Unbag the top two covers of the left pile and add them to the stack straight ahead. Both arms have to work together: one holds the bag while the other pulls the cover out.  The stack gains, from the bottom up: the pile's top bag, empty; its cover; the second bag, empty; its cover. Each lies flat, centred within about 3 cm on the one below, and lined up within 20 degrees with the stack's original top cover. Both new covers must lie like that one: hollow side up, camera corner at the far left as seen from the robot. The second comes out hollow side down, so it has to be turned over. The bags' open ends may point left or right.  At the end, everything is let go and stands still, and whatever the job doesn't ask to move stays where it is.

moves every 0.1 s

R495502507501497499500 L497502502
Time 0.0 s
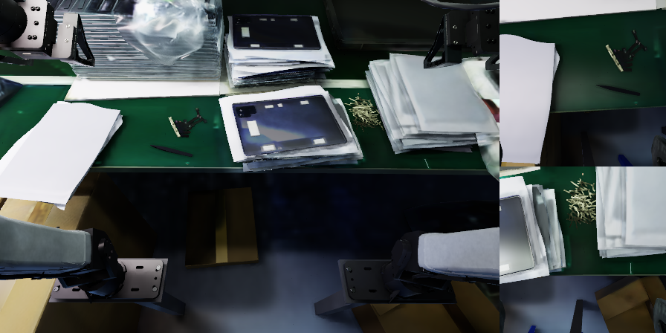C558 R581570343496588547600503502098 L421570343499589546600501500098

R491503514503493498500 L494504505499500500500
R479509533506484495493 L486511511497501501493
R469514547508477492493 L480515516496502502493
R458520556509470490490 L474519519495503502491
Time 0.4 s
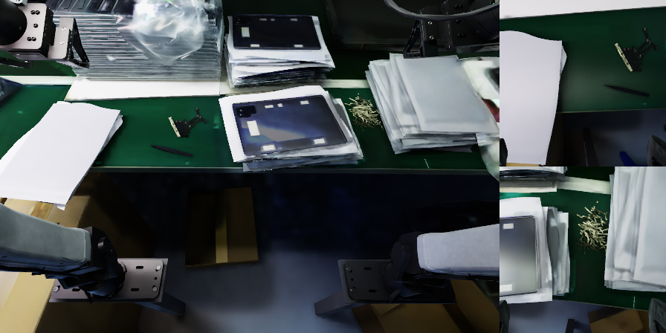C558 R574571355491583555598498519090 L416574346498591542600502502091

R453522558510467488493 L472520520495504502494
R445523553512466487490 L470520520496505501491
R440524547512466487493 L469519520496506501493
R434525539513466487491 L468518518497506501491
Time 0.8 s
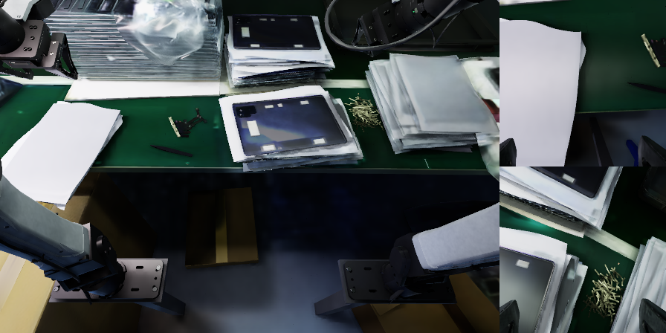C558 R555578375479575563584481550078 L406584351498595532600502501079

R431526536514466487493 L467517518499506501493
R427527526514467487491 L466517516500506500491
R425528520514468487493 L466518515500506500494
R422528512515468488491 L466519514499506499491
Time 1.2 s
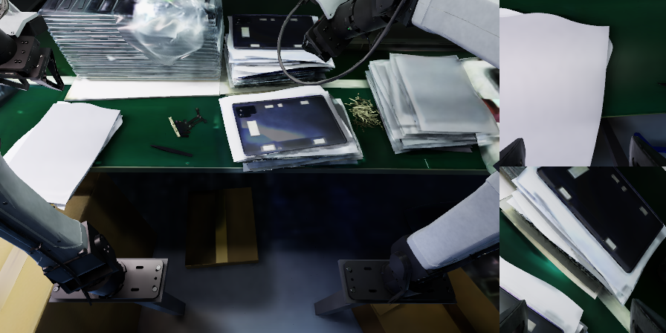C558 R529585386464565567559461570066 L394594355499597526600501499067

R421529507516469488494 L465521512499506499493
R420530498517470489494 L464522510500506499491
R420530492517470490500 L464523508500506499493
R422531483517471490500 L464524506501506498491
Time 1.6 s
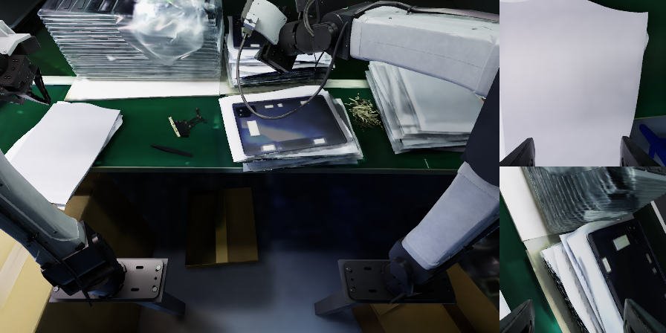C558 R502593387448555565532441574059 L382605355502598520600498496055

R422531478518472491500 L464526505501506498493
R423531470518472491500 L464527503501506497491
R424532465518472492500 L465528502501506497494
R429531458519473493500 L467528503502506498495
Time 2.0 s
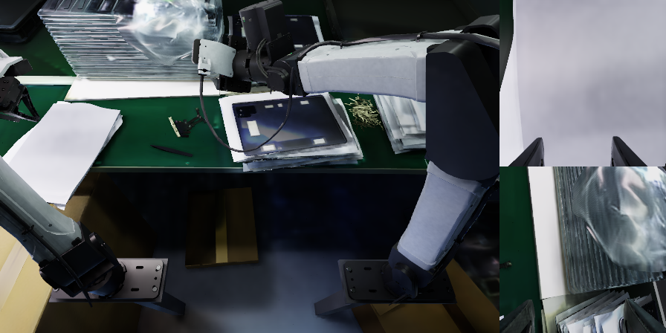C558 R475600378432544559507424565059 L371617353507599515600494494044

R433531452520474494500 L469528505503505499500
R436531445520475495500 L473526507504505500500
R438531441520475495500 L475524508504504500500
R444531437520476496500 L481517508504503500500
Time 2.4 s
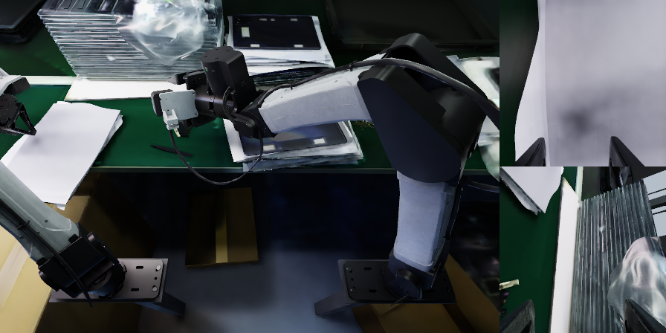C558 R453607361418532548492411545059 L363628353508599514599493492042

R449530433521476497500 L485512508504502500500
R456529428521477498500 L490504509505502500500
R460529425521478498500 L492499509505502500500
R463531431520480499500 L494497508504502500500
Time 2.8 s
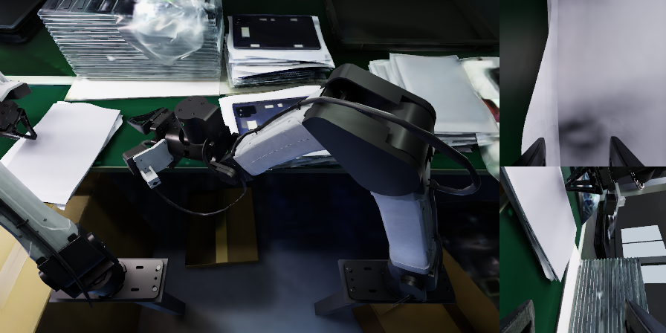C558 R437613338408520532486403520059 L361632353509599515599493491042

R465532440518482499500 L494496508504501500500
R470537461513488498500 L495496507504501500500
R470534478509492498500 L495496507504501500500
R472521493506495501500 L496497505503501500500
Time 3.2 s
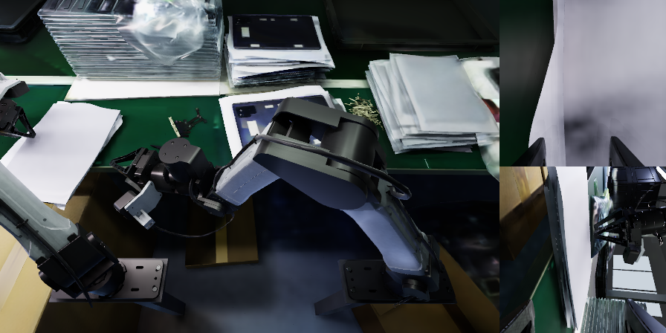C558 R428628325405521523480402507059 L360631354509598517599493490042

R475509500504497503500 L498498504
R481501500503498504500 L499499502
R486498498502498504500
R490496497502498503500
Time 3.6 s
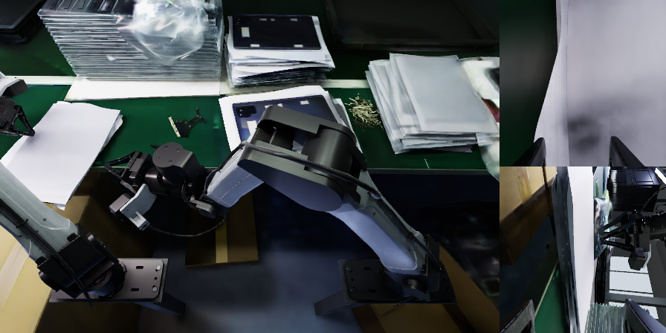C558 R425631326404519522481402505059 L360631355509598518599493489042

R491495496502498502500
R492494496502498503500
R492495496502498503500
R493496496501498502500
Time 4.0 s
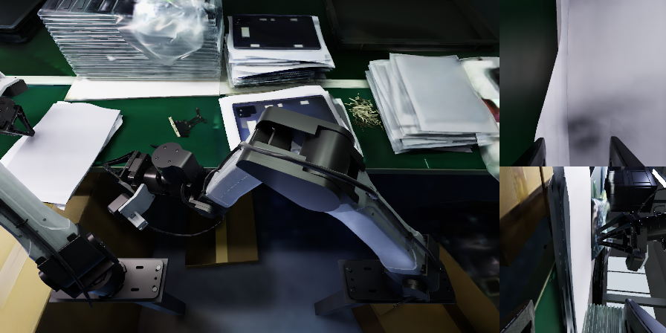C558 R424630326404518522483402504059 L360631355509598518599493489042

R494497497
R496498498
R498499499
R500502499
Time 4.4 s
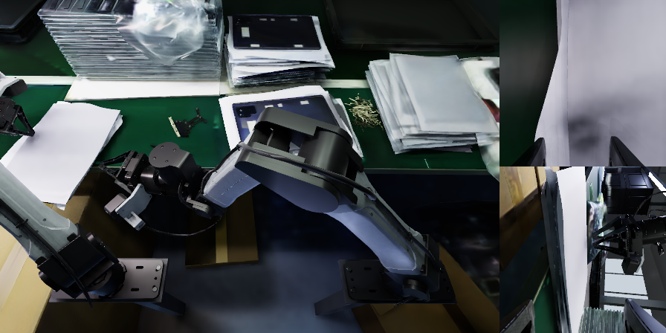C558 R422629325404517521484401503059 L360630355509598518599493489042

R500502499
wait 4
L500502498
L500504496
L501505495
L504508492
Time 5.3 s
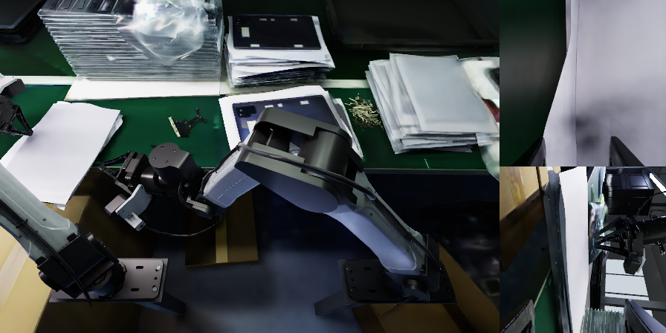C558 R422629325404517521483401504059 L358631355507598520599495490042

L506511490
L507509490
L507508492
L507508494
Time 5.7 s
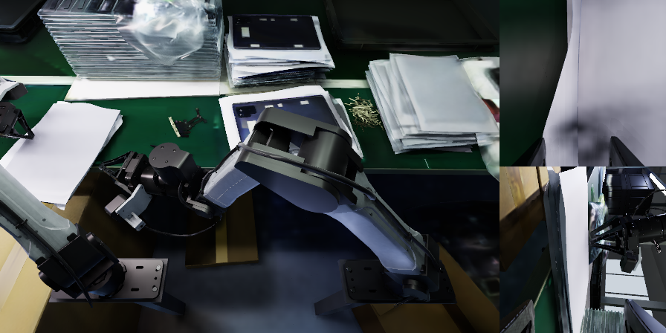C558 R422629325404517521483401504059 L358633354507598519599495490042

L507510493
L507511494
L507512494
L508513493
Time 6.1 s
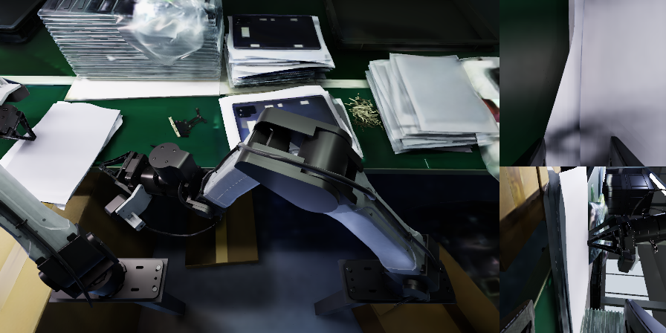C558 R422629325404517521483401504059 L358635354507598520599495490042

L508515493
L500500500500500500500
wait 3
L502501500
L504501499
L510501498500500499500
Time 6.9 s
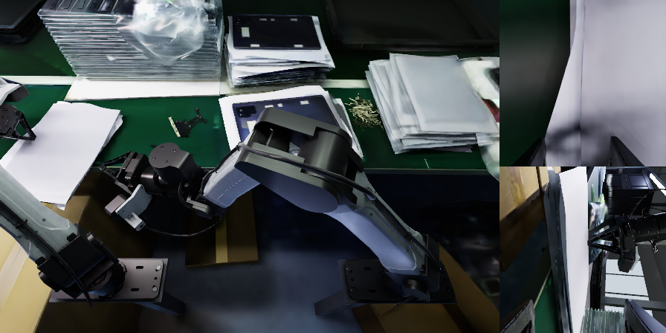C558 R422629325404517521483401504059 L358634355507598521599495490042

L516501497
L525501495
L532501493
L532501493498500496500
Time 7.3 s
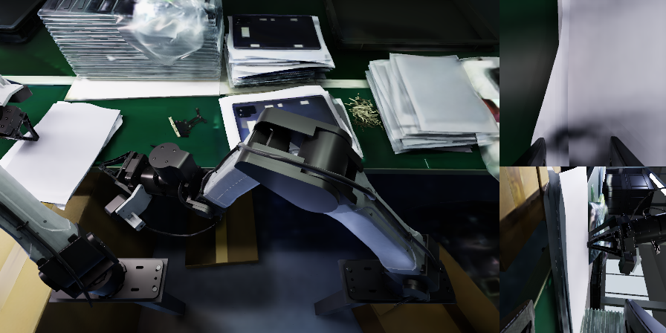C558 R422629325404517521483401504059 L361634354505597522599497490042

L531501494498500497500
L528501494498500497500
L530501493498500497500
L527501494498500498500
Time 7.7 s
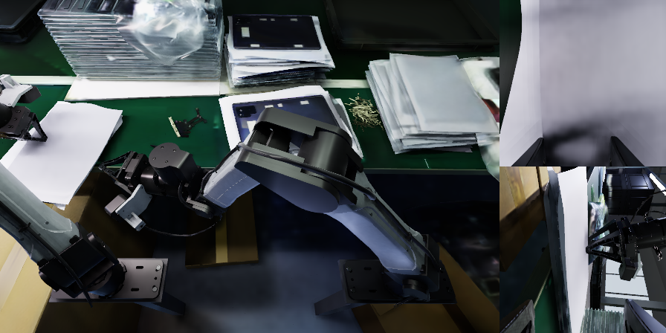C558 R422629325404517521483401504059 L366634354506597522599496490042

L524501494
L523501494498500498500
L522501494
L523501493
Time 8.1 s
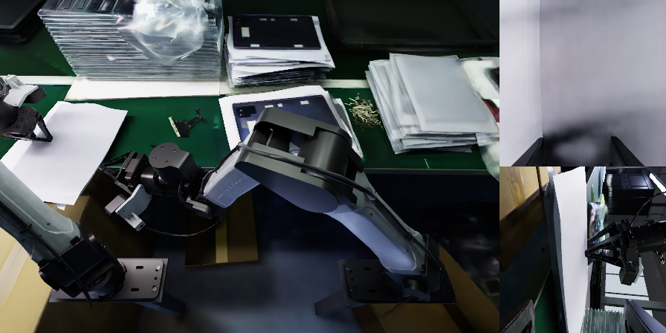C558 R422629325404517521483401504059 L369634354506597522599496489042

L522501493
L519501493
L516501494
L514501494
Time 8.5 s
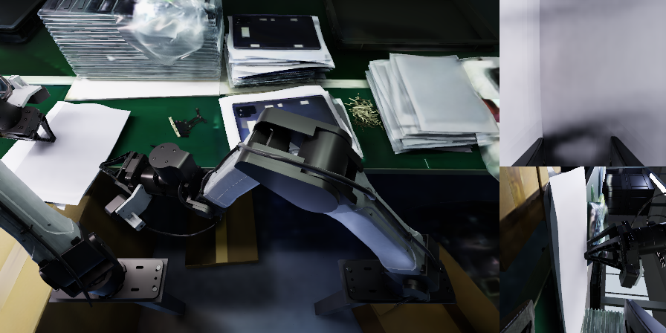C558 R422629325404517521483401504059 L371634354506597522599496490042

L514501494
L514501494
L514501494
L511501495
L506501497
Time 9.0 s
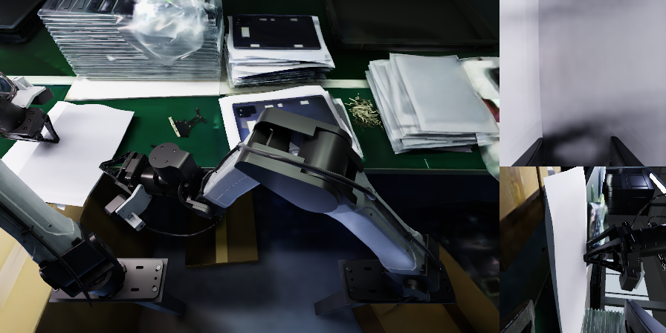C558 R422629325404517521483401504059 L373634353507597521599495489042

L503500498
L502500498
hold
hold
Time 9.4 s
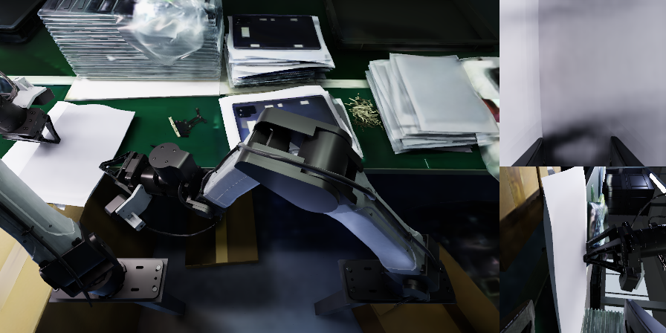C558 R422629325404517521483401504059 L374635353507598521599495490042

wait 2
R499502501 L498500500
R497504501 L497500500
R494510502 L494500501
R492515503 L491500501
R491518503 L489500502
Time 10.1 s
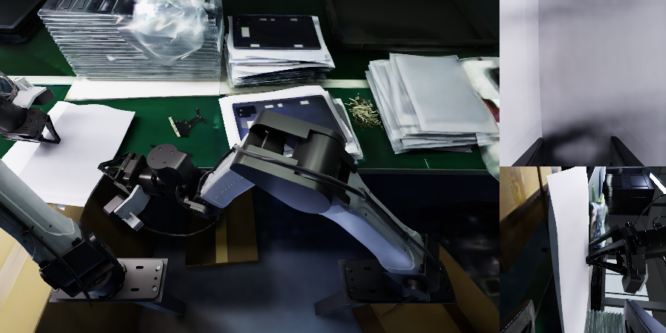C558 R420632326404517521483401504059 L374635352508598521599494490042

R490516503 L487500503
R487511503 L487500504
R485509503 L486500505
R484507503 L486499505
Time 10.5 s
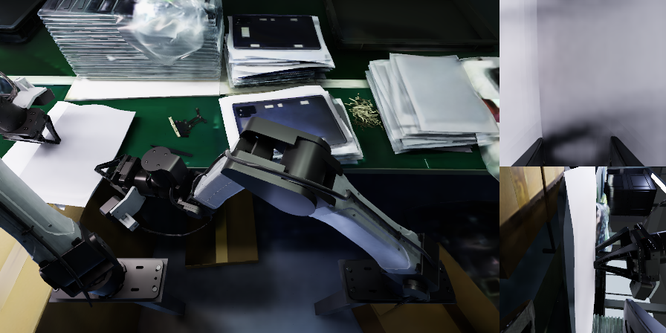C558 R416635327404517521484401503059 L374635352509598520599493490042

R484505503 L486499505
R485504503 L486499505
R484502503 L486500505
R485502503 L489500503
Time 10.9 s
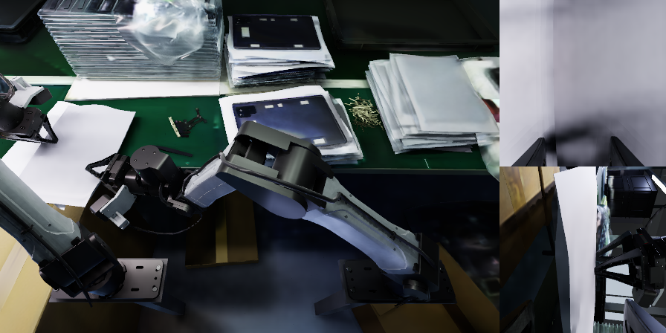C558 R410636327403517520483401503059 L372635353508598520599494490042

R486503504 L494500502
R490501503 L497499501
R493499503 L498498501
R497497502500501501491 L496490502
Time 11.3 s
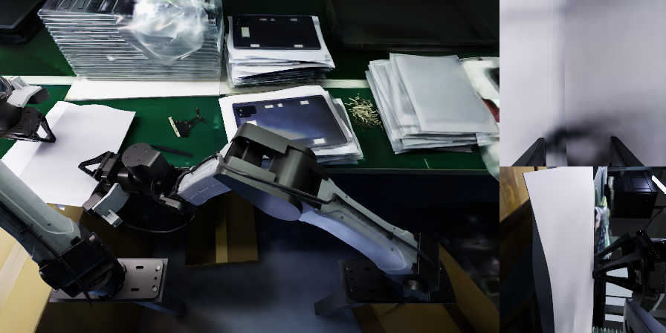C558 R407635328403517520483401503057 L371634353508598520599494489042

R499496501501501502491 L494483504
R501498500501501504475 L492473503
R502498500501501506479 L492468501
R503504500501501506470 L493466496
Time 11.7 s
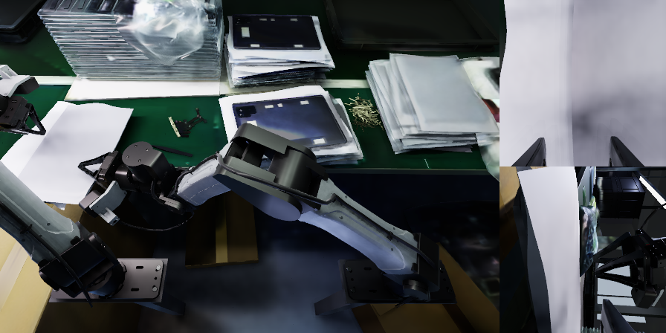C558 R406631328402510520490400501025 L369626353509598519599493490042

R505509500500501505478 L495464494
R505512500500501503481 L497471495
R505511500499501501491 L497476498503500502500
R504509500499501500495 L499482499503500502500
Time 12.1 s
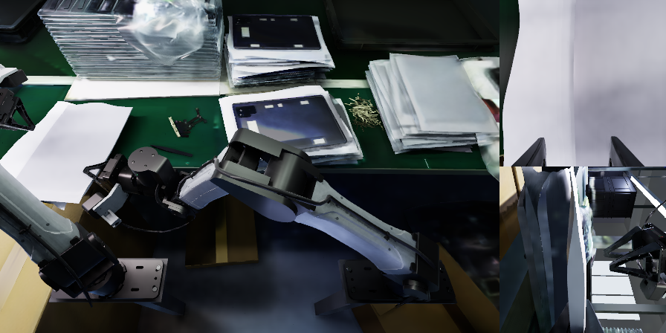C558 R407632328402506520494400501005 L368621351510598518599492490042

R504505500500501500495 L499485500503500502500
R505500500500501500495 L499485499503500502500
R505496500 L498482497503500502500
R506483501500502500495 L495477492503500502500
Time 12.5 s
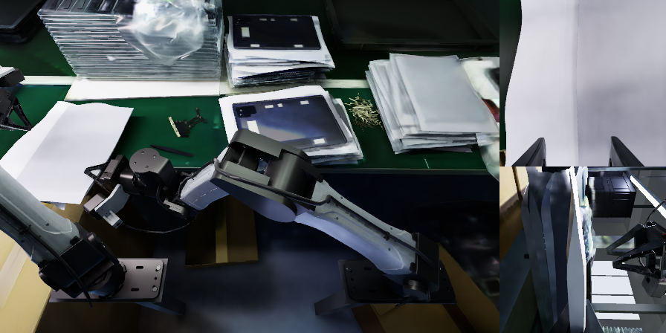C558 R407633328402506520494400501005 L367620350510598518599491490042

R508471501 L492472489504500503500
R518455502500504501495 L490468487504500503500
R526441503500505503495 L490466486504500503500
R540432506501507505496 L492468490505501504500
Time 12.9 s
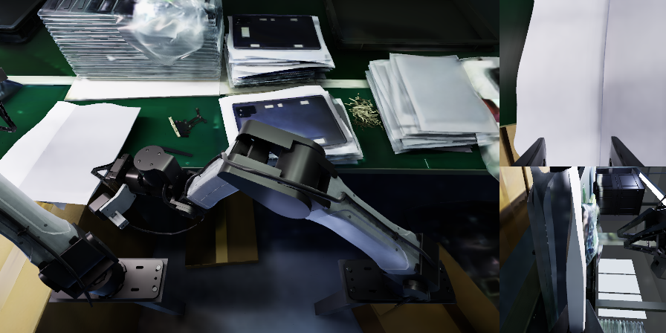C558 R414630326403512522489401503005 L363615345511598517599491491042

R550426508502508507496 L494473493505501504500
R558424510503509508496 L499478498505501504500
R563426514503510508496 L502480501505500503500
R567435517503515507496 L507483512508496502500
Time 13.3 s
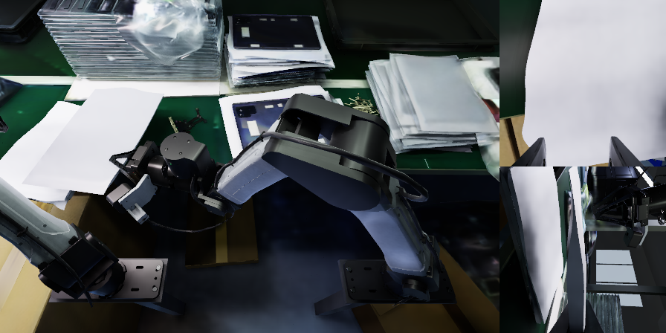C558 R432614326404510528491400503005 L362613343510598518599491491042

R568444515503518507496 L512484522511493502500
R569455512503524506496 L523486539517485499506
R571464513503529505496 L537490550520480494506
R573469514503534504496 L550491556522477487509
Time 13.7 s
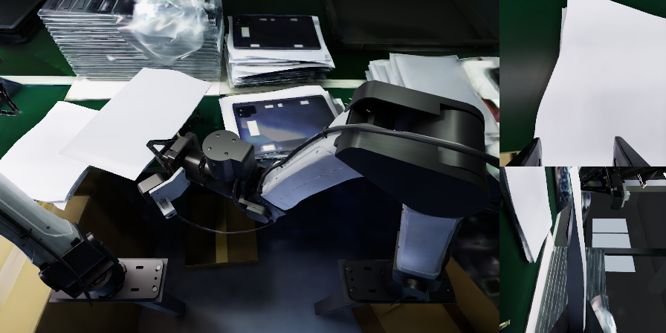C558 R453606328413508548493400503005 L364612357502593536600497501049

R574472513503537504496 L557491555523475482506
R573474518503538505496 L564487550523476476508
R575477526503539505496 L569484544523478472505
R574482536503539504496 L574481535521481467507
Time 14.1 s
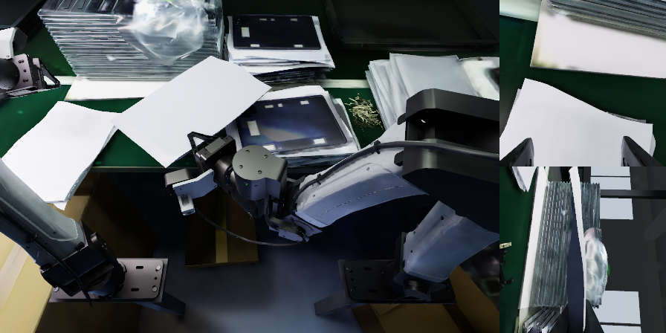C558 R474603332434506575494400503005 L379610376505579561597480517059

R573486540503538504496 L578480528519484463505
R565487538502533504496 L583480518516489460506
R560489536502530503496 L586482511514493458500
R544488524502521503496 L588486499510497456500
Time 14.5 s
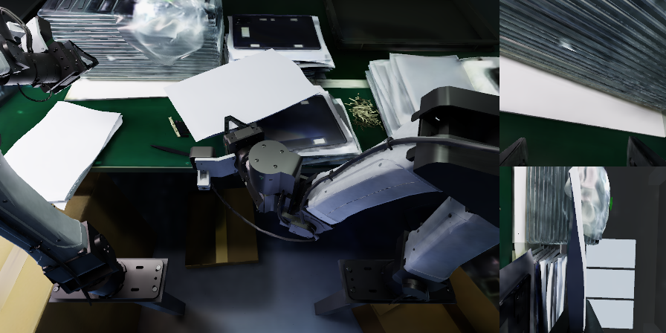C558 R490602343460505591495400503005 L402606386520557579584448517066

R532488515502514503496 L589490490507501455500
R521488508502509503496 L588492477503505455500
R516487505502506503496 L587493469500508455500
R513487504502504503496 L584492458496512457500
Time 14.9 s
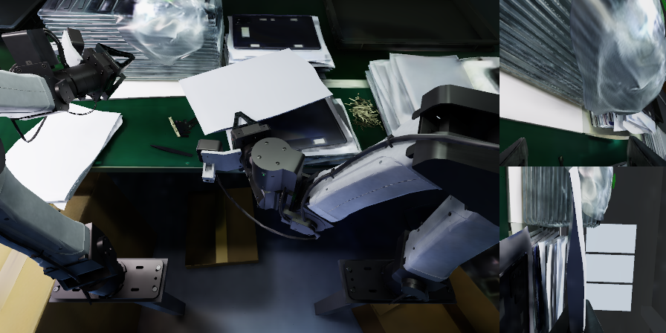C558 R494603345467505594495400503005 L428604383543534584558419503066

R512487503502503503496 L580493451493515458500
R512487503502503503496 L574493442490518461500
R511487503502503503496 L569494437488520464500
R509490503502503502496 L561495435487520468500
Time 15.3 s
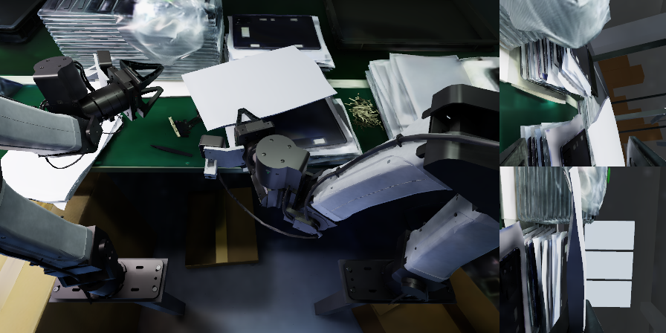C558 R496600346468503595498400502005 L451601368566514574527404495066

R505495501 L554496437486520472500
R503500500 L541499449486516478500
L530500461487512483500
L517500474491507489500
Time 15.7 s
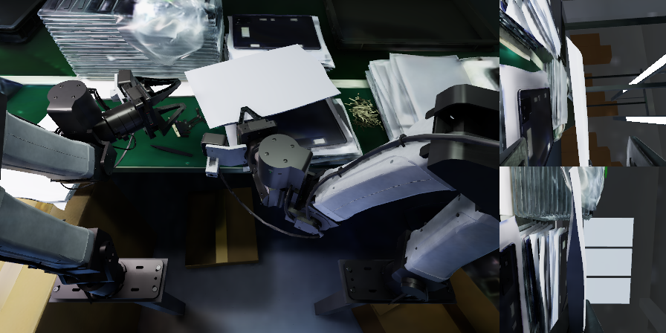C558 R497600346470502595498400502005 L463600356578505563506400500066

L510500483493505494500
L506501487495503496500
L506500488497503498500
L506499489499502498500
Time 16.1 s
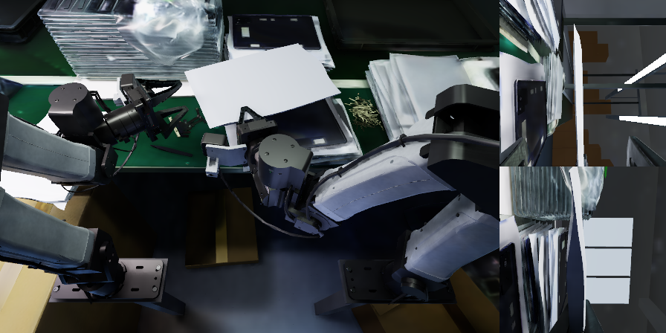C558 R497599346470502595498400501005 L464601355579505561503400504066

L506499489
L504500491
L502500495
L501499497
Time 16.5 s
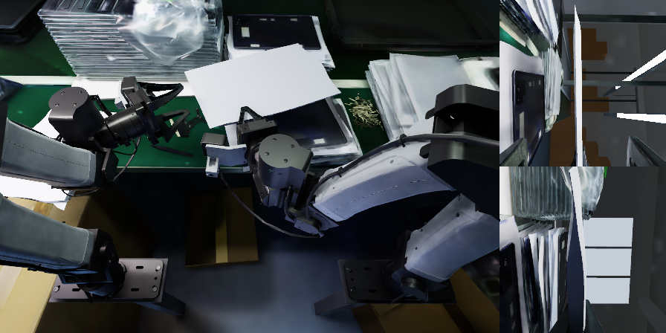C558 R497599346470502595498400501005 L465601352580504560502400505066

hold
hold
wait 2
L507500502
L513500504
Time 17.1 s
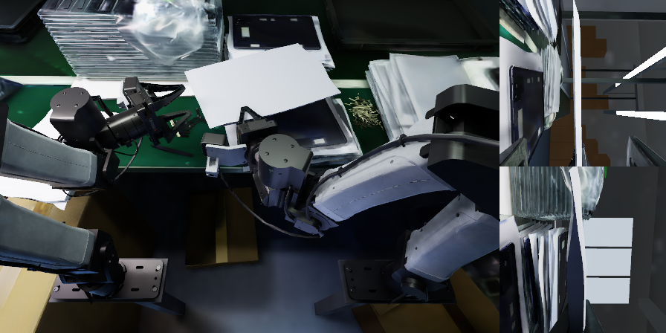C558 R497599346470502595498400501005 L467600351581504558502400504066

L524500510
L531500518500496500500
L533500524500494500500
L529496529501492500500
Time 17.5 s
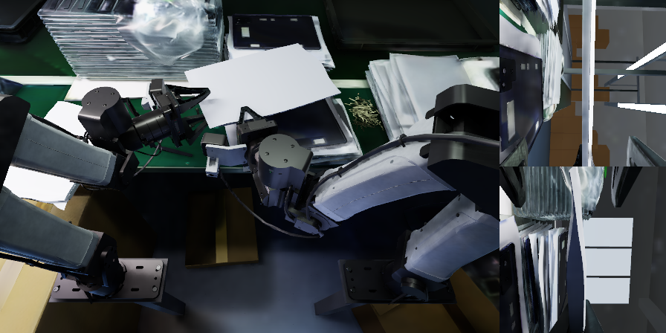C558 R497599346470502595498400501005 L479602352584505554502400506066

L521495529502491500500
L515495527502492500500
L507496523501493500500
L503496519501494500500
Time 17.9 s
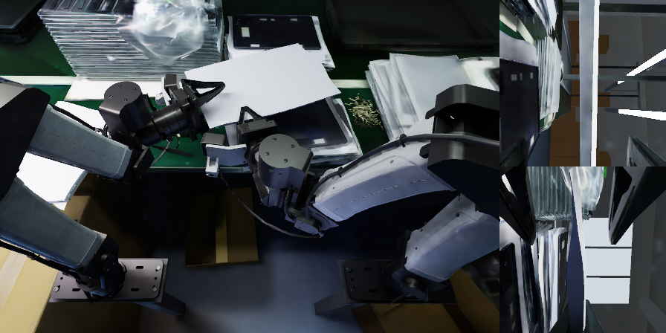C558 R497599346470502595498400501005 L485601356582505558502400505066

L500496515501495500460
L500498513501496500460
L500498513501497500460
L500498512501497501474
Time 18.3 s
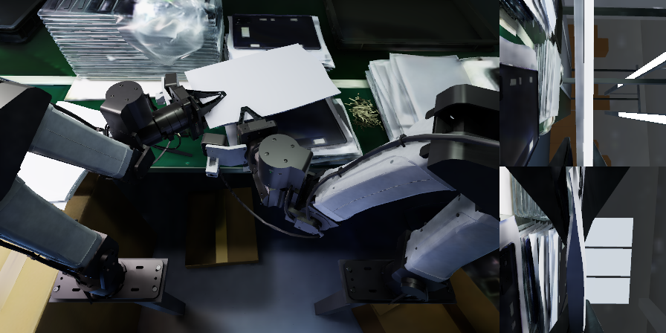C558 R497599346470502595498400502005 L485601357581504559502400505007

L500497512501498500491
R498499500 L498501510500497501500
R497499499 L497501509500497501500
R497499499 L496501507500496501500
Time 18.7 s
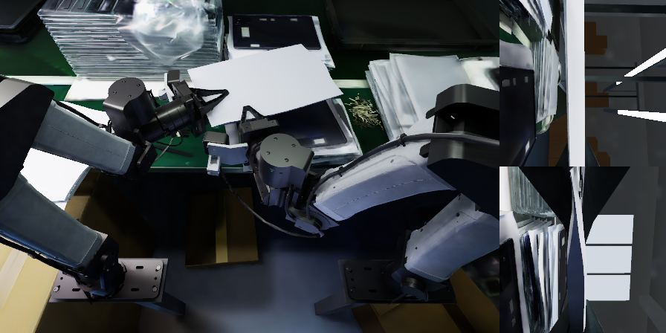C558 R498599347471502596498400502005 L487600357582504557501400505003

R499499500 L495501506500496501498
R500499501 L493501505500496501498
R505499503 L489501503500496501498
R510499504 L484501500500497501498
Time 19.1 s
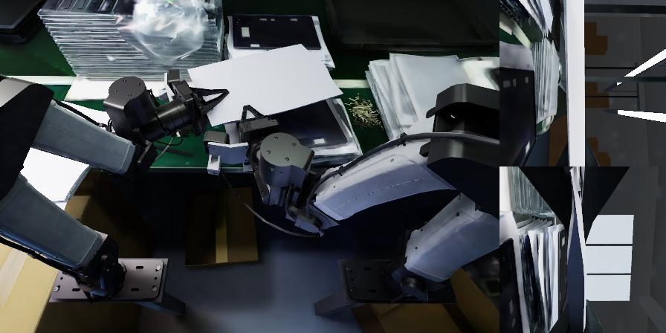C558 R498599347470502595499400502005 L486600358582504558502400505003

R519500507 L477501496500497501498
R528500510 L470502492500497501498
R538502514 L463504488500497501498
R541503515 L461505487500496500498
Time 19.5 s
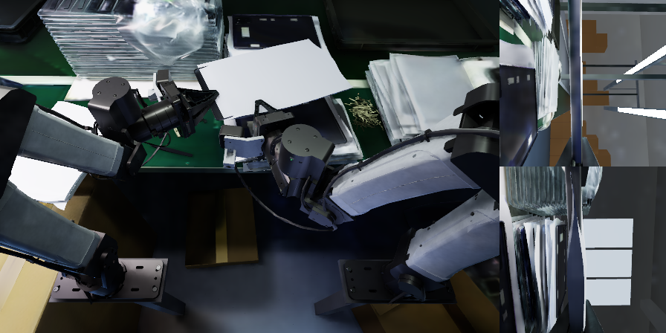C558 R506599351469502595499400502005 L480599355582504557502400504004

R540502515 L461505487500495500498
R539502515 L463504486499496500498
R538502515 L464503485500496501498
R537502514 L465504484500497501498
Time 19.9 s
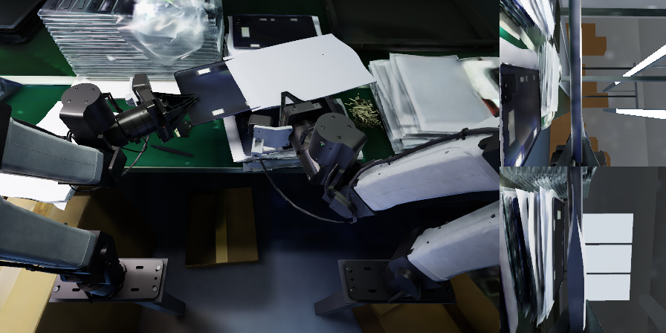C558 R519598357470502596498400501005 L469599352581504558502400504004

R535503514 L467505483
R535503514 L469505481
R532504513 L472505481
R528506510498497501495 L477503480
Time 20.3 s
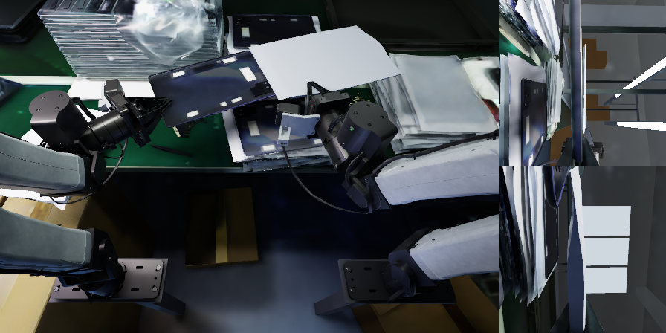C558 R532597363474500597498400499005 L456600352575504566502400505004

R516510506497495500495 L491500476500506500498
R509510503497495500496 L501501474500509499498
R502510500496495500495 L507500476501510500498
R500510499496496500495 L509501478500510499498
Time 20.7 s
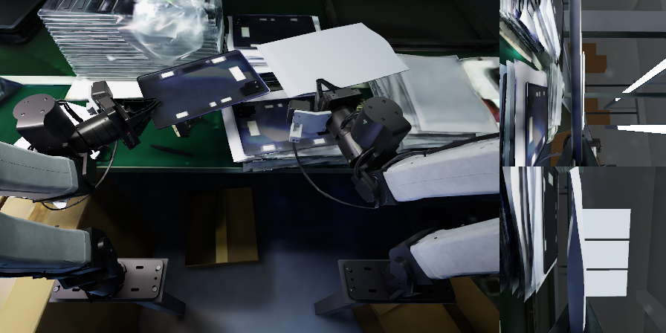C558 R536597364471500596498400499005 L452600350574504567502400505004

R499510498497498500496 L510501480500509499498
R500510499497499501495 L510501481500509499498
R501511499497499500495 L510502481499508499498
R501512499496499500496 L510502482499508499498
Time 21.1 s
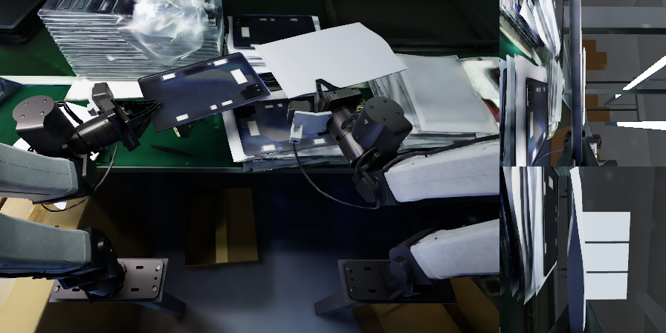C558 R535597364470500595498400500005 L453600348576504565502400504004

R501510500497500500495 L508500485500507499498
R501508500 L506500490500505499498
R501507501 L503500494499503499498
R501505501 L502500497
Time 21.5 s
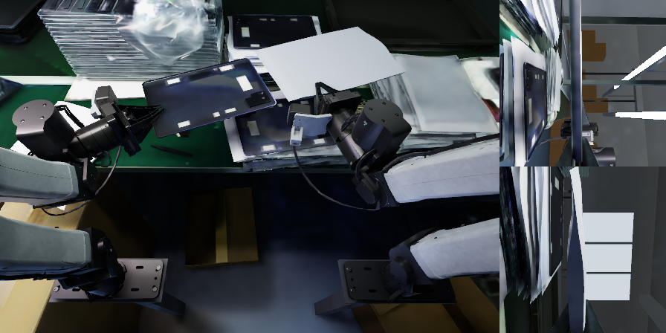C558 R535599364470502595498400501005 L455600345579504561501400504004

R500502501
hold
hold
hold
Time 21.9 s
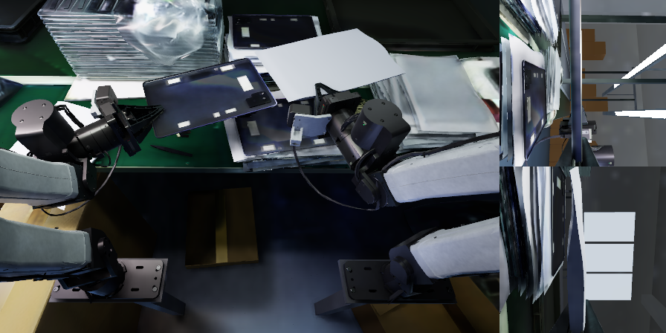C558 R536599364470503595498400502005 L455600345580503560501400504004

hold
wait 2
R500504500 L499494501
R499510500 L500487500
R492518493497501500496 L500472501505500503498
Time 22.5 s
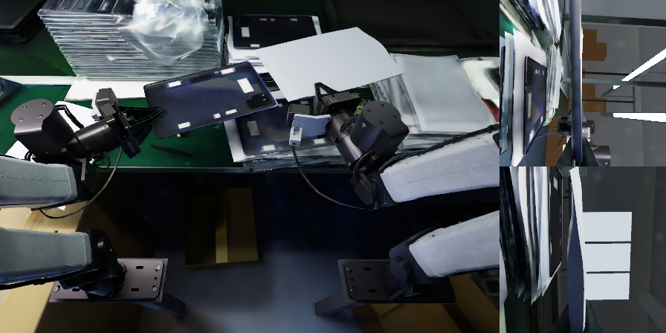C558 R535600364470501595499400501005 L455600344580506560500400510004

R486524486494502500495 L500459504509501505498
R473516475493506500496 L502454507519501510498
R466508469491510501496 L504457508526502515498
R465500465491514501496 L505465508528502518498
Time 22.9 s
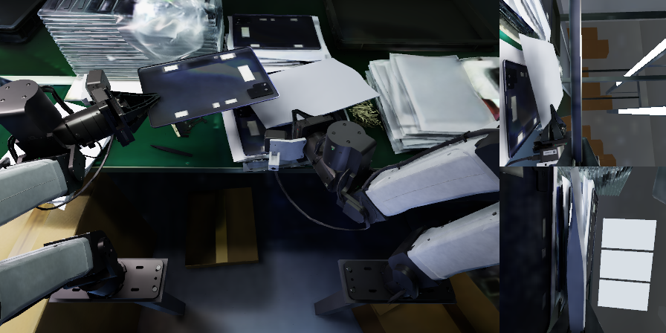C558 R522612353468517593492402516005 L455591344580505560507400500004

R468481469496518506496 L507468508531503520498
R473475476500519509496 L509467508536503522498
R479482479500519509496 L510469508539503523498
R489493487501516508496 L512472509543504526498
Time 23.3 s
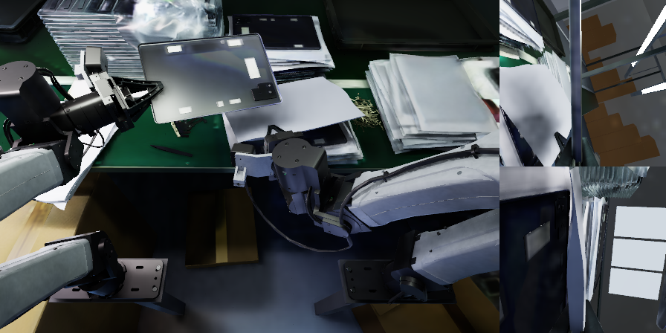C558 R510611343478523595494403522005 L458584346582505558525407472004

R494503492502512507496 L514473510546504527498
R499507497502508505496 L515475511549504528498
R499505499502505504495 L515478512549504528498
R500502500501504502495 L516481513550504528498
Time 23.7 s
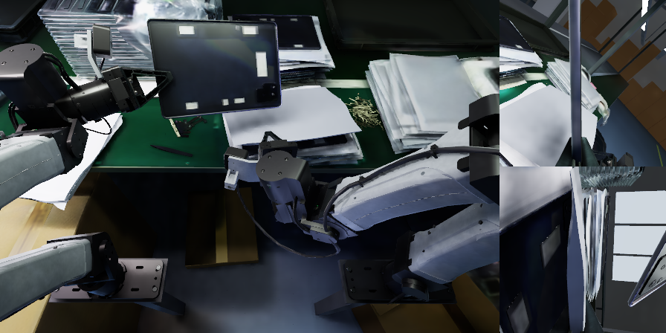C558 R510614342484521596500402521005 L463579348584503554543436436004

L516483513551504527498
R499497499498501500514 L517486513552504527498
R498496500495501499505 L517487513552504526498
R497489501492500501511 L519487514554505525498
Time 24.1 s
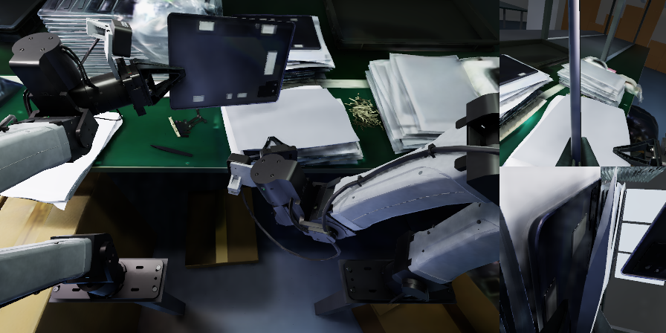C558 R512618341488529595491404528013 L469578350587502549548481415004

R491475504491500508506 L519488514554505524498
R489474504489499510512 L521492514554505523498
R490477505486499510508 L523494515555506522498
R490479505484499510508 L524497516555506521498
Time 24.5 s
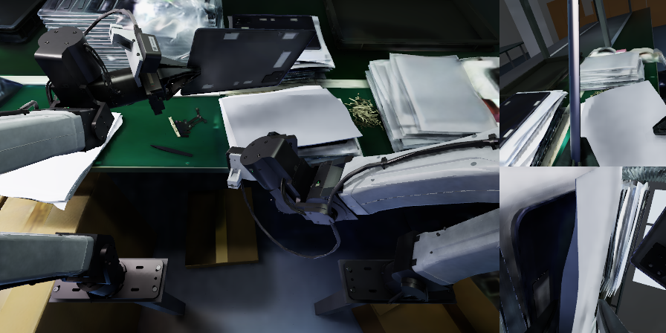C558 R512617341490544589487411543026 L476579352591499542540533415004

R488479504483499510505 L525499516555507520498
R488480496486499511505 L525500515553507518498
R489481489489499511500 L525501515552507516498
R492482480492499509500 L524504514550506514498
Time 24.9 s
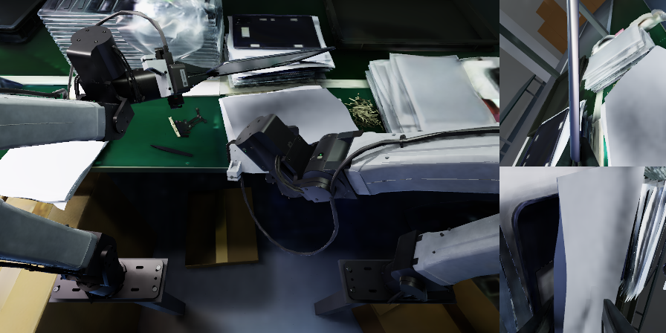C558 R513616339491559580488420558032 L484582355594498533523575438004

R493481475495500509500 L524507514547506512498
R492477474497500509500 L523508514544506511498
R492473478499500509500 L523509515542506510498
R496465490504500510505 L522506513540506508498
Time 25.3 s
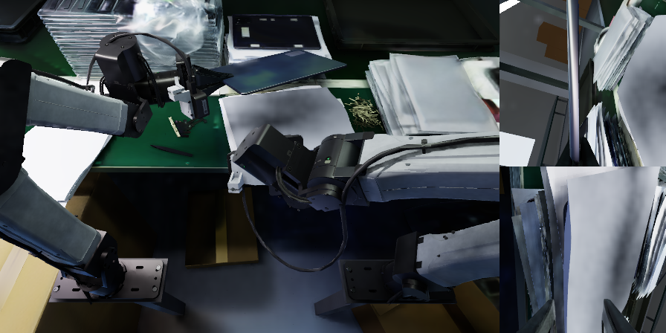C558 R513614330489564576488423563033 L491588357597498526510595470004

R501459499509499510505 L521505512537506507498
R513458511518496509511 L515501509527504505498
R523461518526494506509 L510497508519503503498
R539471521530493498513 L507494506513502501498
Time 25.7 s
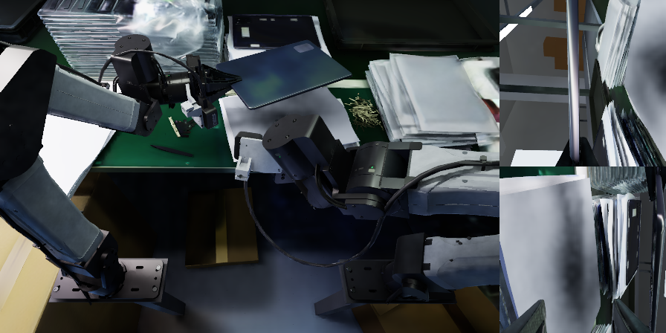C558 R515601334474544586505412546047 L494591358597498522504600492004

R544478522531493492510 L506494506509501501498
R542481520530492489513 L506494505506501500498
R535485518529490488509 L505494505505501500498
R522491512522489487508 L505494505504501500498
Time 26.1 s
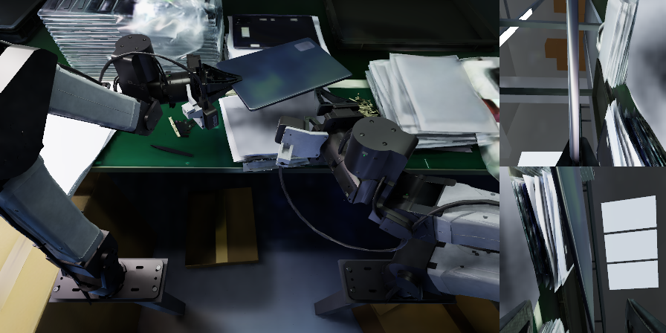C558 R530592344474510596509401512062 L495591359598498522503600495004

R510497506516489487500 L505494505504501500498
R498499500509489490500 L504496504503501500498
R494500497505492492500 L502499503
R494502496502494494500
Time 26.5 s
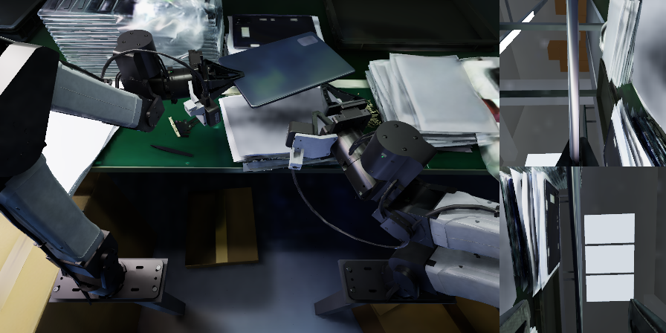C558 R532591345468503595501400503065 L495590360598497521503600499004

R496500497501496497500
R498500498501498498500
hold
hold
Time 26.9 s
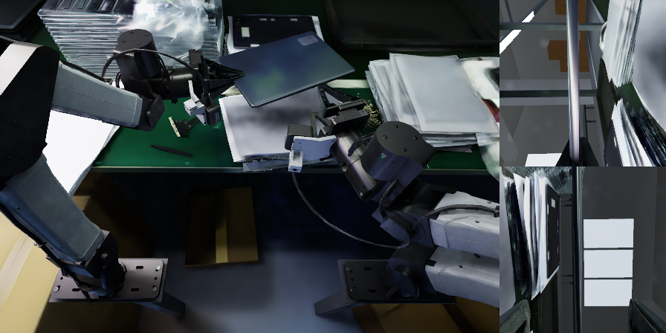C558 R531591345466503594499400502065 L496590360598497521503600499004

hold
hold
hold
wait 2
R499500504
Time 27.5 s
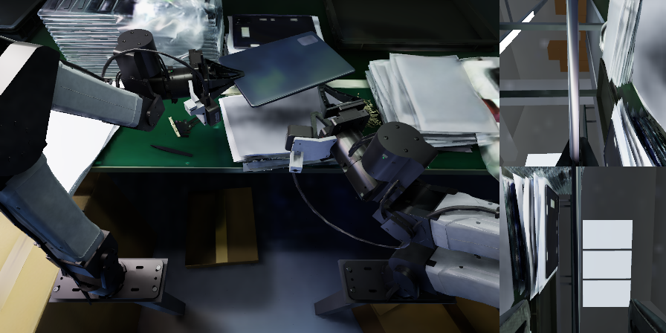C558 R531591345465502594498400502065 L496590360598497521503600499004

R497500507500499500500
R491499516
R486497523500497500500
R483493526500497501500
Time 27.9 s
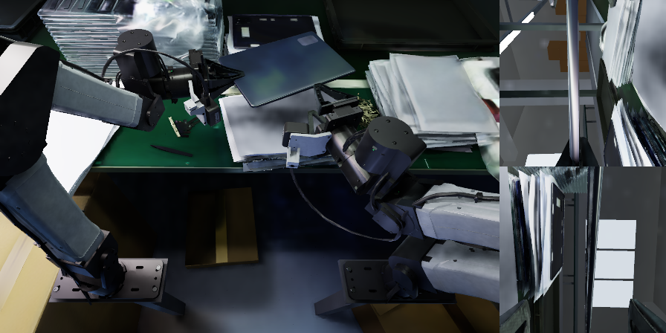C558 R530594349466505594497400504065 L496590360598497521503600499004

R482488527502497502500
R484487522502497502500
R487490519502498502500
R490490513502498502500
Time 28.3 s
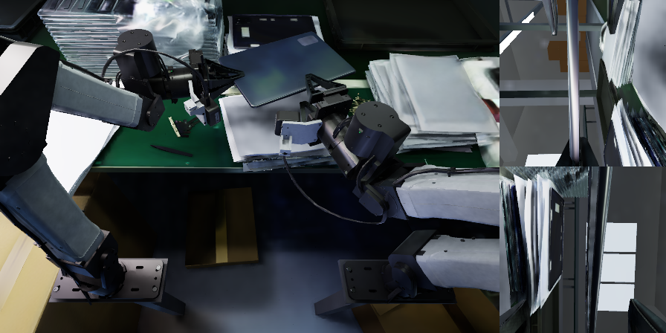C558 R527594355464505593497400504065 L496590360598497521503600499004

R492490510502498502500
R494489507502499502460
R494487506502499502460
R494487506502500502460
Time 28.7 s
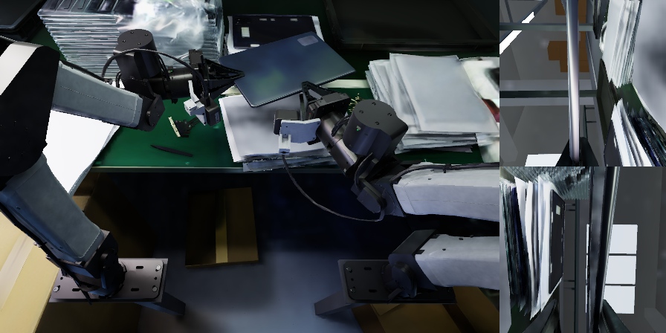C558 R526594356463505593497400504019 L496590360598497521503600498003

R495488505502500502473
R495492504502500501488 L500498499
R496495503 L500497499
R496495503 L500497498
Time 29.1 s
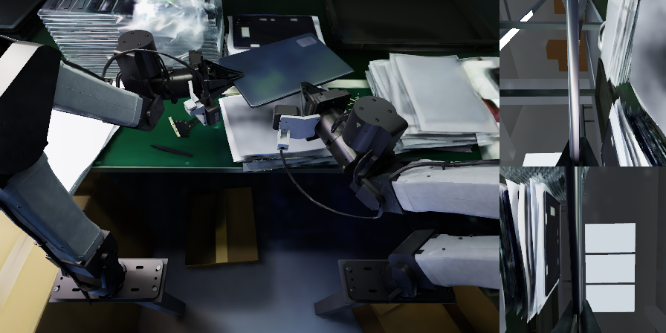C558 R526593357463503593500400503003 L495590360598498521503600498003

R497496502 L501497498
R498496502 L502498497501501500514
R499497501 L502498497501501500507
R499497501 L502498497
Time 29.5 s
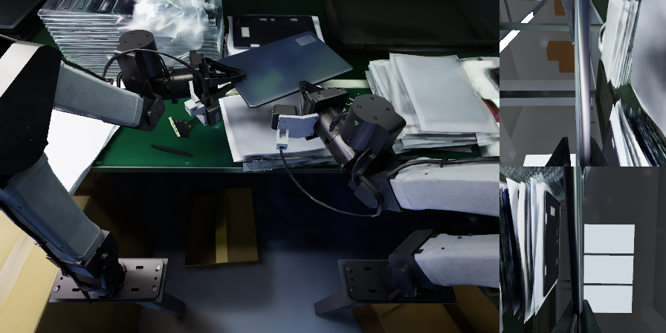C558 R525592357463503593497400502003 L496590360598498521503600498011

R500496500
R500497500
R500498500
R500498500
R500498500 L499498499500500500517
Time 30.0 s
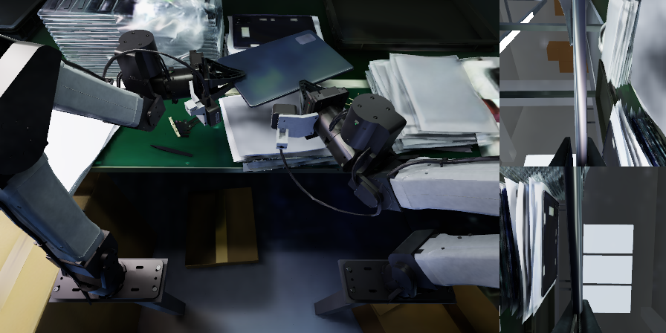C558 R525592358463503593497400502003 L496590360598497521503600498014

L499499499500500500517
L490500498500500500520
L480502497499500500512
R500498500499500502497 L465504500496497500509
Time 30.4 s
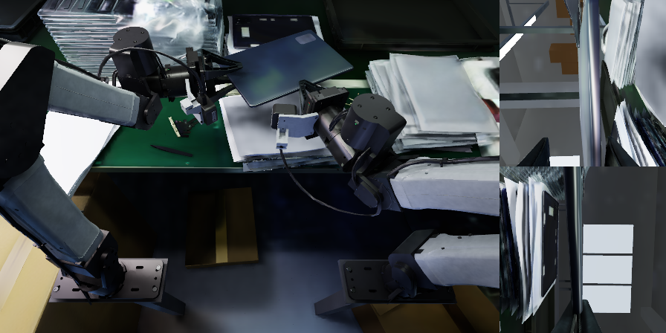C558 R525592358463503593497400502003 L493588359598496520504600500038

R500498500 L452508503493495500500
R500492499495500514497 L451515518485489500500
R500487499491500524497 L454520531477485500500
R501477499486500541497 L457520543473481499500
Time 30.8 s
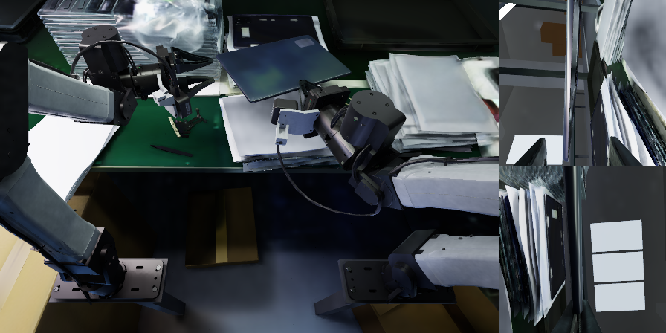C558 R525591358463505593510401509003 L478590365595501531504599486041

R501469499482500553497 L456514554475477499500
R501471498479501563497 L452517557475475498500
R501476498476501568497 L447524555473473498500
R501484499474501571497 L443528550472473498500
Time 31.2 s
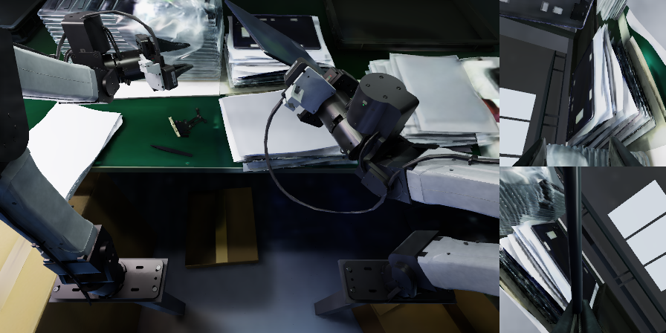C558 R525584358462503593562426528003 L464592381585510551511593464041

R501488499473500573497 L440527546472472498500
R501491498473500574497 L438527542474472498500
R501493498472500574497 L436528539474472498500
R501498498472500574497 L434531531473473498500
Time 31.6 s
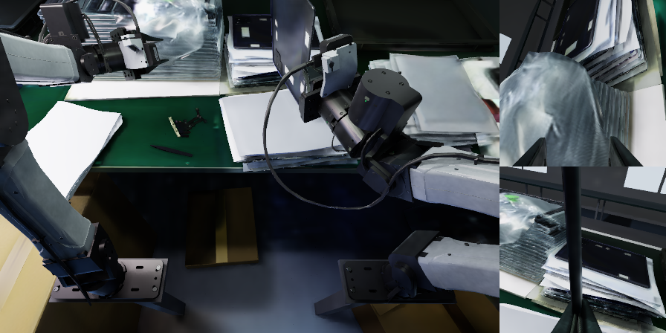C558 R524582358462502593592493538003 L446597393569526567524579444041

R502502499472500574497 L432532525473473497500
R502507498472501573497 L431531519475473497500
R501516496471501571497 L431532516475473497500
R502535490468503566497 L432532509474473497500
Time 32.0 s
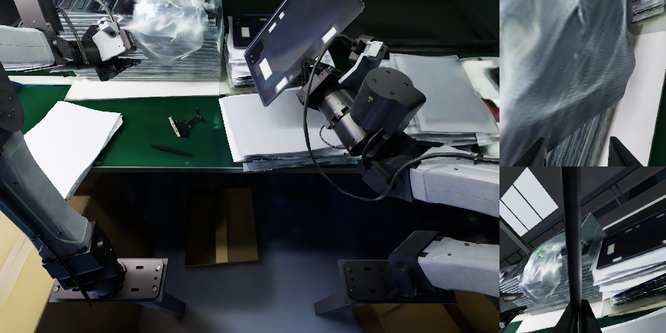C558 R524579357462497593569566530003 L426603398552543574542562434041

R502553483465504560497 L432532503474473497500
R504566477463507555497 L432531497475473497500
R507568475463510552497 L432531492475473497500
R509565478468511542497 L434531487475474497500
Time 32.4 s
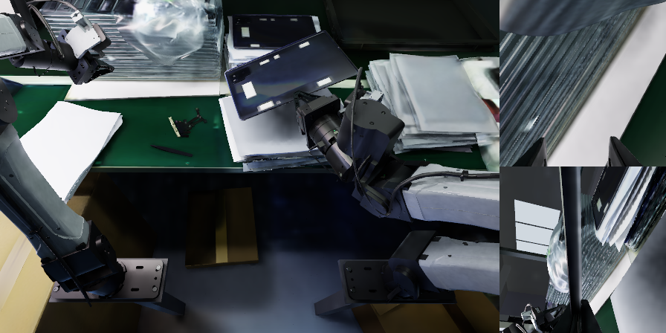C558 R522594350463509593522597499003 L406609396534561571561543433041

R511559481474511533497 L435531483475474497500
R511551487483508520497 L438528477475475497500
R510545491489506510497 L440527471475475497500
R510537493493504502497 L442525467475475497500
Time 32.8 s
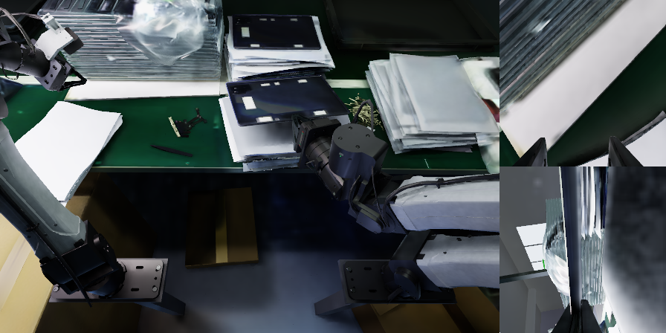C558 R523606347466515593497598483003 L389613387521578559578523442041

R509532493494503498497 L443525465475475497500
R509523494495502496514 L446523460475476496500
R508519495495501495500 L450522456475476496500
R508514496492501494507 L454519452475477496500
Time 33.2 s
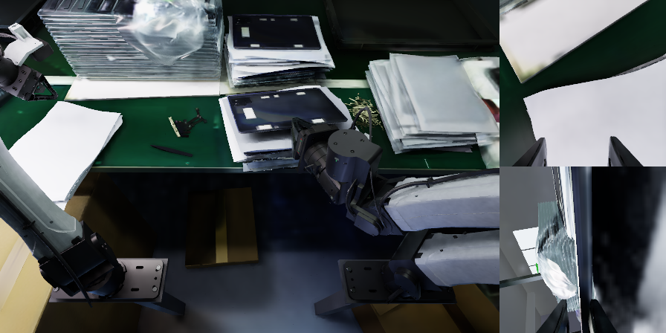C558 R523610347467520592497598478016 L374616373513590541590506458041

R507509497489500493500 L457517450475477497500
R503496500488499496508 L459520454477480497500
R500487503488498498509 L460523457479482497500
R500490503484498497510 L464534470485487498500
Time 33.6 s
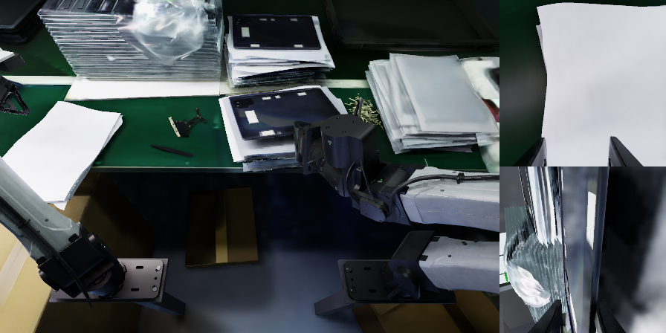C558 R525612346470539587507592461024 L362618360510596525597497475041

R499494503480497496506 L468542481490491499500
R499494499481496496506 L475544488493495498500
R499495496482495497500 L479542492494497498500
R502499486486493498500 L485533493495498497500
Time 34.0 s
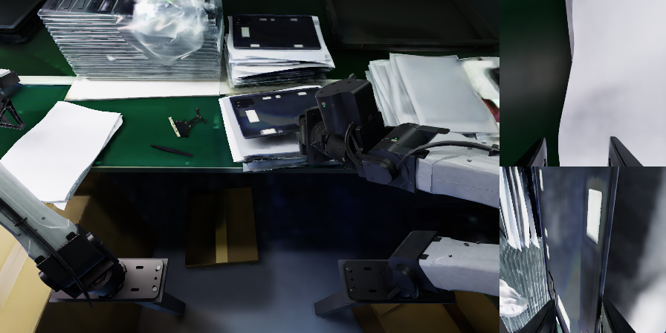C558 R525610346471559575514580442031 L356627357509598520598495480041

R504502479490492499500 L489523494496498498500
R507501473493492499500 L492516495
R508498473495493498500 L493514495
R507490479497494498505 L493514495
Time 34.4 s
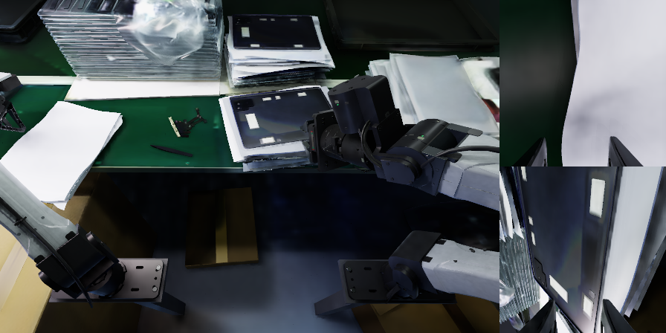C558 R528609338467565568518575437032 L355628357510598519598494481041

R504483486498495498505 L493514495
R501468492500496498512 L493514495
R500461495500497498510 L495513495
R499465497501497498510 L497509497
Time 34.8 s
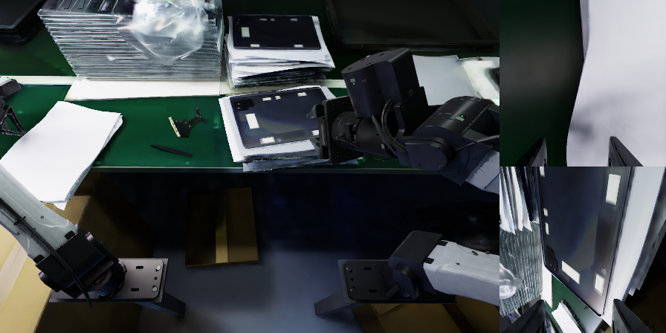C558 R528597336466566567518575436046 L354631356510598517598493482041

R499474498501497498506 L499504499
R500492496499497497500
R501502496499497496500
R501508496498497496500
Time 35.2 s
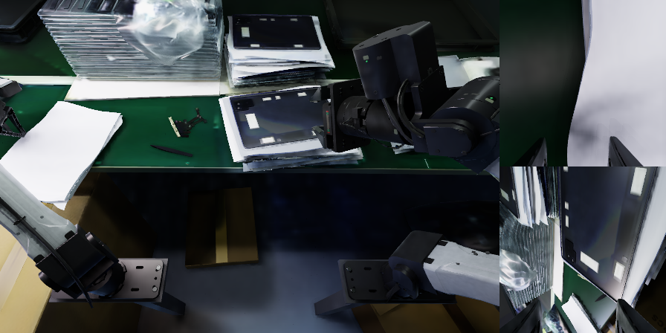C558 R528591336464564568517576437049 L353632356510598517598493482041

R501509496498498496500
R501509496498498496500
R501509496498498496500
R501507497499498496500
R501506498499498497500
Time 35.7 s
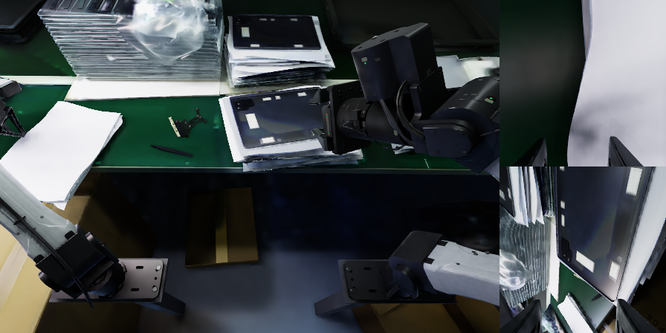C558 R528591336465565567520575437049 L353632356510598517598493482041

R501506499
R501505499
R501505499
R501504499
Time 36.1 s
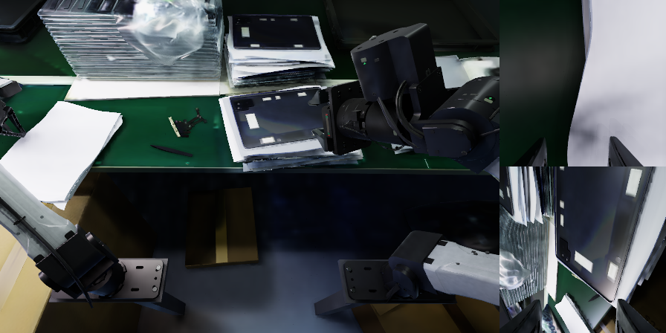C558 R528592335465565567521575437049 L353632356510598517598493482041

R501504499
R501504500
R501504500
R501504500
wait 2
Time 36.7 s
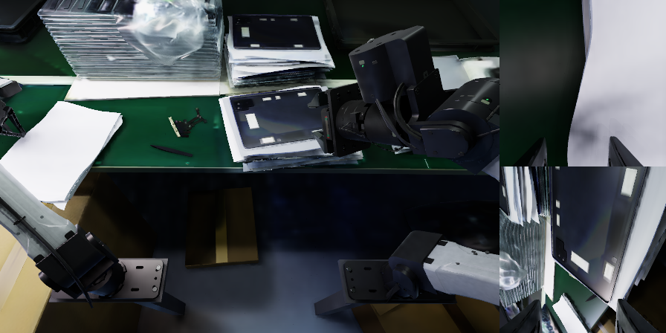C558 R528593335465566566522574437049 L353632356510598517598493482041

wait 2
R492499503503495497500 L500501500
R485499506507490494500 L501503501
R467498512515477485500 L502507501500501500500
R453497515521465478500 L504511500
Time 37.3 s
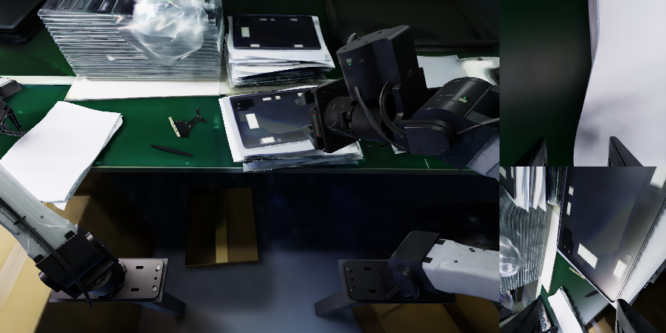C558 R521593338460563567535578448049 L352632357508598519598495482041

R443500516528457471500 L506514498
R438497516533452468500 L509518496498502497500
R434495512538450467505 L510516495497502497500
R432493510541450467505 L510515494497501496500
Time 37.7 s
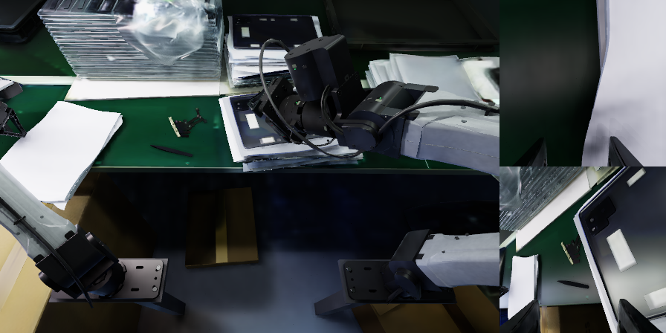C558 R501597343447557563571570497053 L351634357508598520598496481041

R431492506545450468505 L510512495497501496500
R430493503547451469500 L510510495497501497500
R431497498550453470500 L510509495498501497500
R431499495552454472500 L510508495498501497500
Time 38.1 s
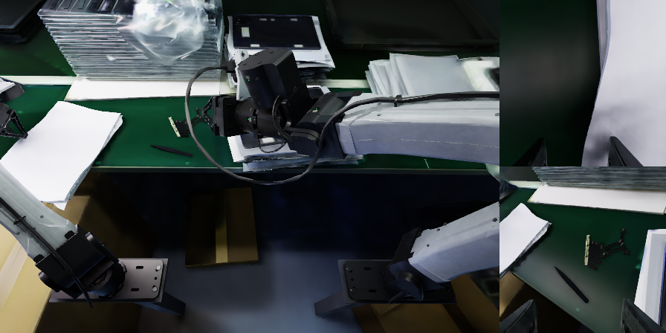C558 R479600344432547557573534560056 L352635357508598519598495481041

R433502491554456473500 L513507494497501497500
R434504488556458474500 L513504496498501497500
R436507482558460476500 L517502495
R438509479560461478500 L523502493499500497500
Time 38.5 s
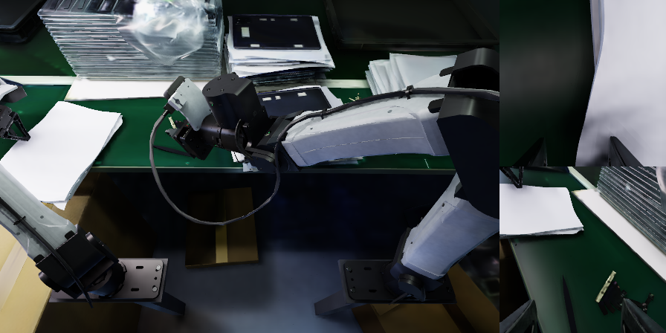C558 R459606341420536547541476588056 L353636356509598519598495481041

R442512475561464479500 L531502491498500497500
R444515473563465481500 L535502491498500497500
R448517468565467484500 L539502491497500497500
R451519465566469486500 L540502491497500497500
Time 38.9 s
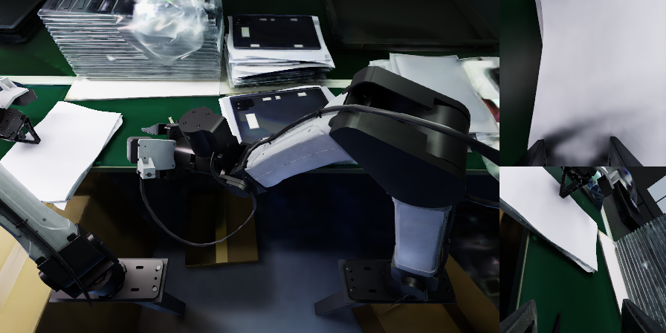C558 R443615332410525536503422563056 L361636354510598519598494479041

R455523466561473488500 L538502492498499497500
R457523468556476490500 L535501491498499498500
R460523480541483494500 L526501493498499498500
R463521490529488497500 L519501494497499497500
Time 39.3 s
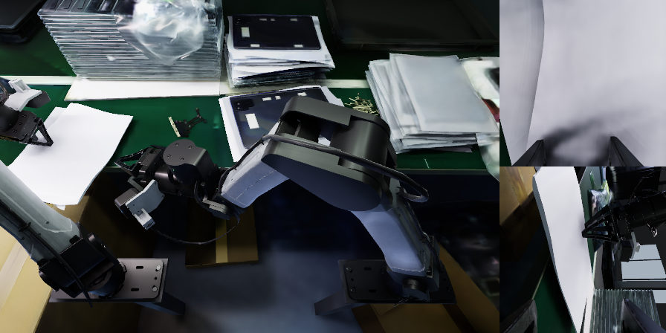C558 R431626324405520525483403515056 L369636352510598519598494479042

R469516497516493500500 L512501496498498498500
R474511500509496502500 L511501497
R479502499504497503500 L511501497
R483498498502498503500 L511501497
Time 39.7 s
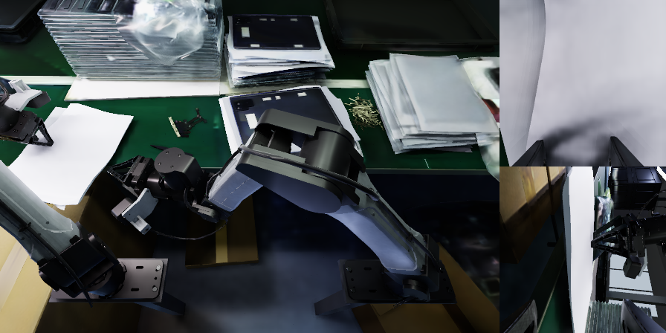C558 R425632325405520524481402505056 L369636352510598519598494480042

R488494497501498503500 L511501497
R490494497500498503500 L511501497
R491495497500498503500 L509501497
R491495496 L508501497
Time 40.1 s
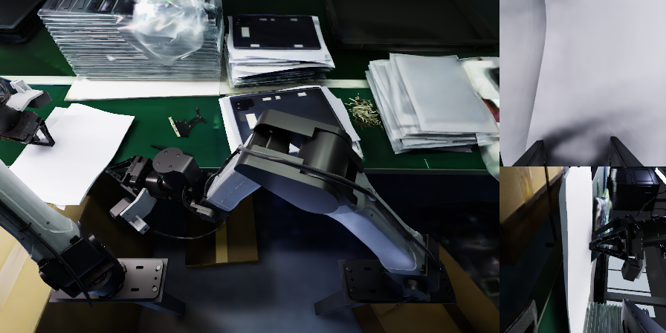C558 R425632325405519524481402504056 L370636352511598518598493480042

R491495497 L508501497
R492494497 L507501498
R494495497 L507501498
R496497497 L505500498
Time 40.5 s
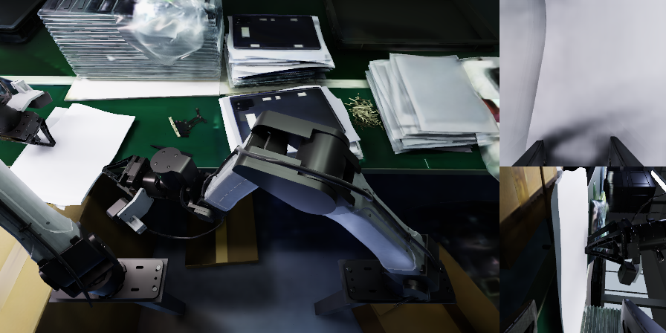C558 R423631324404517522483401503056 L371636352511598518598493481042

R498499499 L505500498
L504501499
L503500499
L503500499
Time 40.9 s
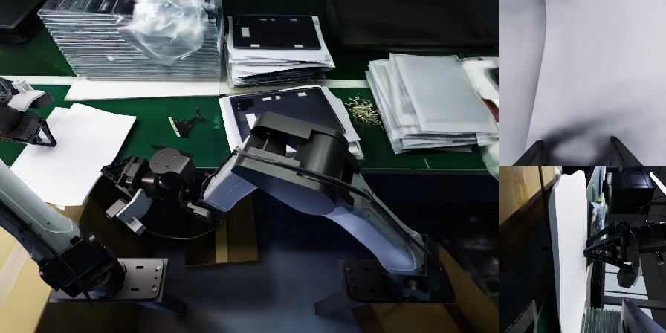C558 R422631324404517522484401503056 L371636352511598518598493481042

hold
hold
R498502501 L500500500
R496504502500498500500 L499500500
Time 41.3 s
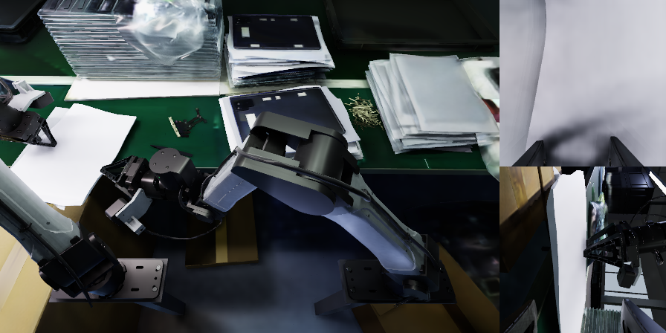C558 R422631324404516522484401504056 L371636352511598518598492481042

R492509503500496499500 L495500502
R490513504500494499500 L492500502
R490515504500494499500 L490500503
R492517506500495498500 L487500504
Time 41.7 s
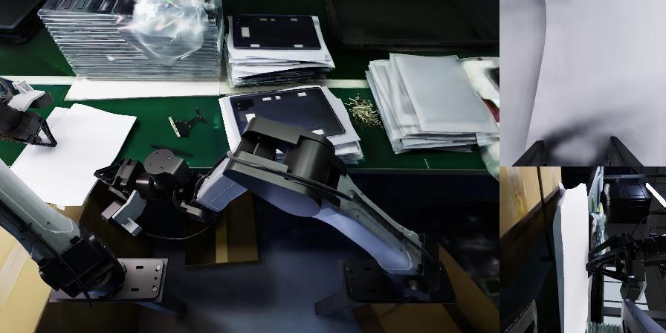C558 R417634323402515515485401503056 L371637352512598517598492481042

R491516508500498498500 L487500504
R489514509 L488500505
R488510509 L489500505
R487507508 L489500505
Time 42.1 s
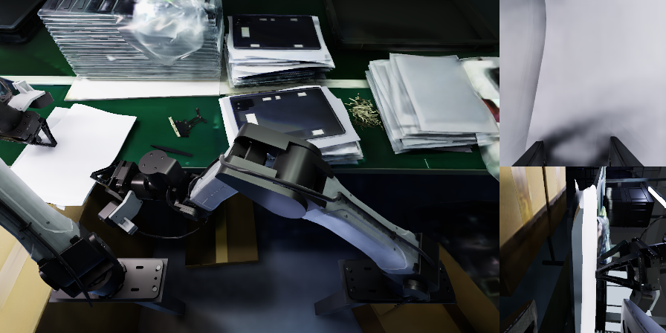C558 R413638324402516514484401503056 L371637352512598516598491481042

R486504507 L489500505
R485502506 L489500505
R486502506 L490500504
R486503506 L492500502
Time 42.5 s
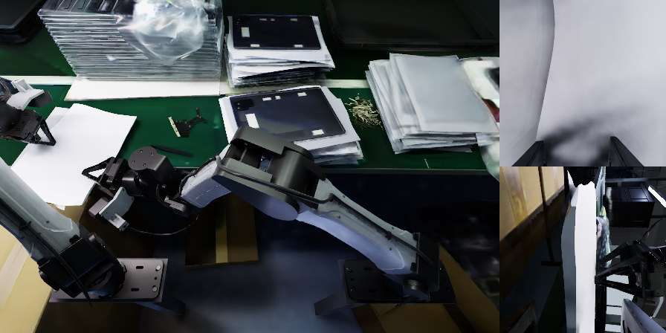C558 R407638326402516514485401503056 L370637353513598517598491480042

R489501505 L494500500
R492499504 L496499499
R496495502501501499496 L495493500
R499493501501501500500 L493486502
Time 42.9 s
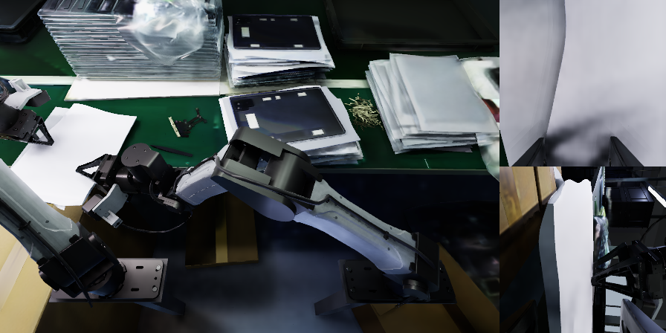C558 R405637327402516514485401503054 L368636353512598517598491480042

R501495500501501502477 L492474502
R502495500502501504479 L493464503
R503497500502501506468 L494458500
R504504500501501505477 L496457496
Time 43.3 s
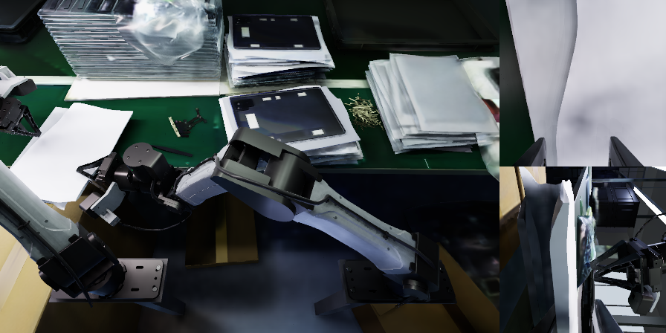C558 R404632327401507514493400500016 L366627353513598516598490481042

R505511499500501503479 L498466495
R505512499499501501489 L499473497503501502500
R504508500499501500495 L501479499503501502500
R504504500500501499495 L502481500503501502500
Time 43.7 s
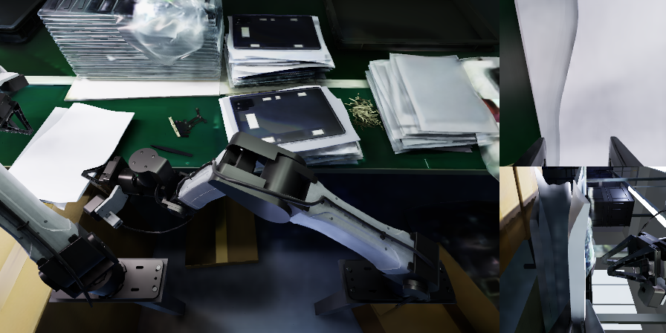C558 R405635327401505514496400502006 L365624351513598515598490480042

R504498500500501499495 L501480499503500502500
R505493500 L500478497503500502500
R507481500501502499495 L496472492503500502500
R510469500 L493467488503500503500
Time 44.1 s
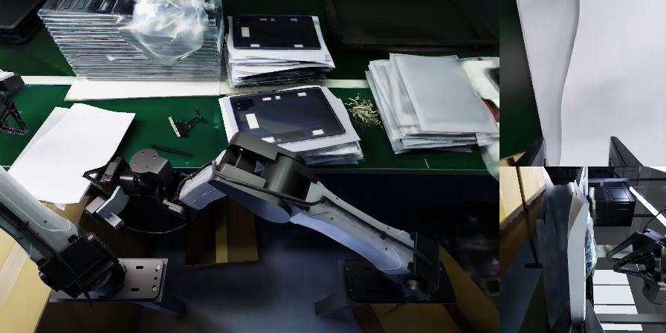C558 R406635327401506514494400501005 L364622349514598514597489481042

R519452501500504501495 L491464486504500503500
R526438502500505502495 L492463485504501503500
R539429504501506504495 L494465489504501504500
R550422506503508506495 L496469493504502504500
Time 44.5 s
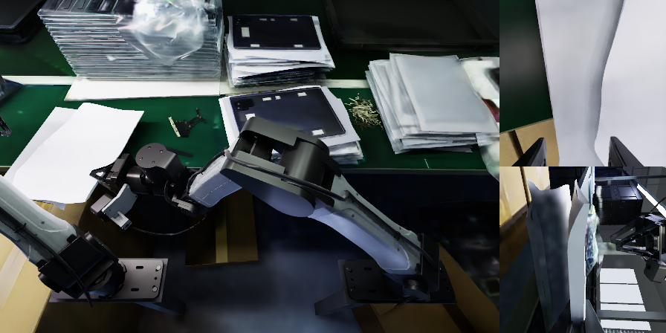C558 R415627324402510515490401504005 L360617344515598514598488481042

R558420507504509507495 L501474498504501504500
R563423512504510506495 L503477501504500504500
R567431515504513506495 L509480511507496503500
R570438514504515506495 L514480520510492503500
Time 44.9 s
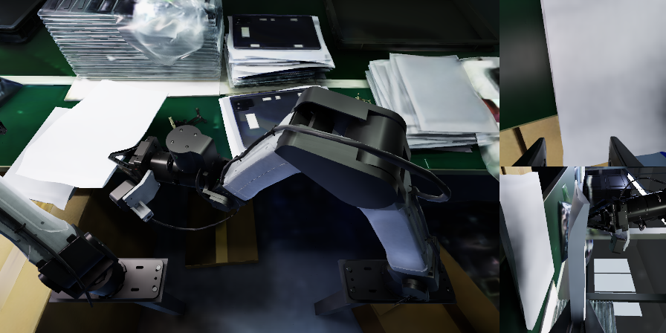C558 R434610324403508522493400503005 L359615345512598517598491482042

R575450512504520504495 L528480537515484500507
R579459513503524504495 L543482549519478496507
R582466515503530504495 L557481556522475491508
R585472518503533503495 L564480554523472485505
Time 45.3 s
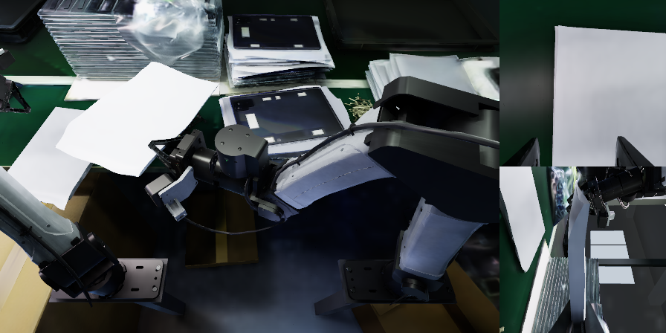C558 R457601325409507541494400503005 L366614362503592538600498498052

R584478523503536502495 L570477548523473478508
R582481528503537503495 L574475541523474473506
R577486535503537502495 L579474532521477468508
R575491540503537502495 L584472526520481465505
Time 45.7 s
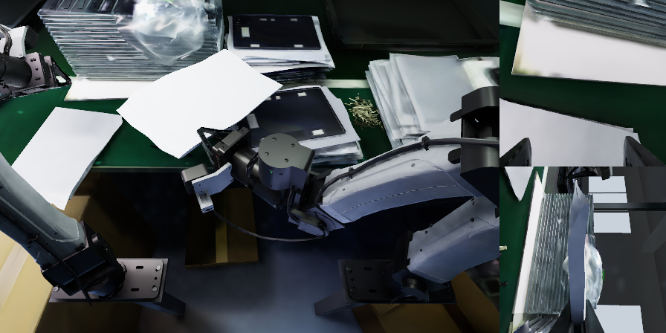C558 R478598332427505568496400503005 L385611378507577563596479516062

R568492540503534502495 L588473516518485461505
R563493538502531501495 L591474507516489459500
R548492526502523501495 L592478495511493456500
R537491516502516501495 L592481486509497454500
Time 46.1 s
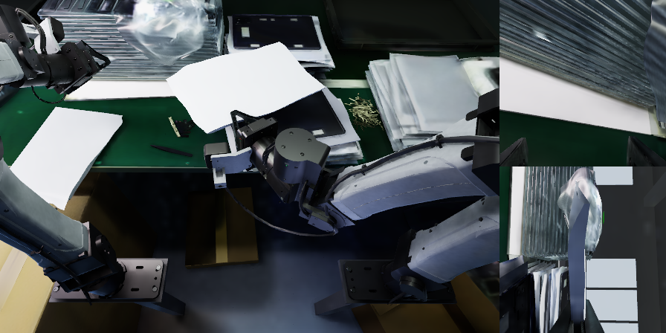C558 R492598342446504584497400503005 L410605385522555580582445515065

R526493508502510501495 L590483475505502453500
R520493505502507501495 L588486466501506453500
R517493503502506500495 L584486456498510455500
R516493502502505501495 L581487449496512456500
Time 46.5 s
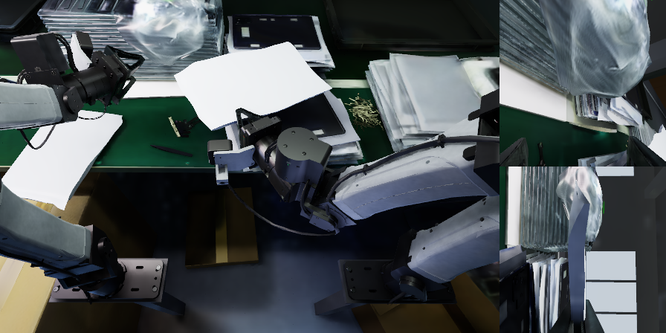C558 R494598343450504586497400503005 L436601378545532583554416503065

R516493502502505501495 L575488441493515458500
R515494502502504500495 L570491435489518460500
R512494502501504500495 L560493434487519465500
R508495501 L554494436487519468500
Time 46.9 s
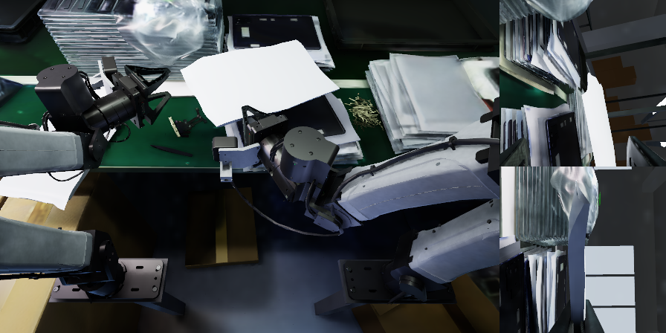C558 R497596344452502588499400502005 L456598361566512574522402496065

R504499500 L540496449489516476500
R502502500 L530500460488513481500
R500503500 L518501474491508488500
R500502500 L511500482493505493500
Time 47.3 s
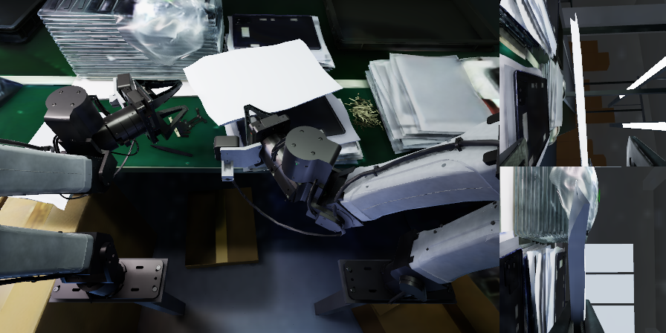C558 R498596344453503588498400502005 L464598352575505566504400502065

L507500487496504496500
L507499488498503497500
L506499488498503498500
L506500488498503498500
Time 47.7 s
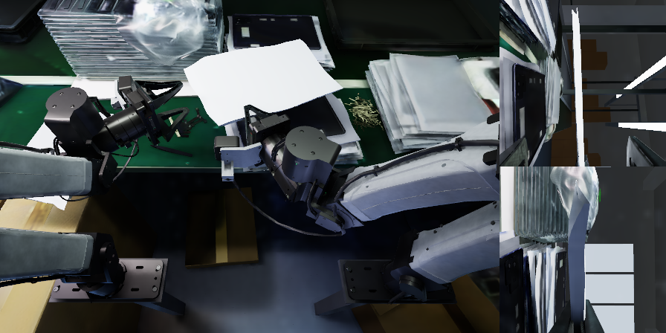C558 R498596344453503588498400502005 L465598351576504565502400504065

L505499491
L503500495
L502500497
hold
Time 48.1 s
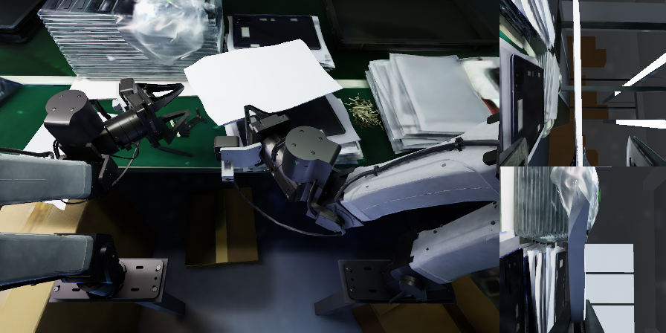C558 R498596344453503588498400502005 L466598349577504564501400505065

hold
hold
hold
L506500502
L512500504
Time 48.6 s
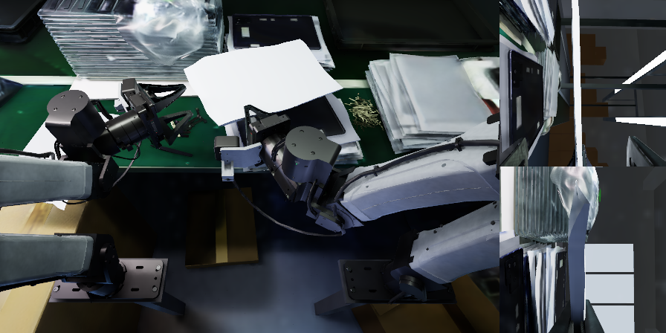C558 R498596344453503588498400502005 L468598348578504562501400505065

L523500511
L530500518500497501500
L531498525501495501500
L528491530504493500500
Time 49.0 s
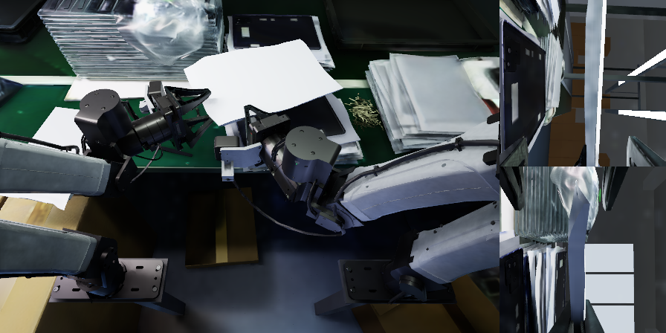C558 R498596344453503588498400502005 L480600349581506558502400508065

L520491529504492500500
L514492526503492500500
L507491521503493500500
L503491518504494500500
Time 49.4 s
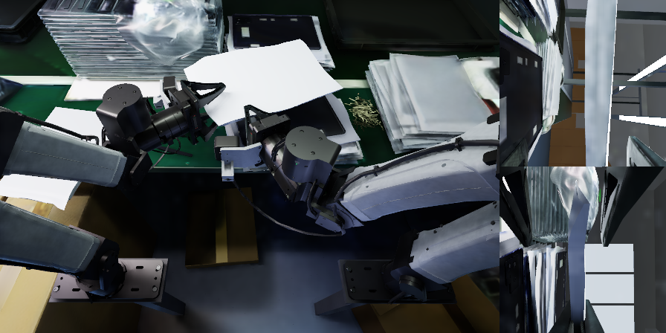C558 R498596344453503588498400502005 L485600353579507561502400508065

L500491515504495500460
L500492513503496500460
L500491512503497500460
L500491512504498500474
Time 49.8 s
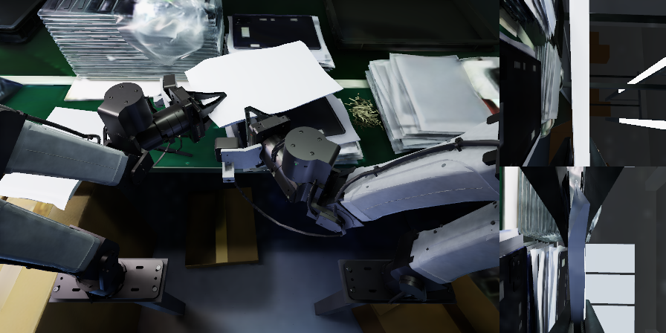C558 R499597344454504589497400503005 L486599354578506562502400507007

R499497500 L499493511503498500491
R498496500 L498498509502497501500
R497496499 L498498508502497501500
R496497499 L497498507502497501500
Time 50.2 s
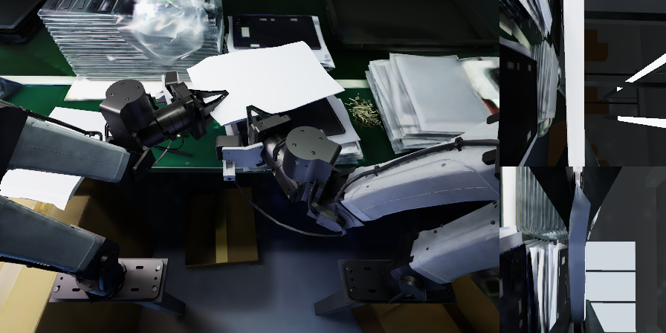C558 R499597344455504589498400503005 L487598355579505561501400506003

R498497500 L496498506502497501498
R499497500 L494499504502497501498
R504498503 L489500502501497501498
R509498505 L485500499501497501498
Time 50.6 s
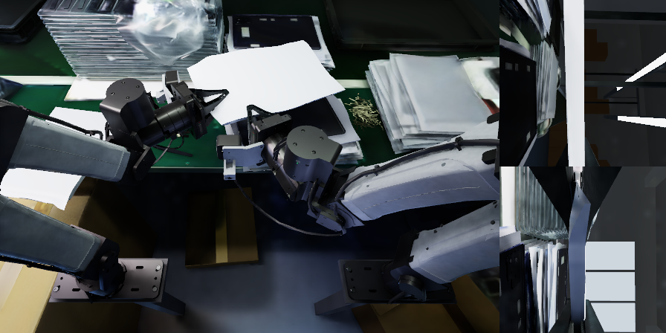C558 R499597345454503589498400503005 L486598355579505561501400506003

R518498509 L478500495501497501498
R527499511 L472501490501497501498
R537503515 L466506486
R539506515 L464509484498497501498
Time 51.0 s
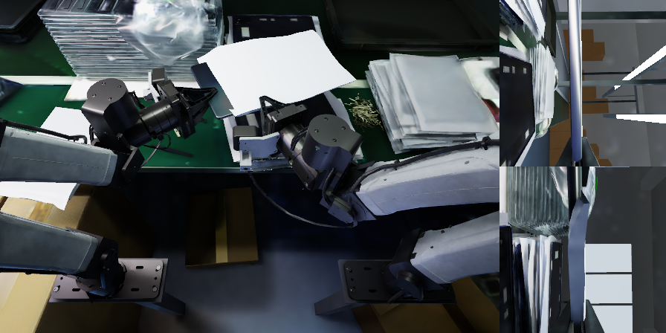C558 R507595349453502588498400501005 L480595353579502561502400502004

R538507515 L464510484497497500498
R536507515 L465510483497498500498
R536507515 L466510483496498500498
R535507514 L468510481496498500498
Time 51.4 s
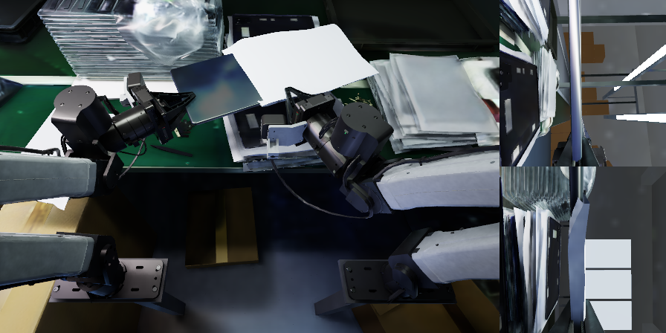C558 R520595356455501589498400500005 L469595349578503563502400501004

R534507513 L470509480497499500498
R533507513498498501495 L471510479497500499498
R530508512497498501495 L474510479496501499498
R526511509496496500495 L478508479496502499498
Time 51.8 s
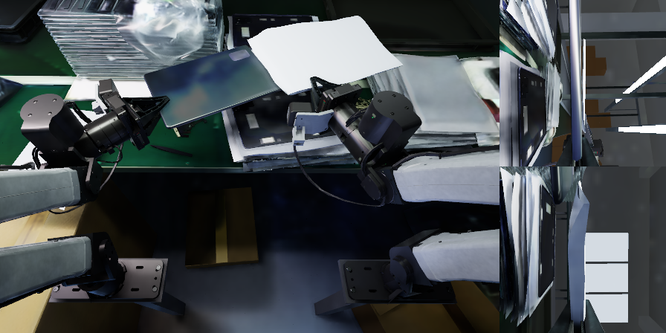C558 R533594362457500590498400499005 L456596348572504569503400503004

R516511505496495500495 L493505475497507498498
R509511502496495501495 L501505475498510498498
R502512499496496501495 L507507477497510498498
R500512499495497501495 L509507480497509498498
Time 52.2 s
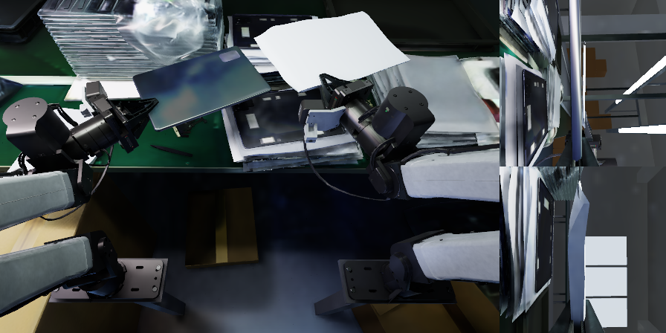C558 R536593364455499589498400498005 L453596346572504569503400502004

R500513499495498501495 L510506481497509498498
R501513500495499501495 L509507483497508498498
R502513500495500501495 L509507484497507498498
R502514500495500501495 L509507484497507498498
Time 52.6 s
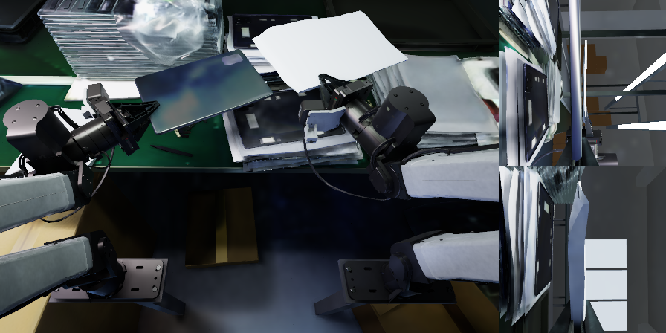C558 R536593363453499588498400498005 L454597344574504567503400503004

R502513500495500501495 L507504487497506498498
R501512500495500501495 L505501491498505498498
R501508500497500501495 L503501495498503498498
R501505500 L502502497
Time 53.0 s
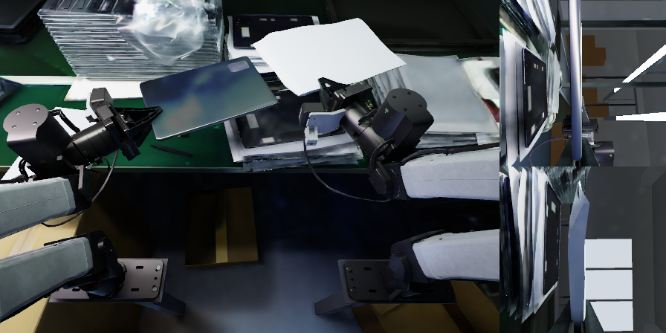C558 R536596363453502588498400501005 L456597341577504564502400504004

R501504500 L500501500
hold
hold
hold
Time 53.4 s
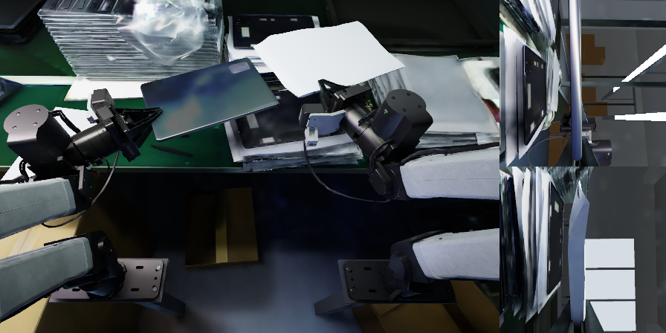C558 R536597363453503588499400502005 L456597341577504563501400505004

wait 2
R499504500 L499495501
R499509500 L499490501
R493517494497502500495 L499481501
R486521487495503500495 L499473502504499502498
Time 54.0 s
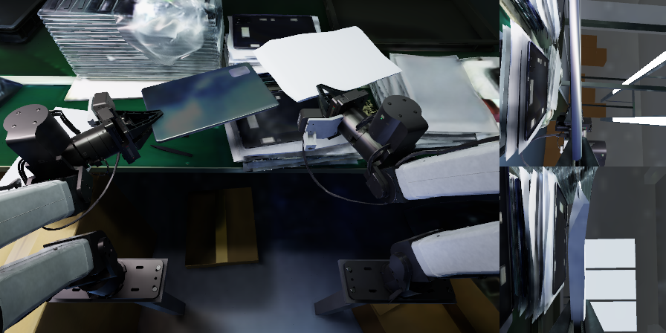C558 R535600362453504588499400503005 L456598340577506563499401510004

R473513476494506500495 L499473504506499502498
R467505469492510501495 L499477505508499503498
R466495465492514501495 L499485505506499502498
R472484467495518503495 L499486504505500502498
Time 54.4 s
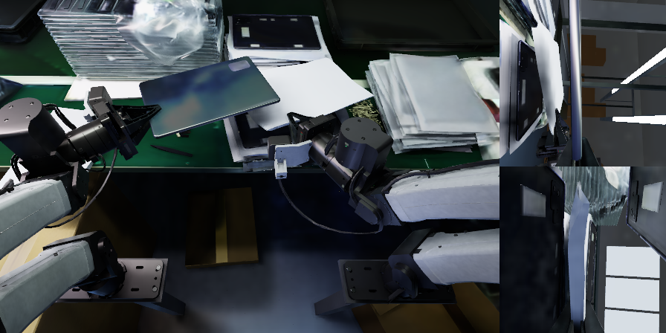C558 R519608348452519586492402518005 L456595340577505563500400509004

R478483475497520505495 L500487504505500502498
R481480482500520507495 L500487504505500502498
R490488491501517507495 L505489506504500502498
R496500496501514505495 L510493506503501501498
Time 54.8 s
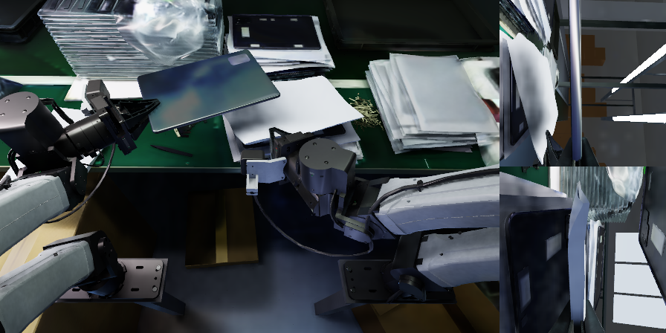C558 R511609340461522589496403522005 L456592341577504563501400505004

R500504500502510504495 L516496509
R499503501502507504495 L519498512500501500498
R500502500501505502495 L520498514
R501502499500503500495 L520497515501500500498
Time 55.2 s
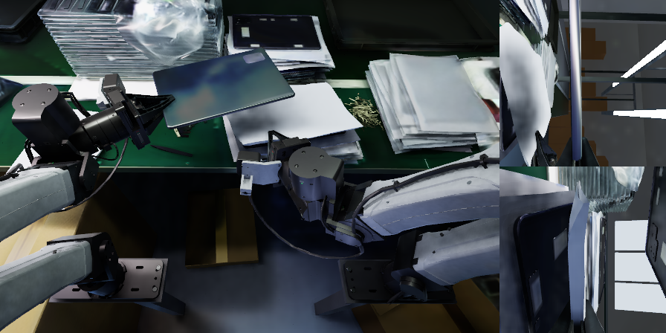C558 R511611340466520592500402521005 L463591344580504560501400505004

R500497499498502500514 L520497515
R500496500496501499500 L520498516500499500498
R498488501494501499510 L520498516500499500498
R493475503493500503500 L520497516501500500498
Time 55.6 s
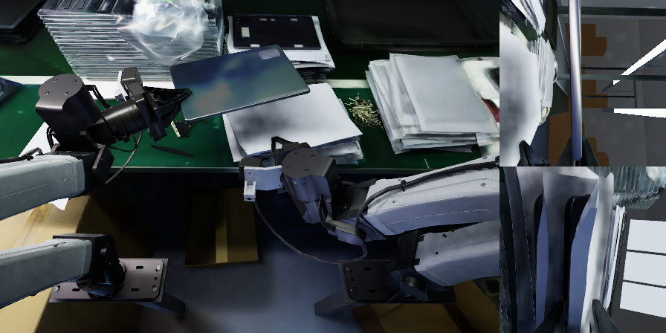C558 R513616339470533590489405531018 L471591348581504558502400505004

R490469505491500506508 L521498515
R490470506489500506508 L521498515500500500498
R490473505487499506508 L522498515
R489474505486499506505 L521497515501500500498
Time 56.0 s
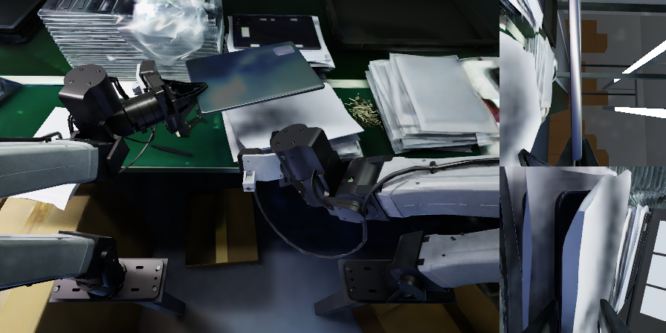C558 R514615339473550583483413547028 L478591352582505556502400506004

R490474498488499506505 L522498514
R491475492490499507500 L522498514501500500498
R495476484494499507500 L522498514501501500498
R496476479496499507500 L522497514
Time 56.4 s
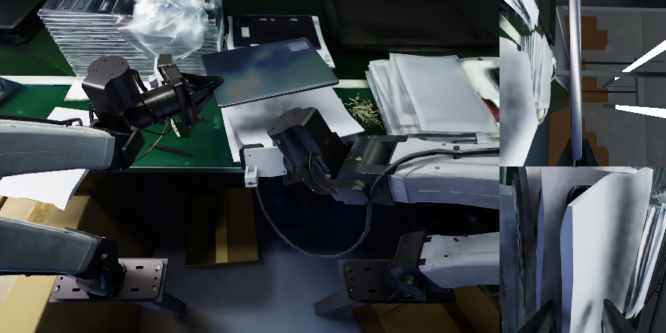C558 R516614335475562574482422559031 L485590356584505555502400505004

R496473478498499507500 L523498513501501500498
R495470480500500507500 L523498513
R497463490505501508505 L521499512501501500498
R500457499509502508505 L519499511
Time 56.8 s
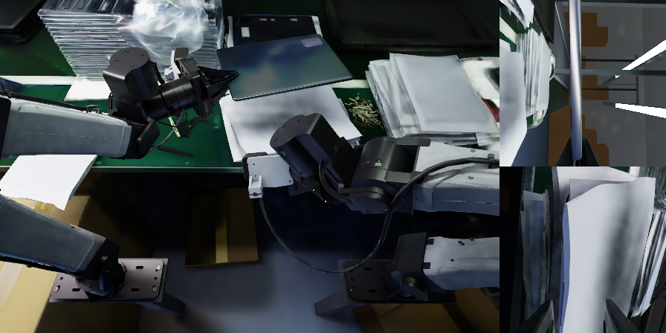C558 R516611329473564572482423562035 L492590360585505553502400505004

R507455511519504508511 L513499507
R512454518526505507509 L508499504
R522462521531507503513 L504499503
R530474521532508497510 L504500502
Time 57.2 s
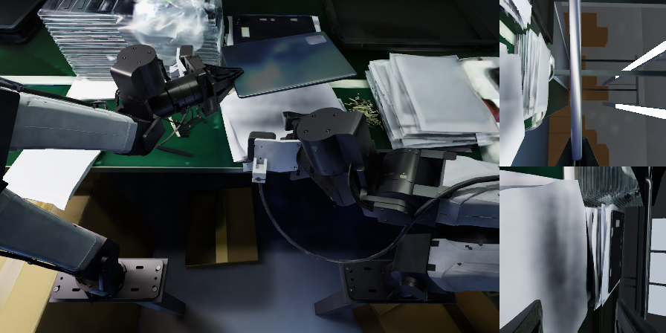C558 R517597335467537587500408539051 L494589361584505553502400505004

R534477522531510494513 L504501501
R535479521530510492509 L504501501
R528485516523509490508 L503500501
R521493511516507488505
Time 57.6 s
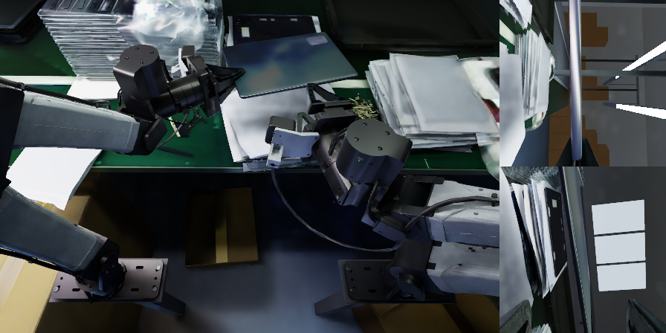C558 R525588342475505597507401507064 L495590361585505553502400505004

R511501506508504488500
R506502503504503491500
R502501500502501494500
R502499500501501496500
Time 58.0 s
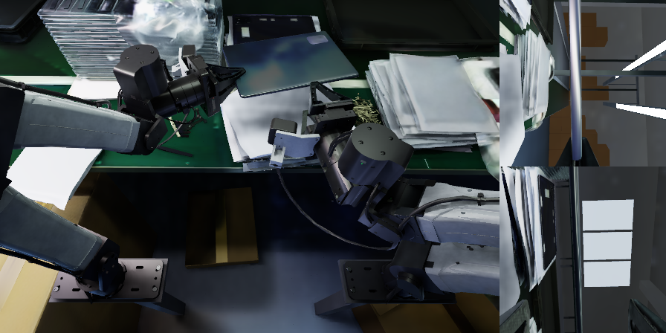C558 R527589343477502597500400502065 L495590361584504553502400505004

R502500500
R502499500
R502499500
R502499500
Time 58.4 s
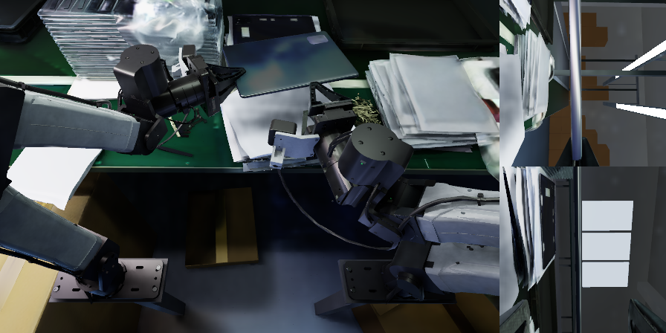C558 R527589343477502597498400502065 L495589361585504553502400504004

R502499500
R502498500
R501498500
R501498500
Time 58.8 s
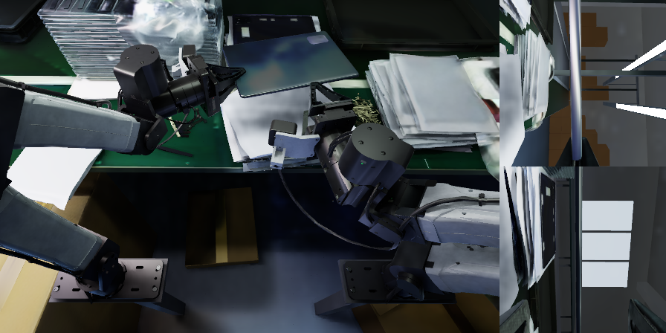C558 R528589343478502597498400502065 L495589361585504553502400504004

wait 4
R498499504
R496499507
R492498516
R486495523500500501500
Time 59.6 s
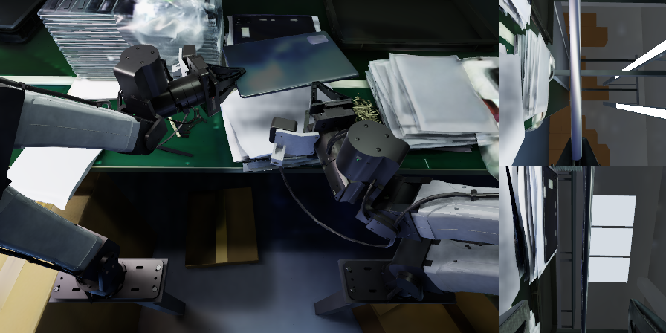C558 R529590346481504598496400503065 L495589361585504553502400504004

R482491526
R481489526502498503500
R484492521502497503500
R486494517501496502500
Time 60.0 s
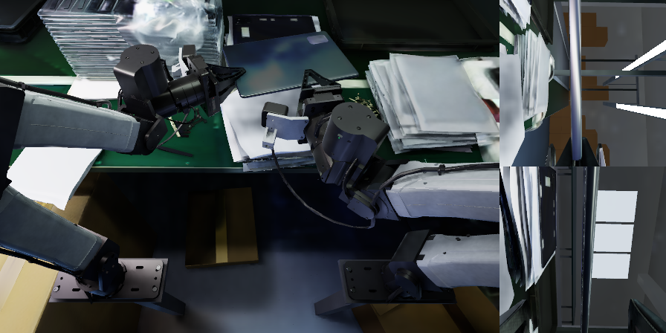C558 R526590354484504599496400503065 L495589361585504553502400504004

R487494511501496502500
R488492508502496503500
R489492505502496503460
R490492504501497502460
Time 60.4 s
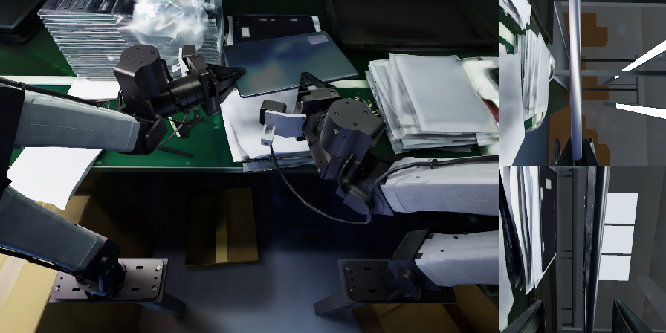C558 R525591355483504598496400503036 L495589361585504553502400504004

R491492503501497502460
R491492503502497502473
R491493503501497502488
R491497502500497500500
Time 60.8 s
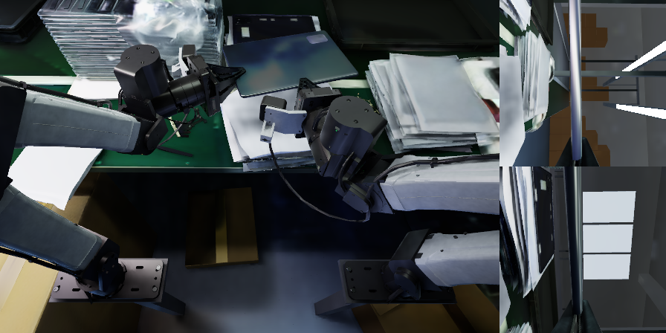C558 R525589356483503598499400502003 L495590362584504554502400504003

R492498501500497499500
R493498500501497499500
R493498500 L500500498500501500514
R494498500 L501500498500501500507
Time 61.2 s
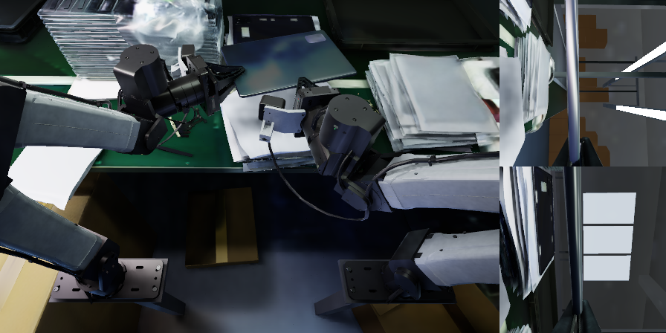C558 R524589356482503598498400503003 L495590362584504554502400504010

R496498500 L501500498
R498496499 L501500498
R500498499
R500498499
R500498499
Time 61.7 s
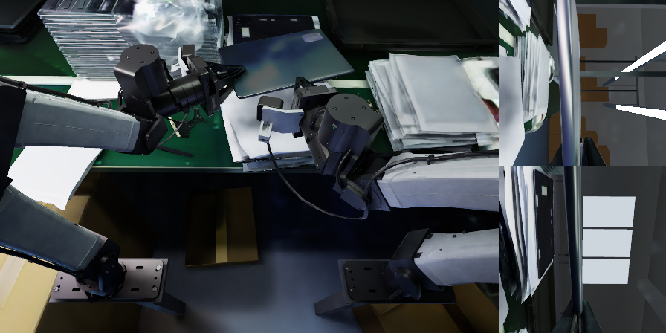C558 R523589356480503598497400502003 L495589362584504554502400504010

L500500498500501500517
L499500499499500500517
L491500494500500500520
R502499500 L482500490500500500512
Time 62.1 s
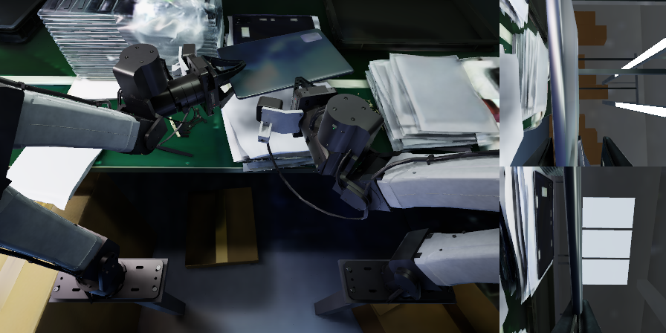C558 R523589356480503598497400502003 L495588361585503552502400503035

R502498500 L466500482499500501510
R502499500499501502497 L453506478497499501505
R502493500497501514497 L447503478497500501507
R502487500495501525497 L447499481496501501505
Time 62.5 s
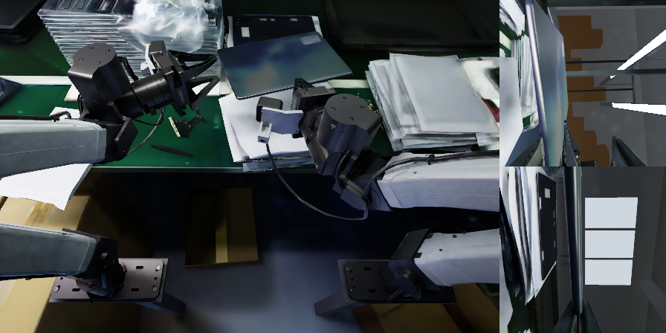C558 R523590356479505598501400505003 L480583356583502555502400501045

R501475500493501544497 L452497483496502501506
R501466500491501558497 L458497483496504501500
R502469500489501568497 L473503486496504500500
R502474500488502574497 L486504490497504500500
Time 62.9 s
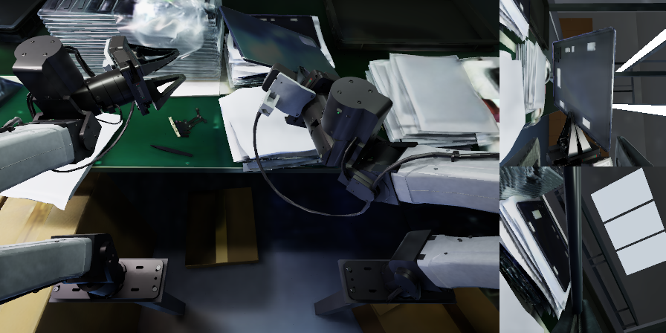C558 R523582356479504598550414514003 L467580353584503555502400502050

R502482500487501576497 L495506493497503500500
R502486500486501577497 L496507496497501500500
R502490500485501578497 L496506499
R502491500485501579497 L496506500
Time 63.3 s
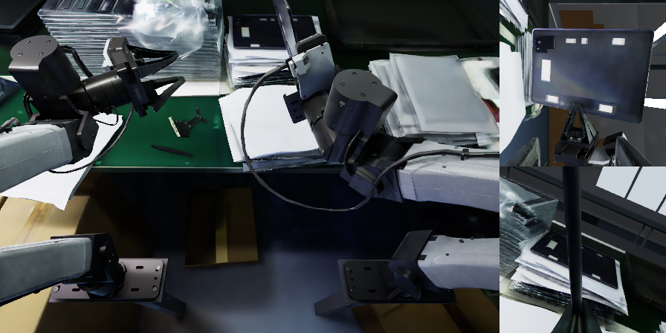C558 R522580356478503598594472522003 L467580351585503552502400502050

R502496500486501580497 L495506501
R502500500486501579497 L495506501
R502507499484501578497 L496506501
R503517498482500575497 L498505500
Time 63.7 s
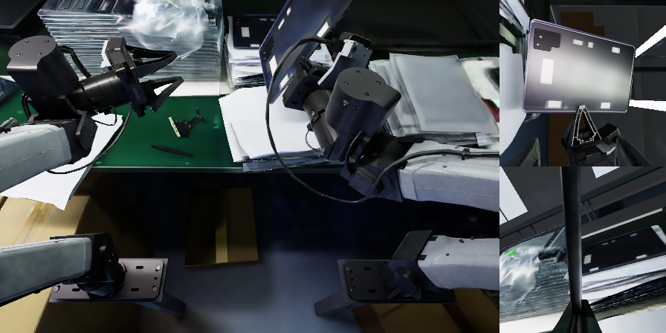C558 R522577356479499598585549519003 L466580352585504553502400503050

R505533491478500570497 L499505500
R507548484474499565497 L499505499
R509559477471498560497 L499504499
R510558473470498559497 L500504499
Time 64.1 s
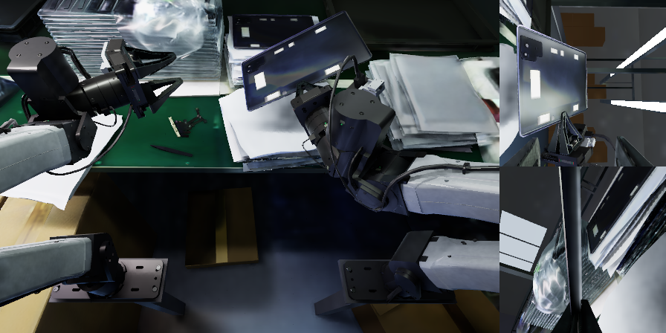C558 R524590352476510597539592500003 L465581352585504553502400504050

R508554475474498549497 L500502500
R505551479479498540497
R503544485486498525497
R503540490491499513497
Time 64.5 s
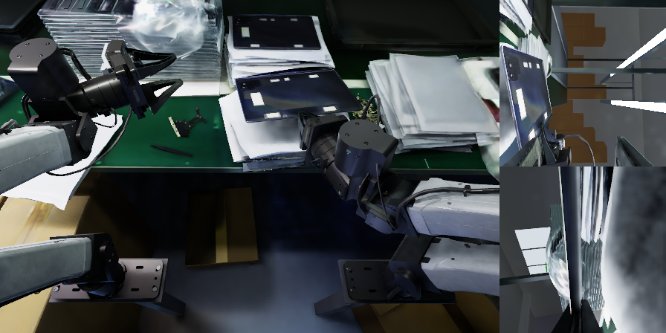C558 R525601346469514594499599485003 L465581351585504553502400505050

R503535494493499503497
R504531495494500499497
R504522496495500497514
R504517496494500496500
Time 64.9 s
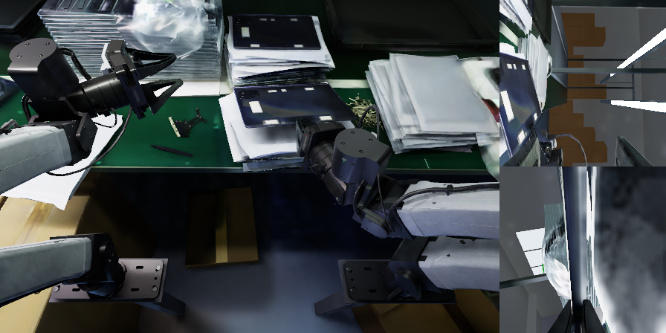C558 R525606346468517593497598481011 L465581351585504553502400504050

R504514497491499495507
R503505499490499496500
R500492502489499498508
R500487505487499498509
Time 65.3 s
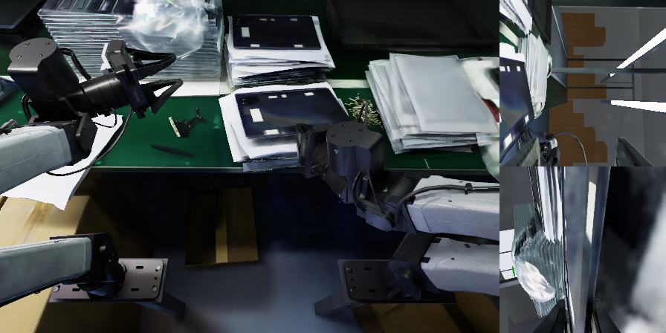C558 R525610344469534589506594466020 L465581351585504553502400504050

R500489506483499498510
R499491505480498497506
R499492501481497498506
R499495498482496498500
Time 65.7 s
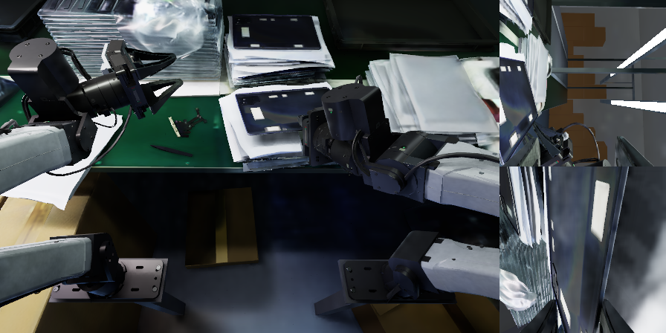C558 R526607345470555578513584447030 L465581351585504553502400504050

R503501488485495498500
R505503481489494498500
R507500477493494499500
R508494477496494500500
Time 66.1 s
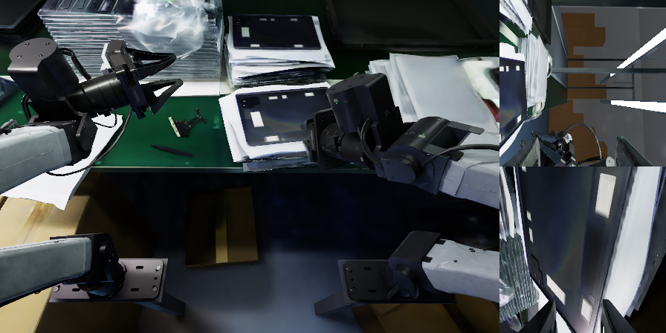C558 R528608338467565569519576437031 L465581351585504553502400504050

R506485482497495500505
R504478488498497499505
R502466495500498499512
R501459497500499499510
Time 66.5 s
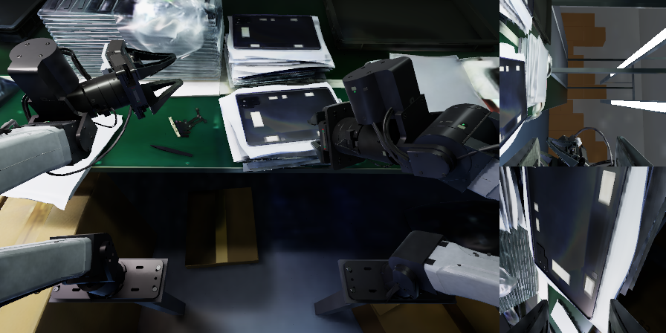C558 R529599334466567566520574436042 L465581351585504553502400504050

R500464499501499499510
R500472500501499499506
R502491499
R502501500498499497500
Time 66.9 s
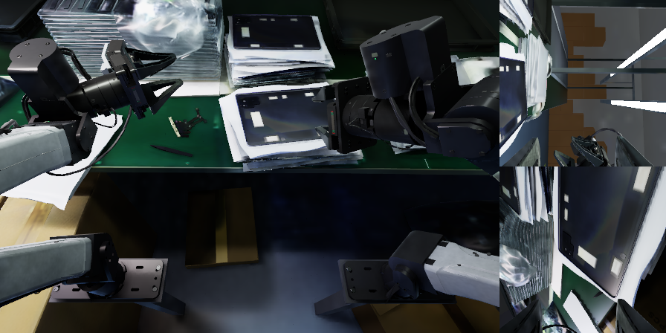C558 R529588334464564568519576438049 L465581351585504553502400504050

R502507500498499497500
R502507499498499497500
R502507499498499496500
R502507500498500496500
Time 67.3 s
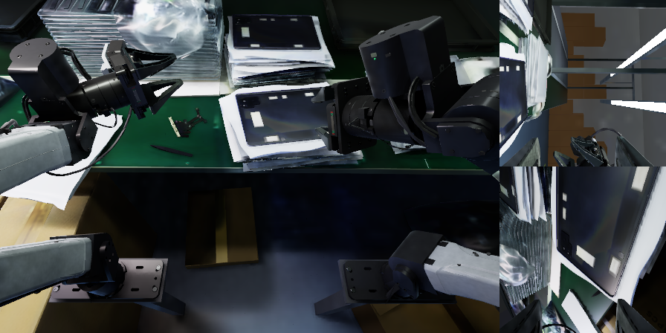C558 R529589334464565567520575437049 L465581351585504553502400505050

R502505500499500497500
R502502501
R502501500
hold
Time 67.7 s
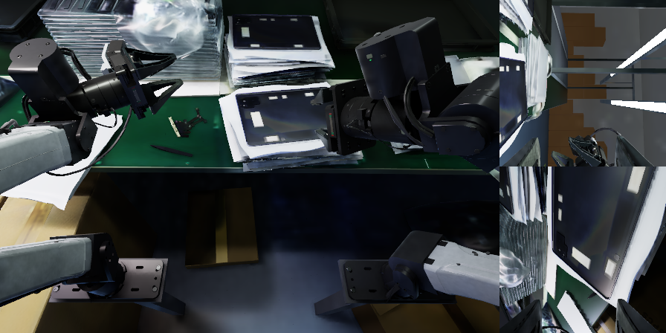C558 R529590334465566566521574437049 L465581351585504553502400505050

hold
hold
hold
hold
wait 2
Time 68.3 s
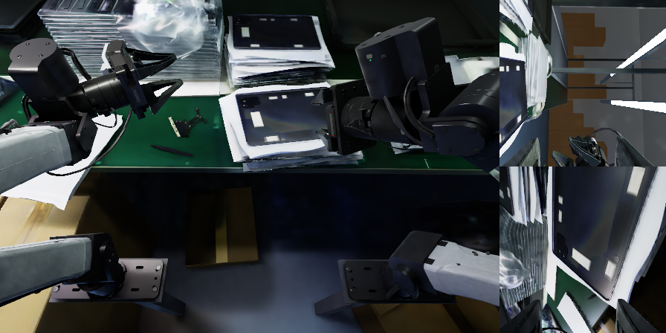C558 R529590334465566566521575437049 L465581351585504553502400505050

hold
hold
hold
hold
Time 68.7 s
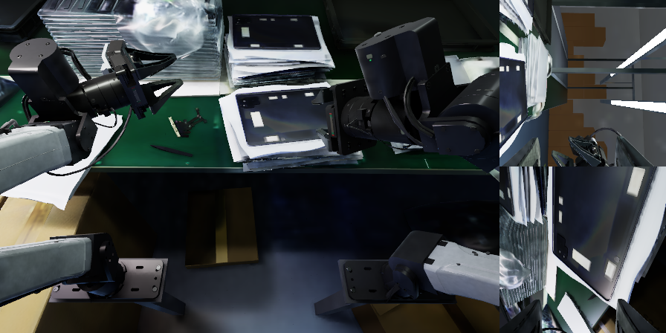C558 R529590334465566567521575437049 L465581351585504553502400505050

done
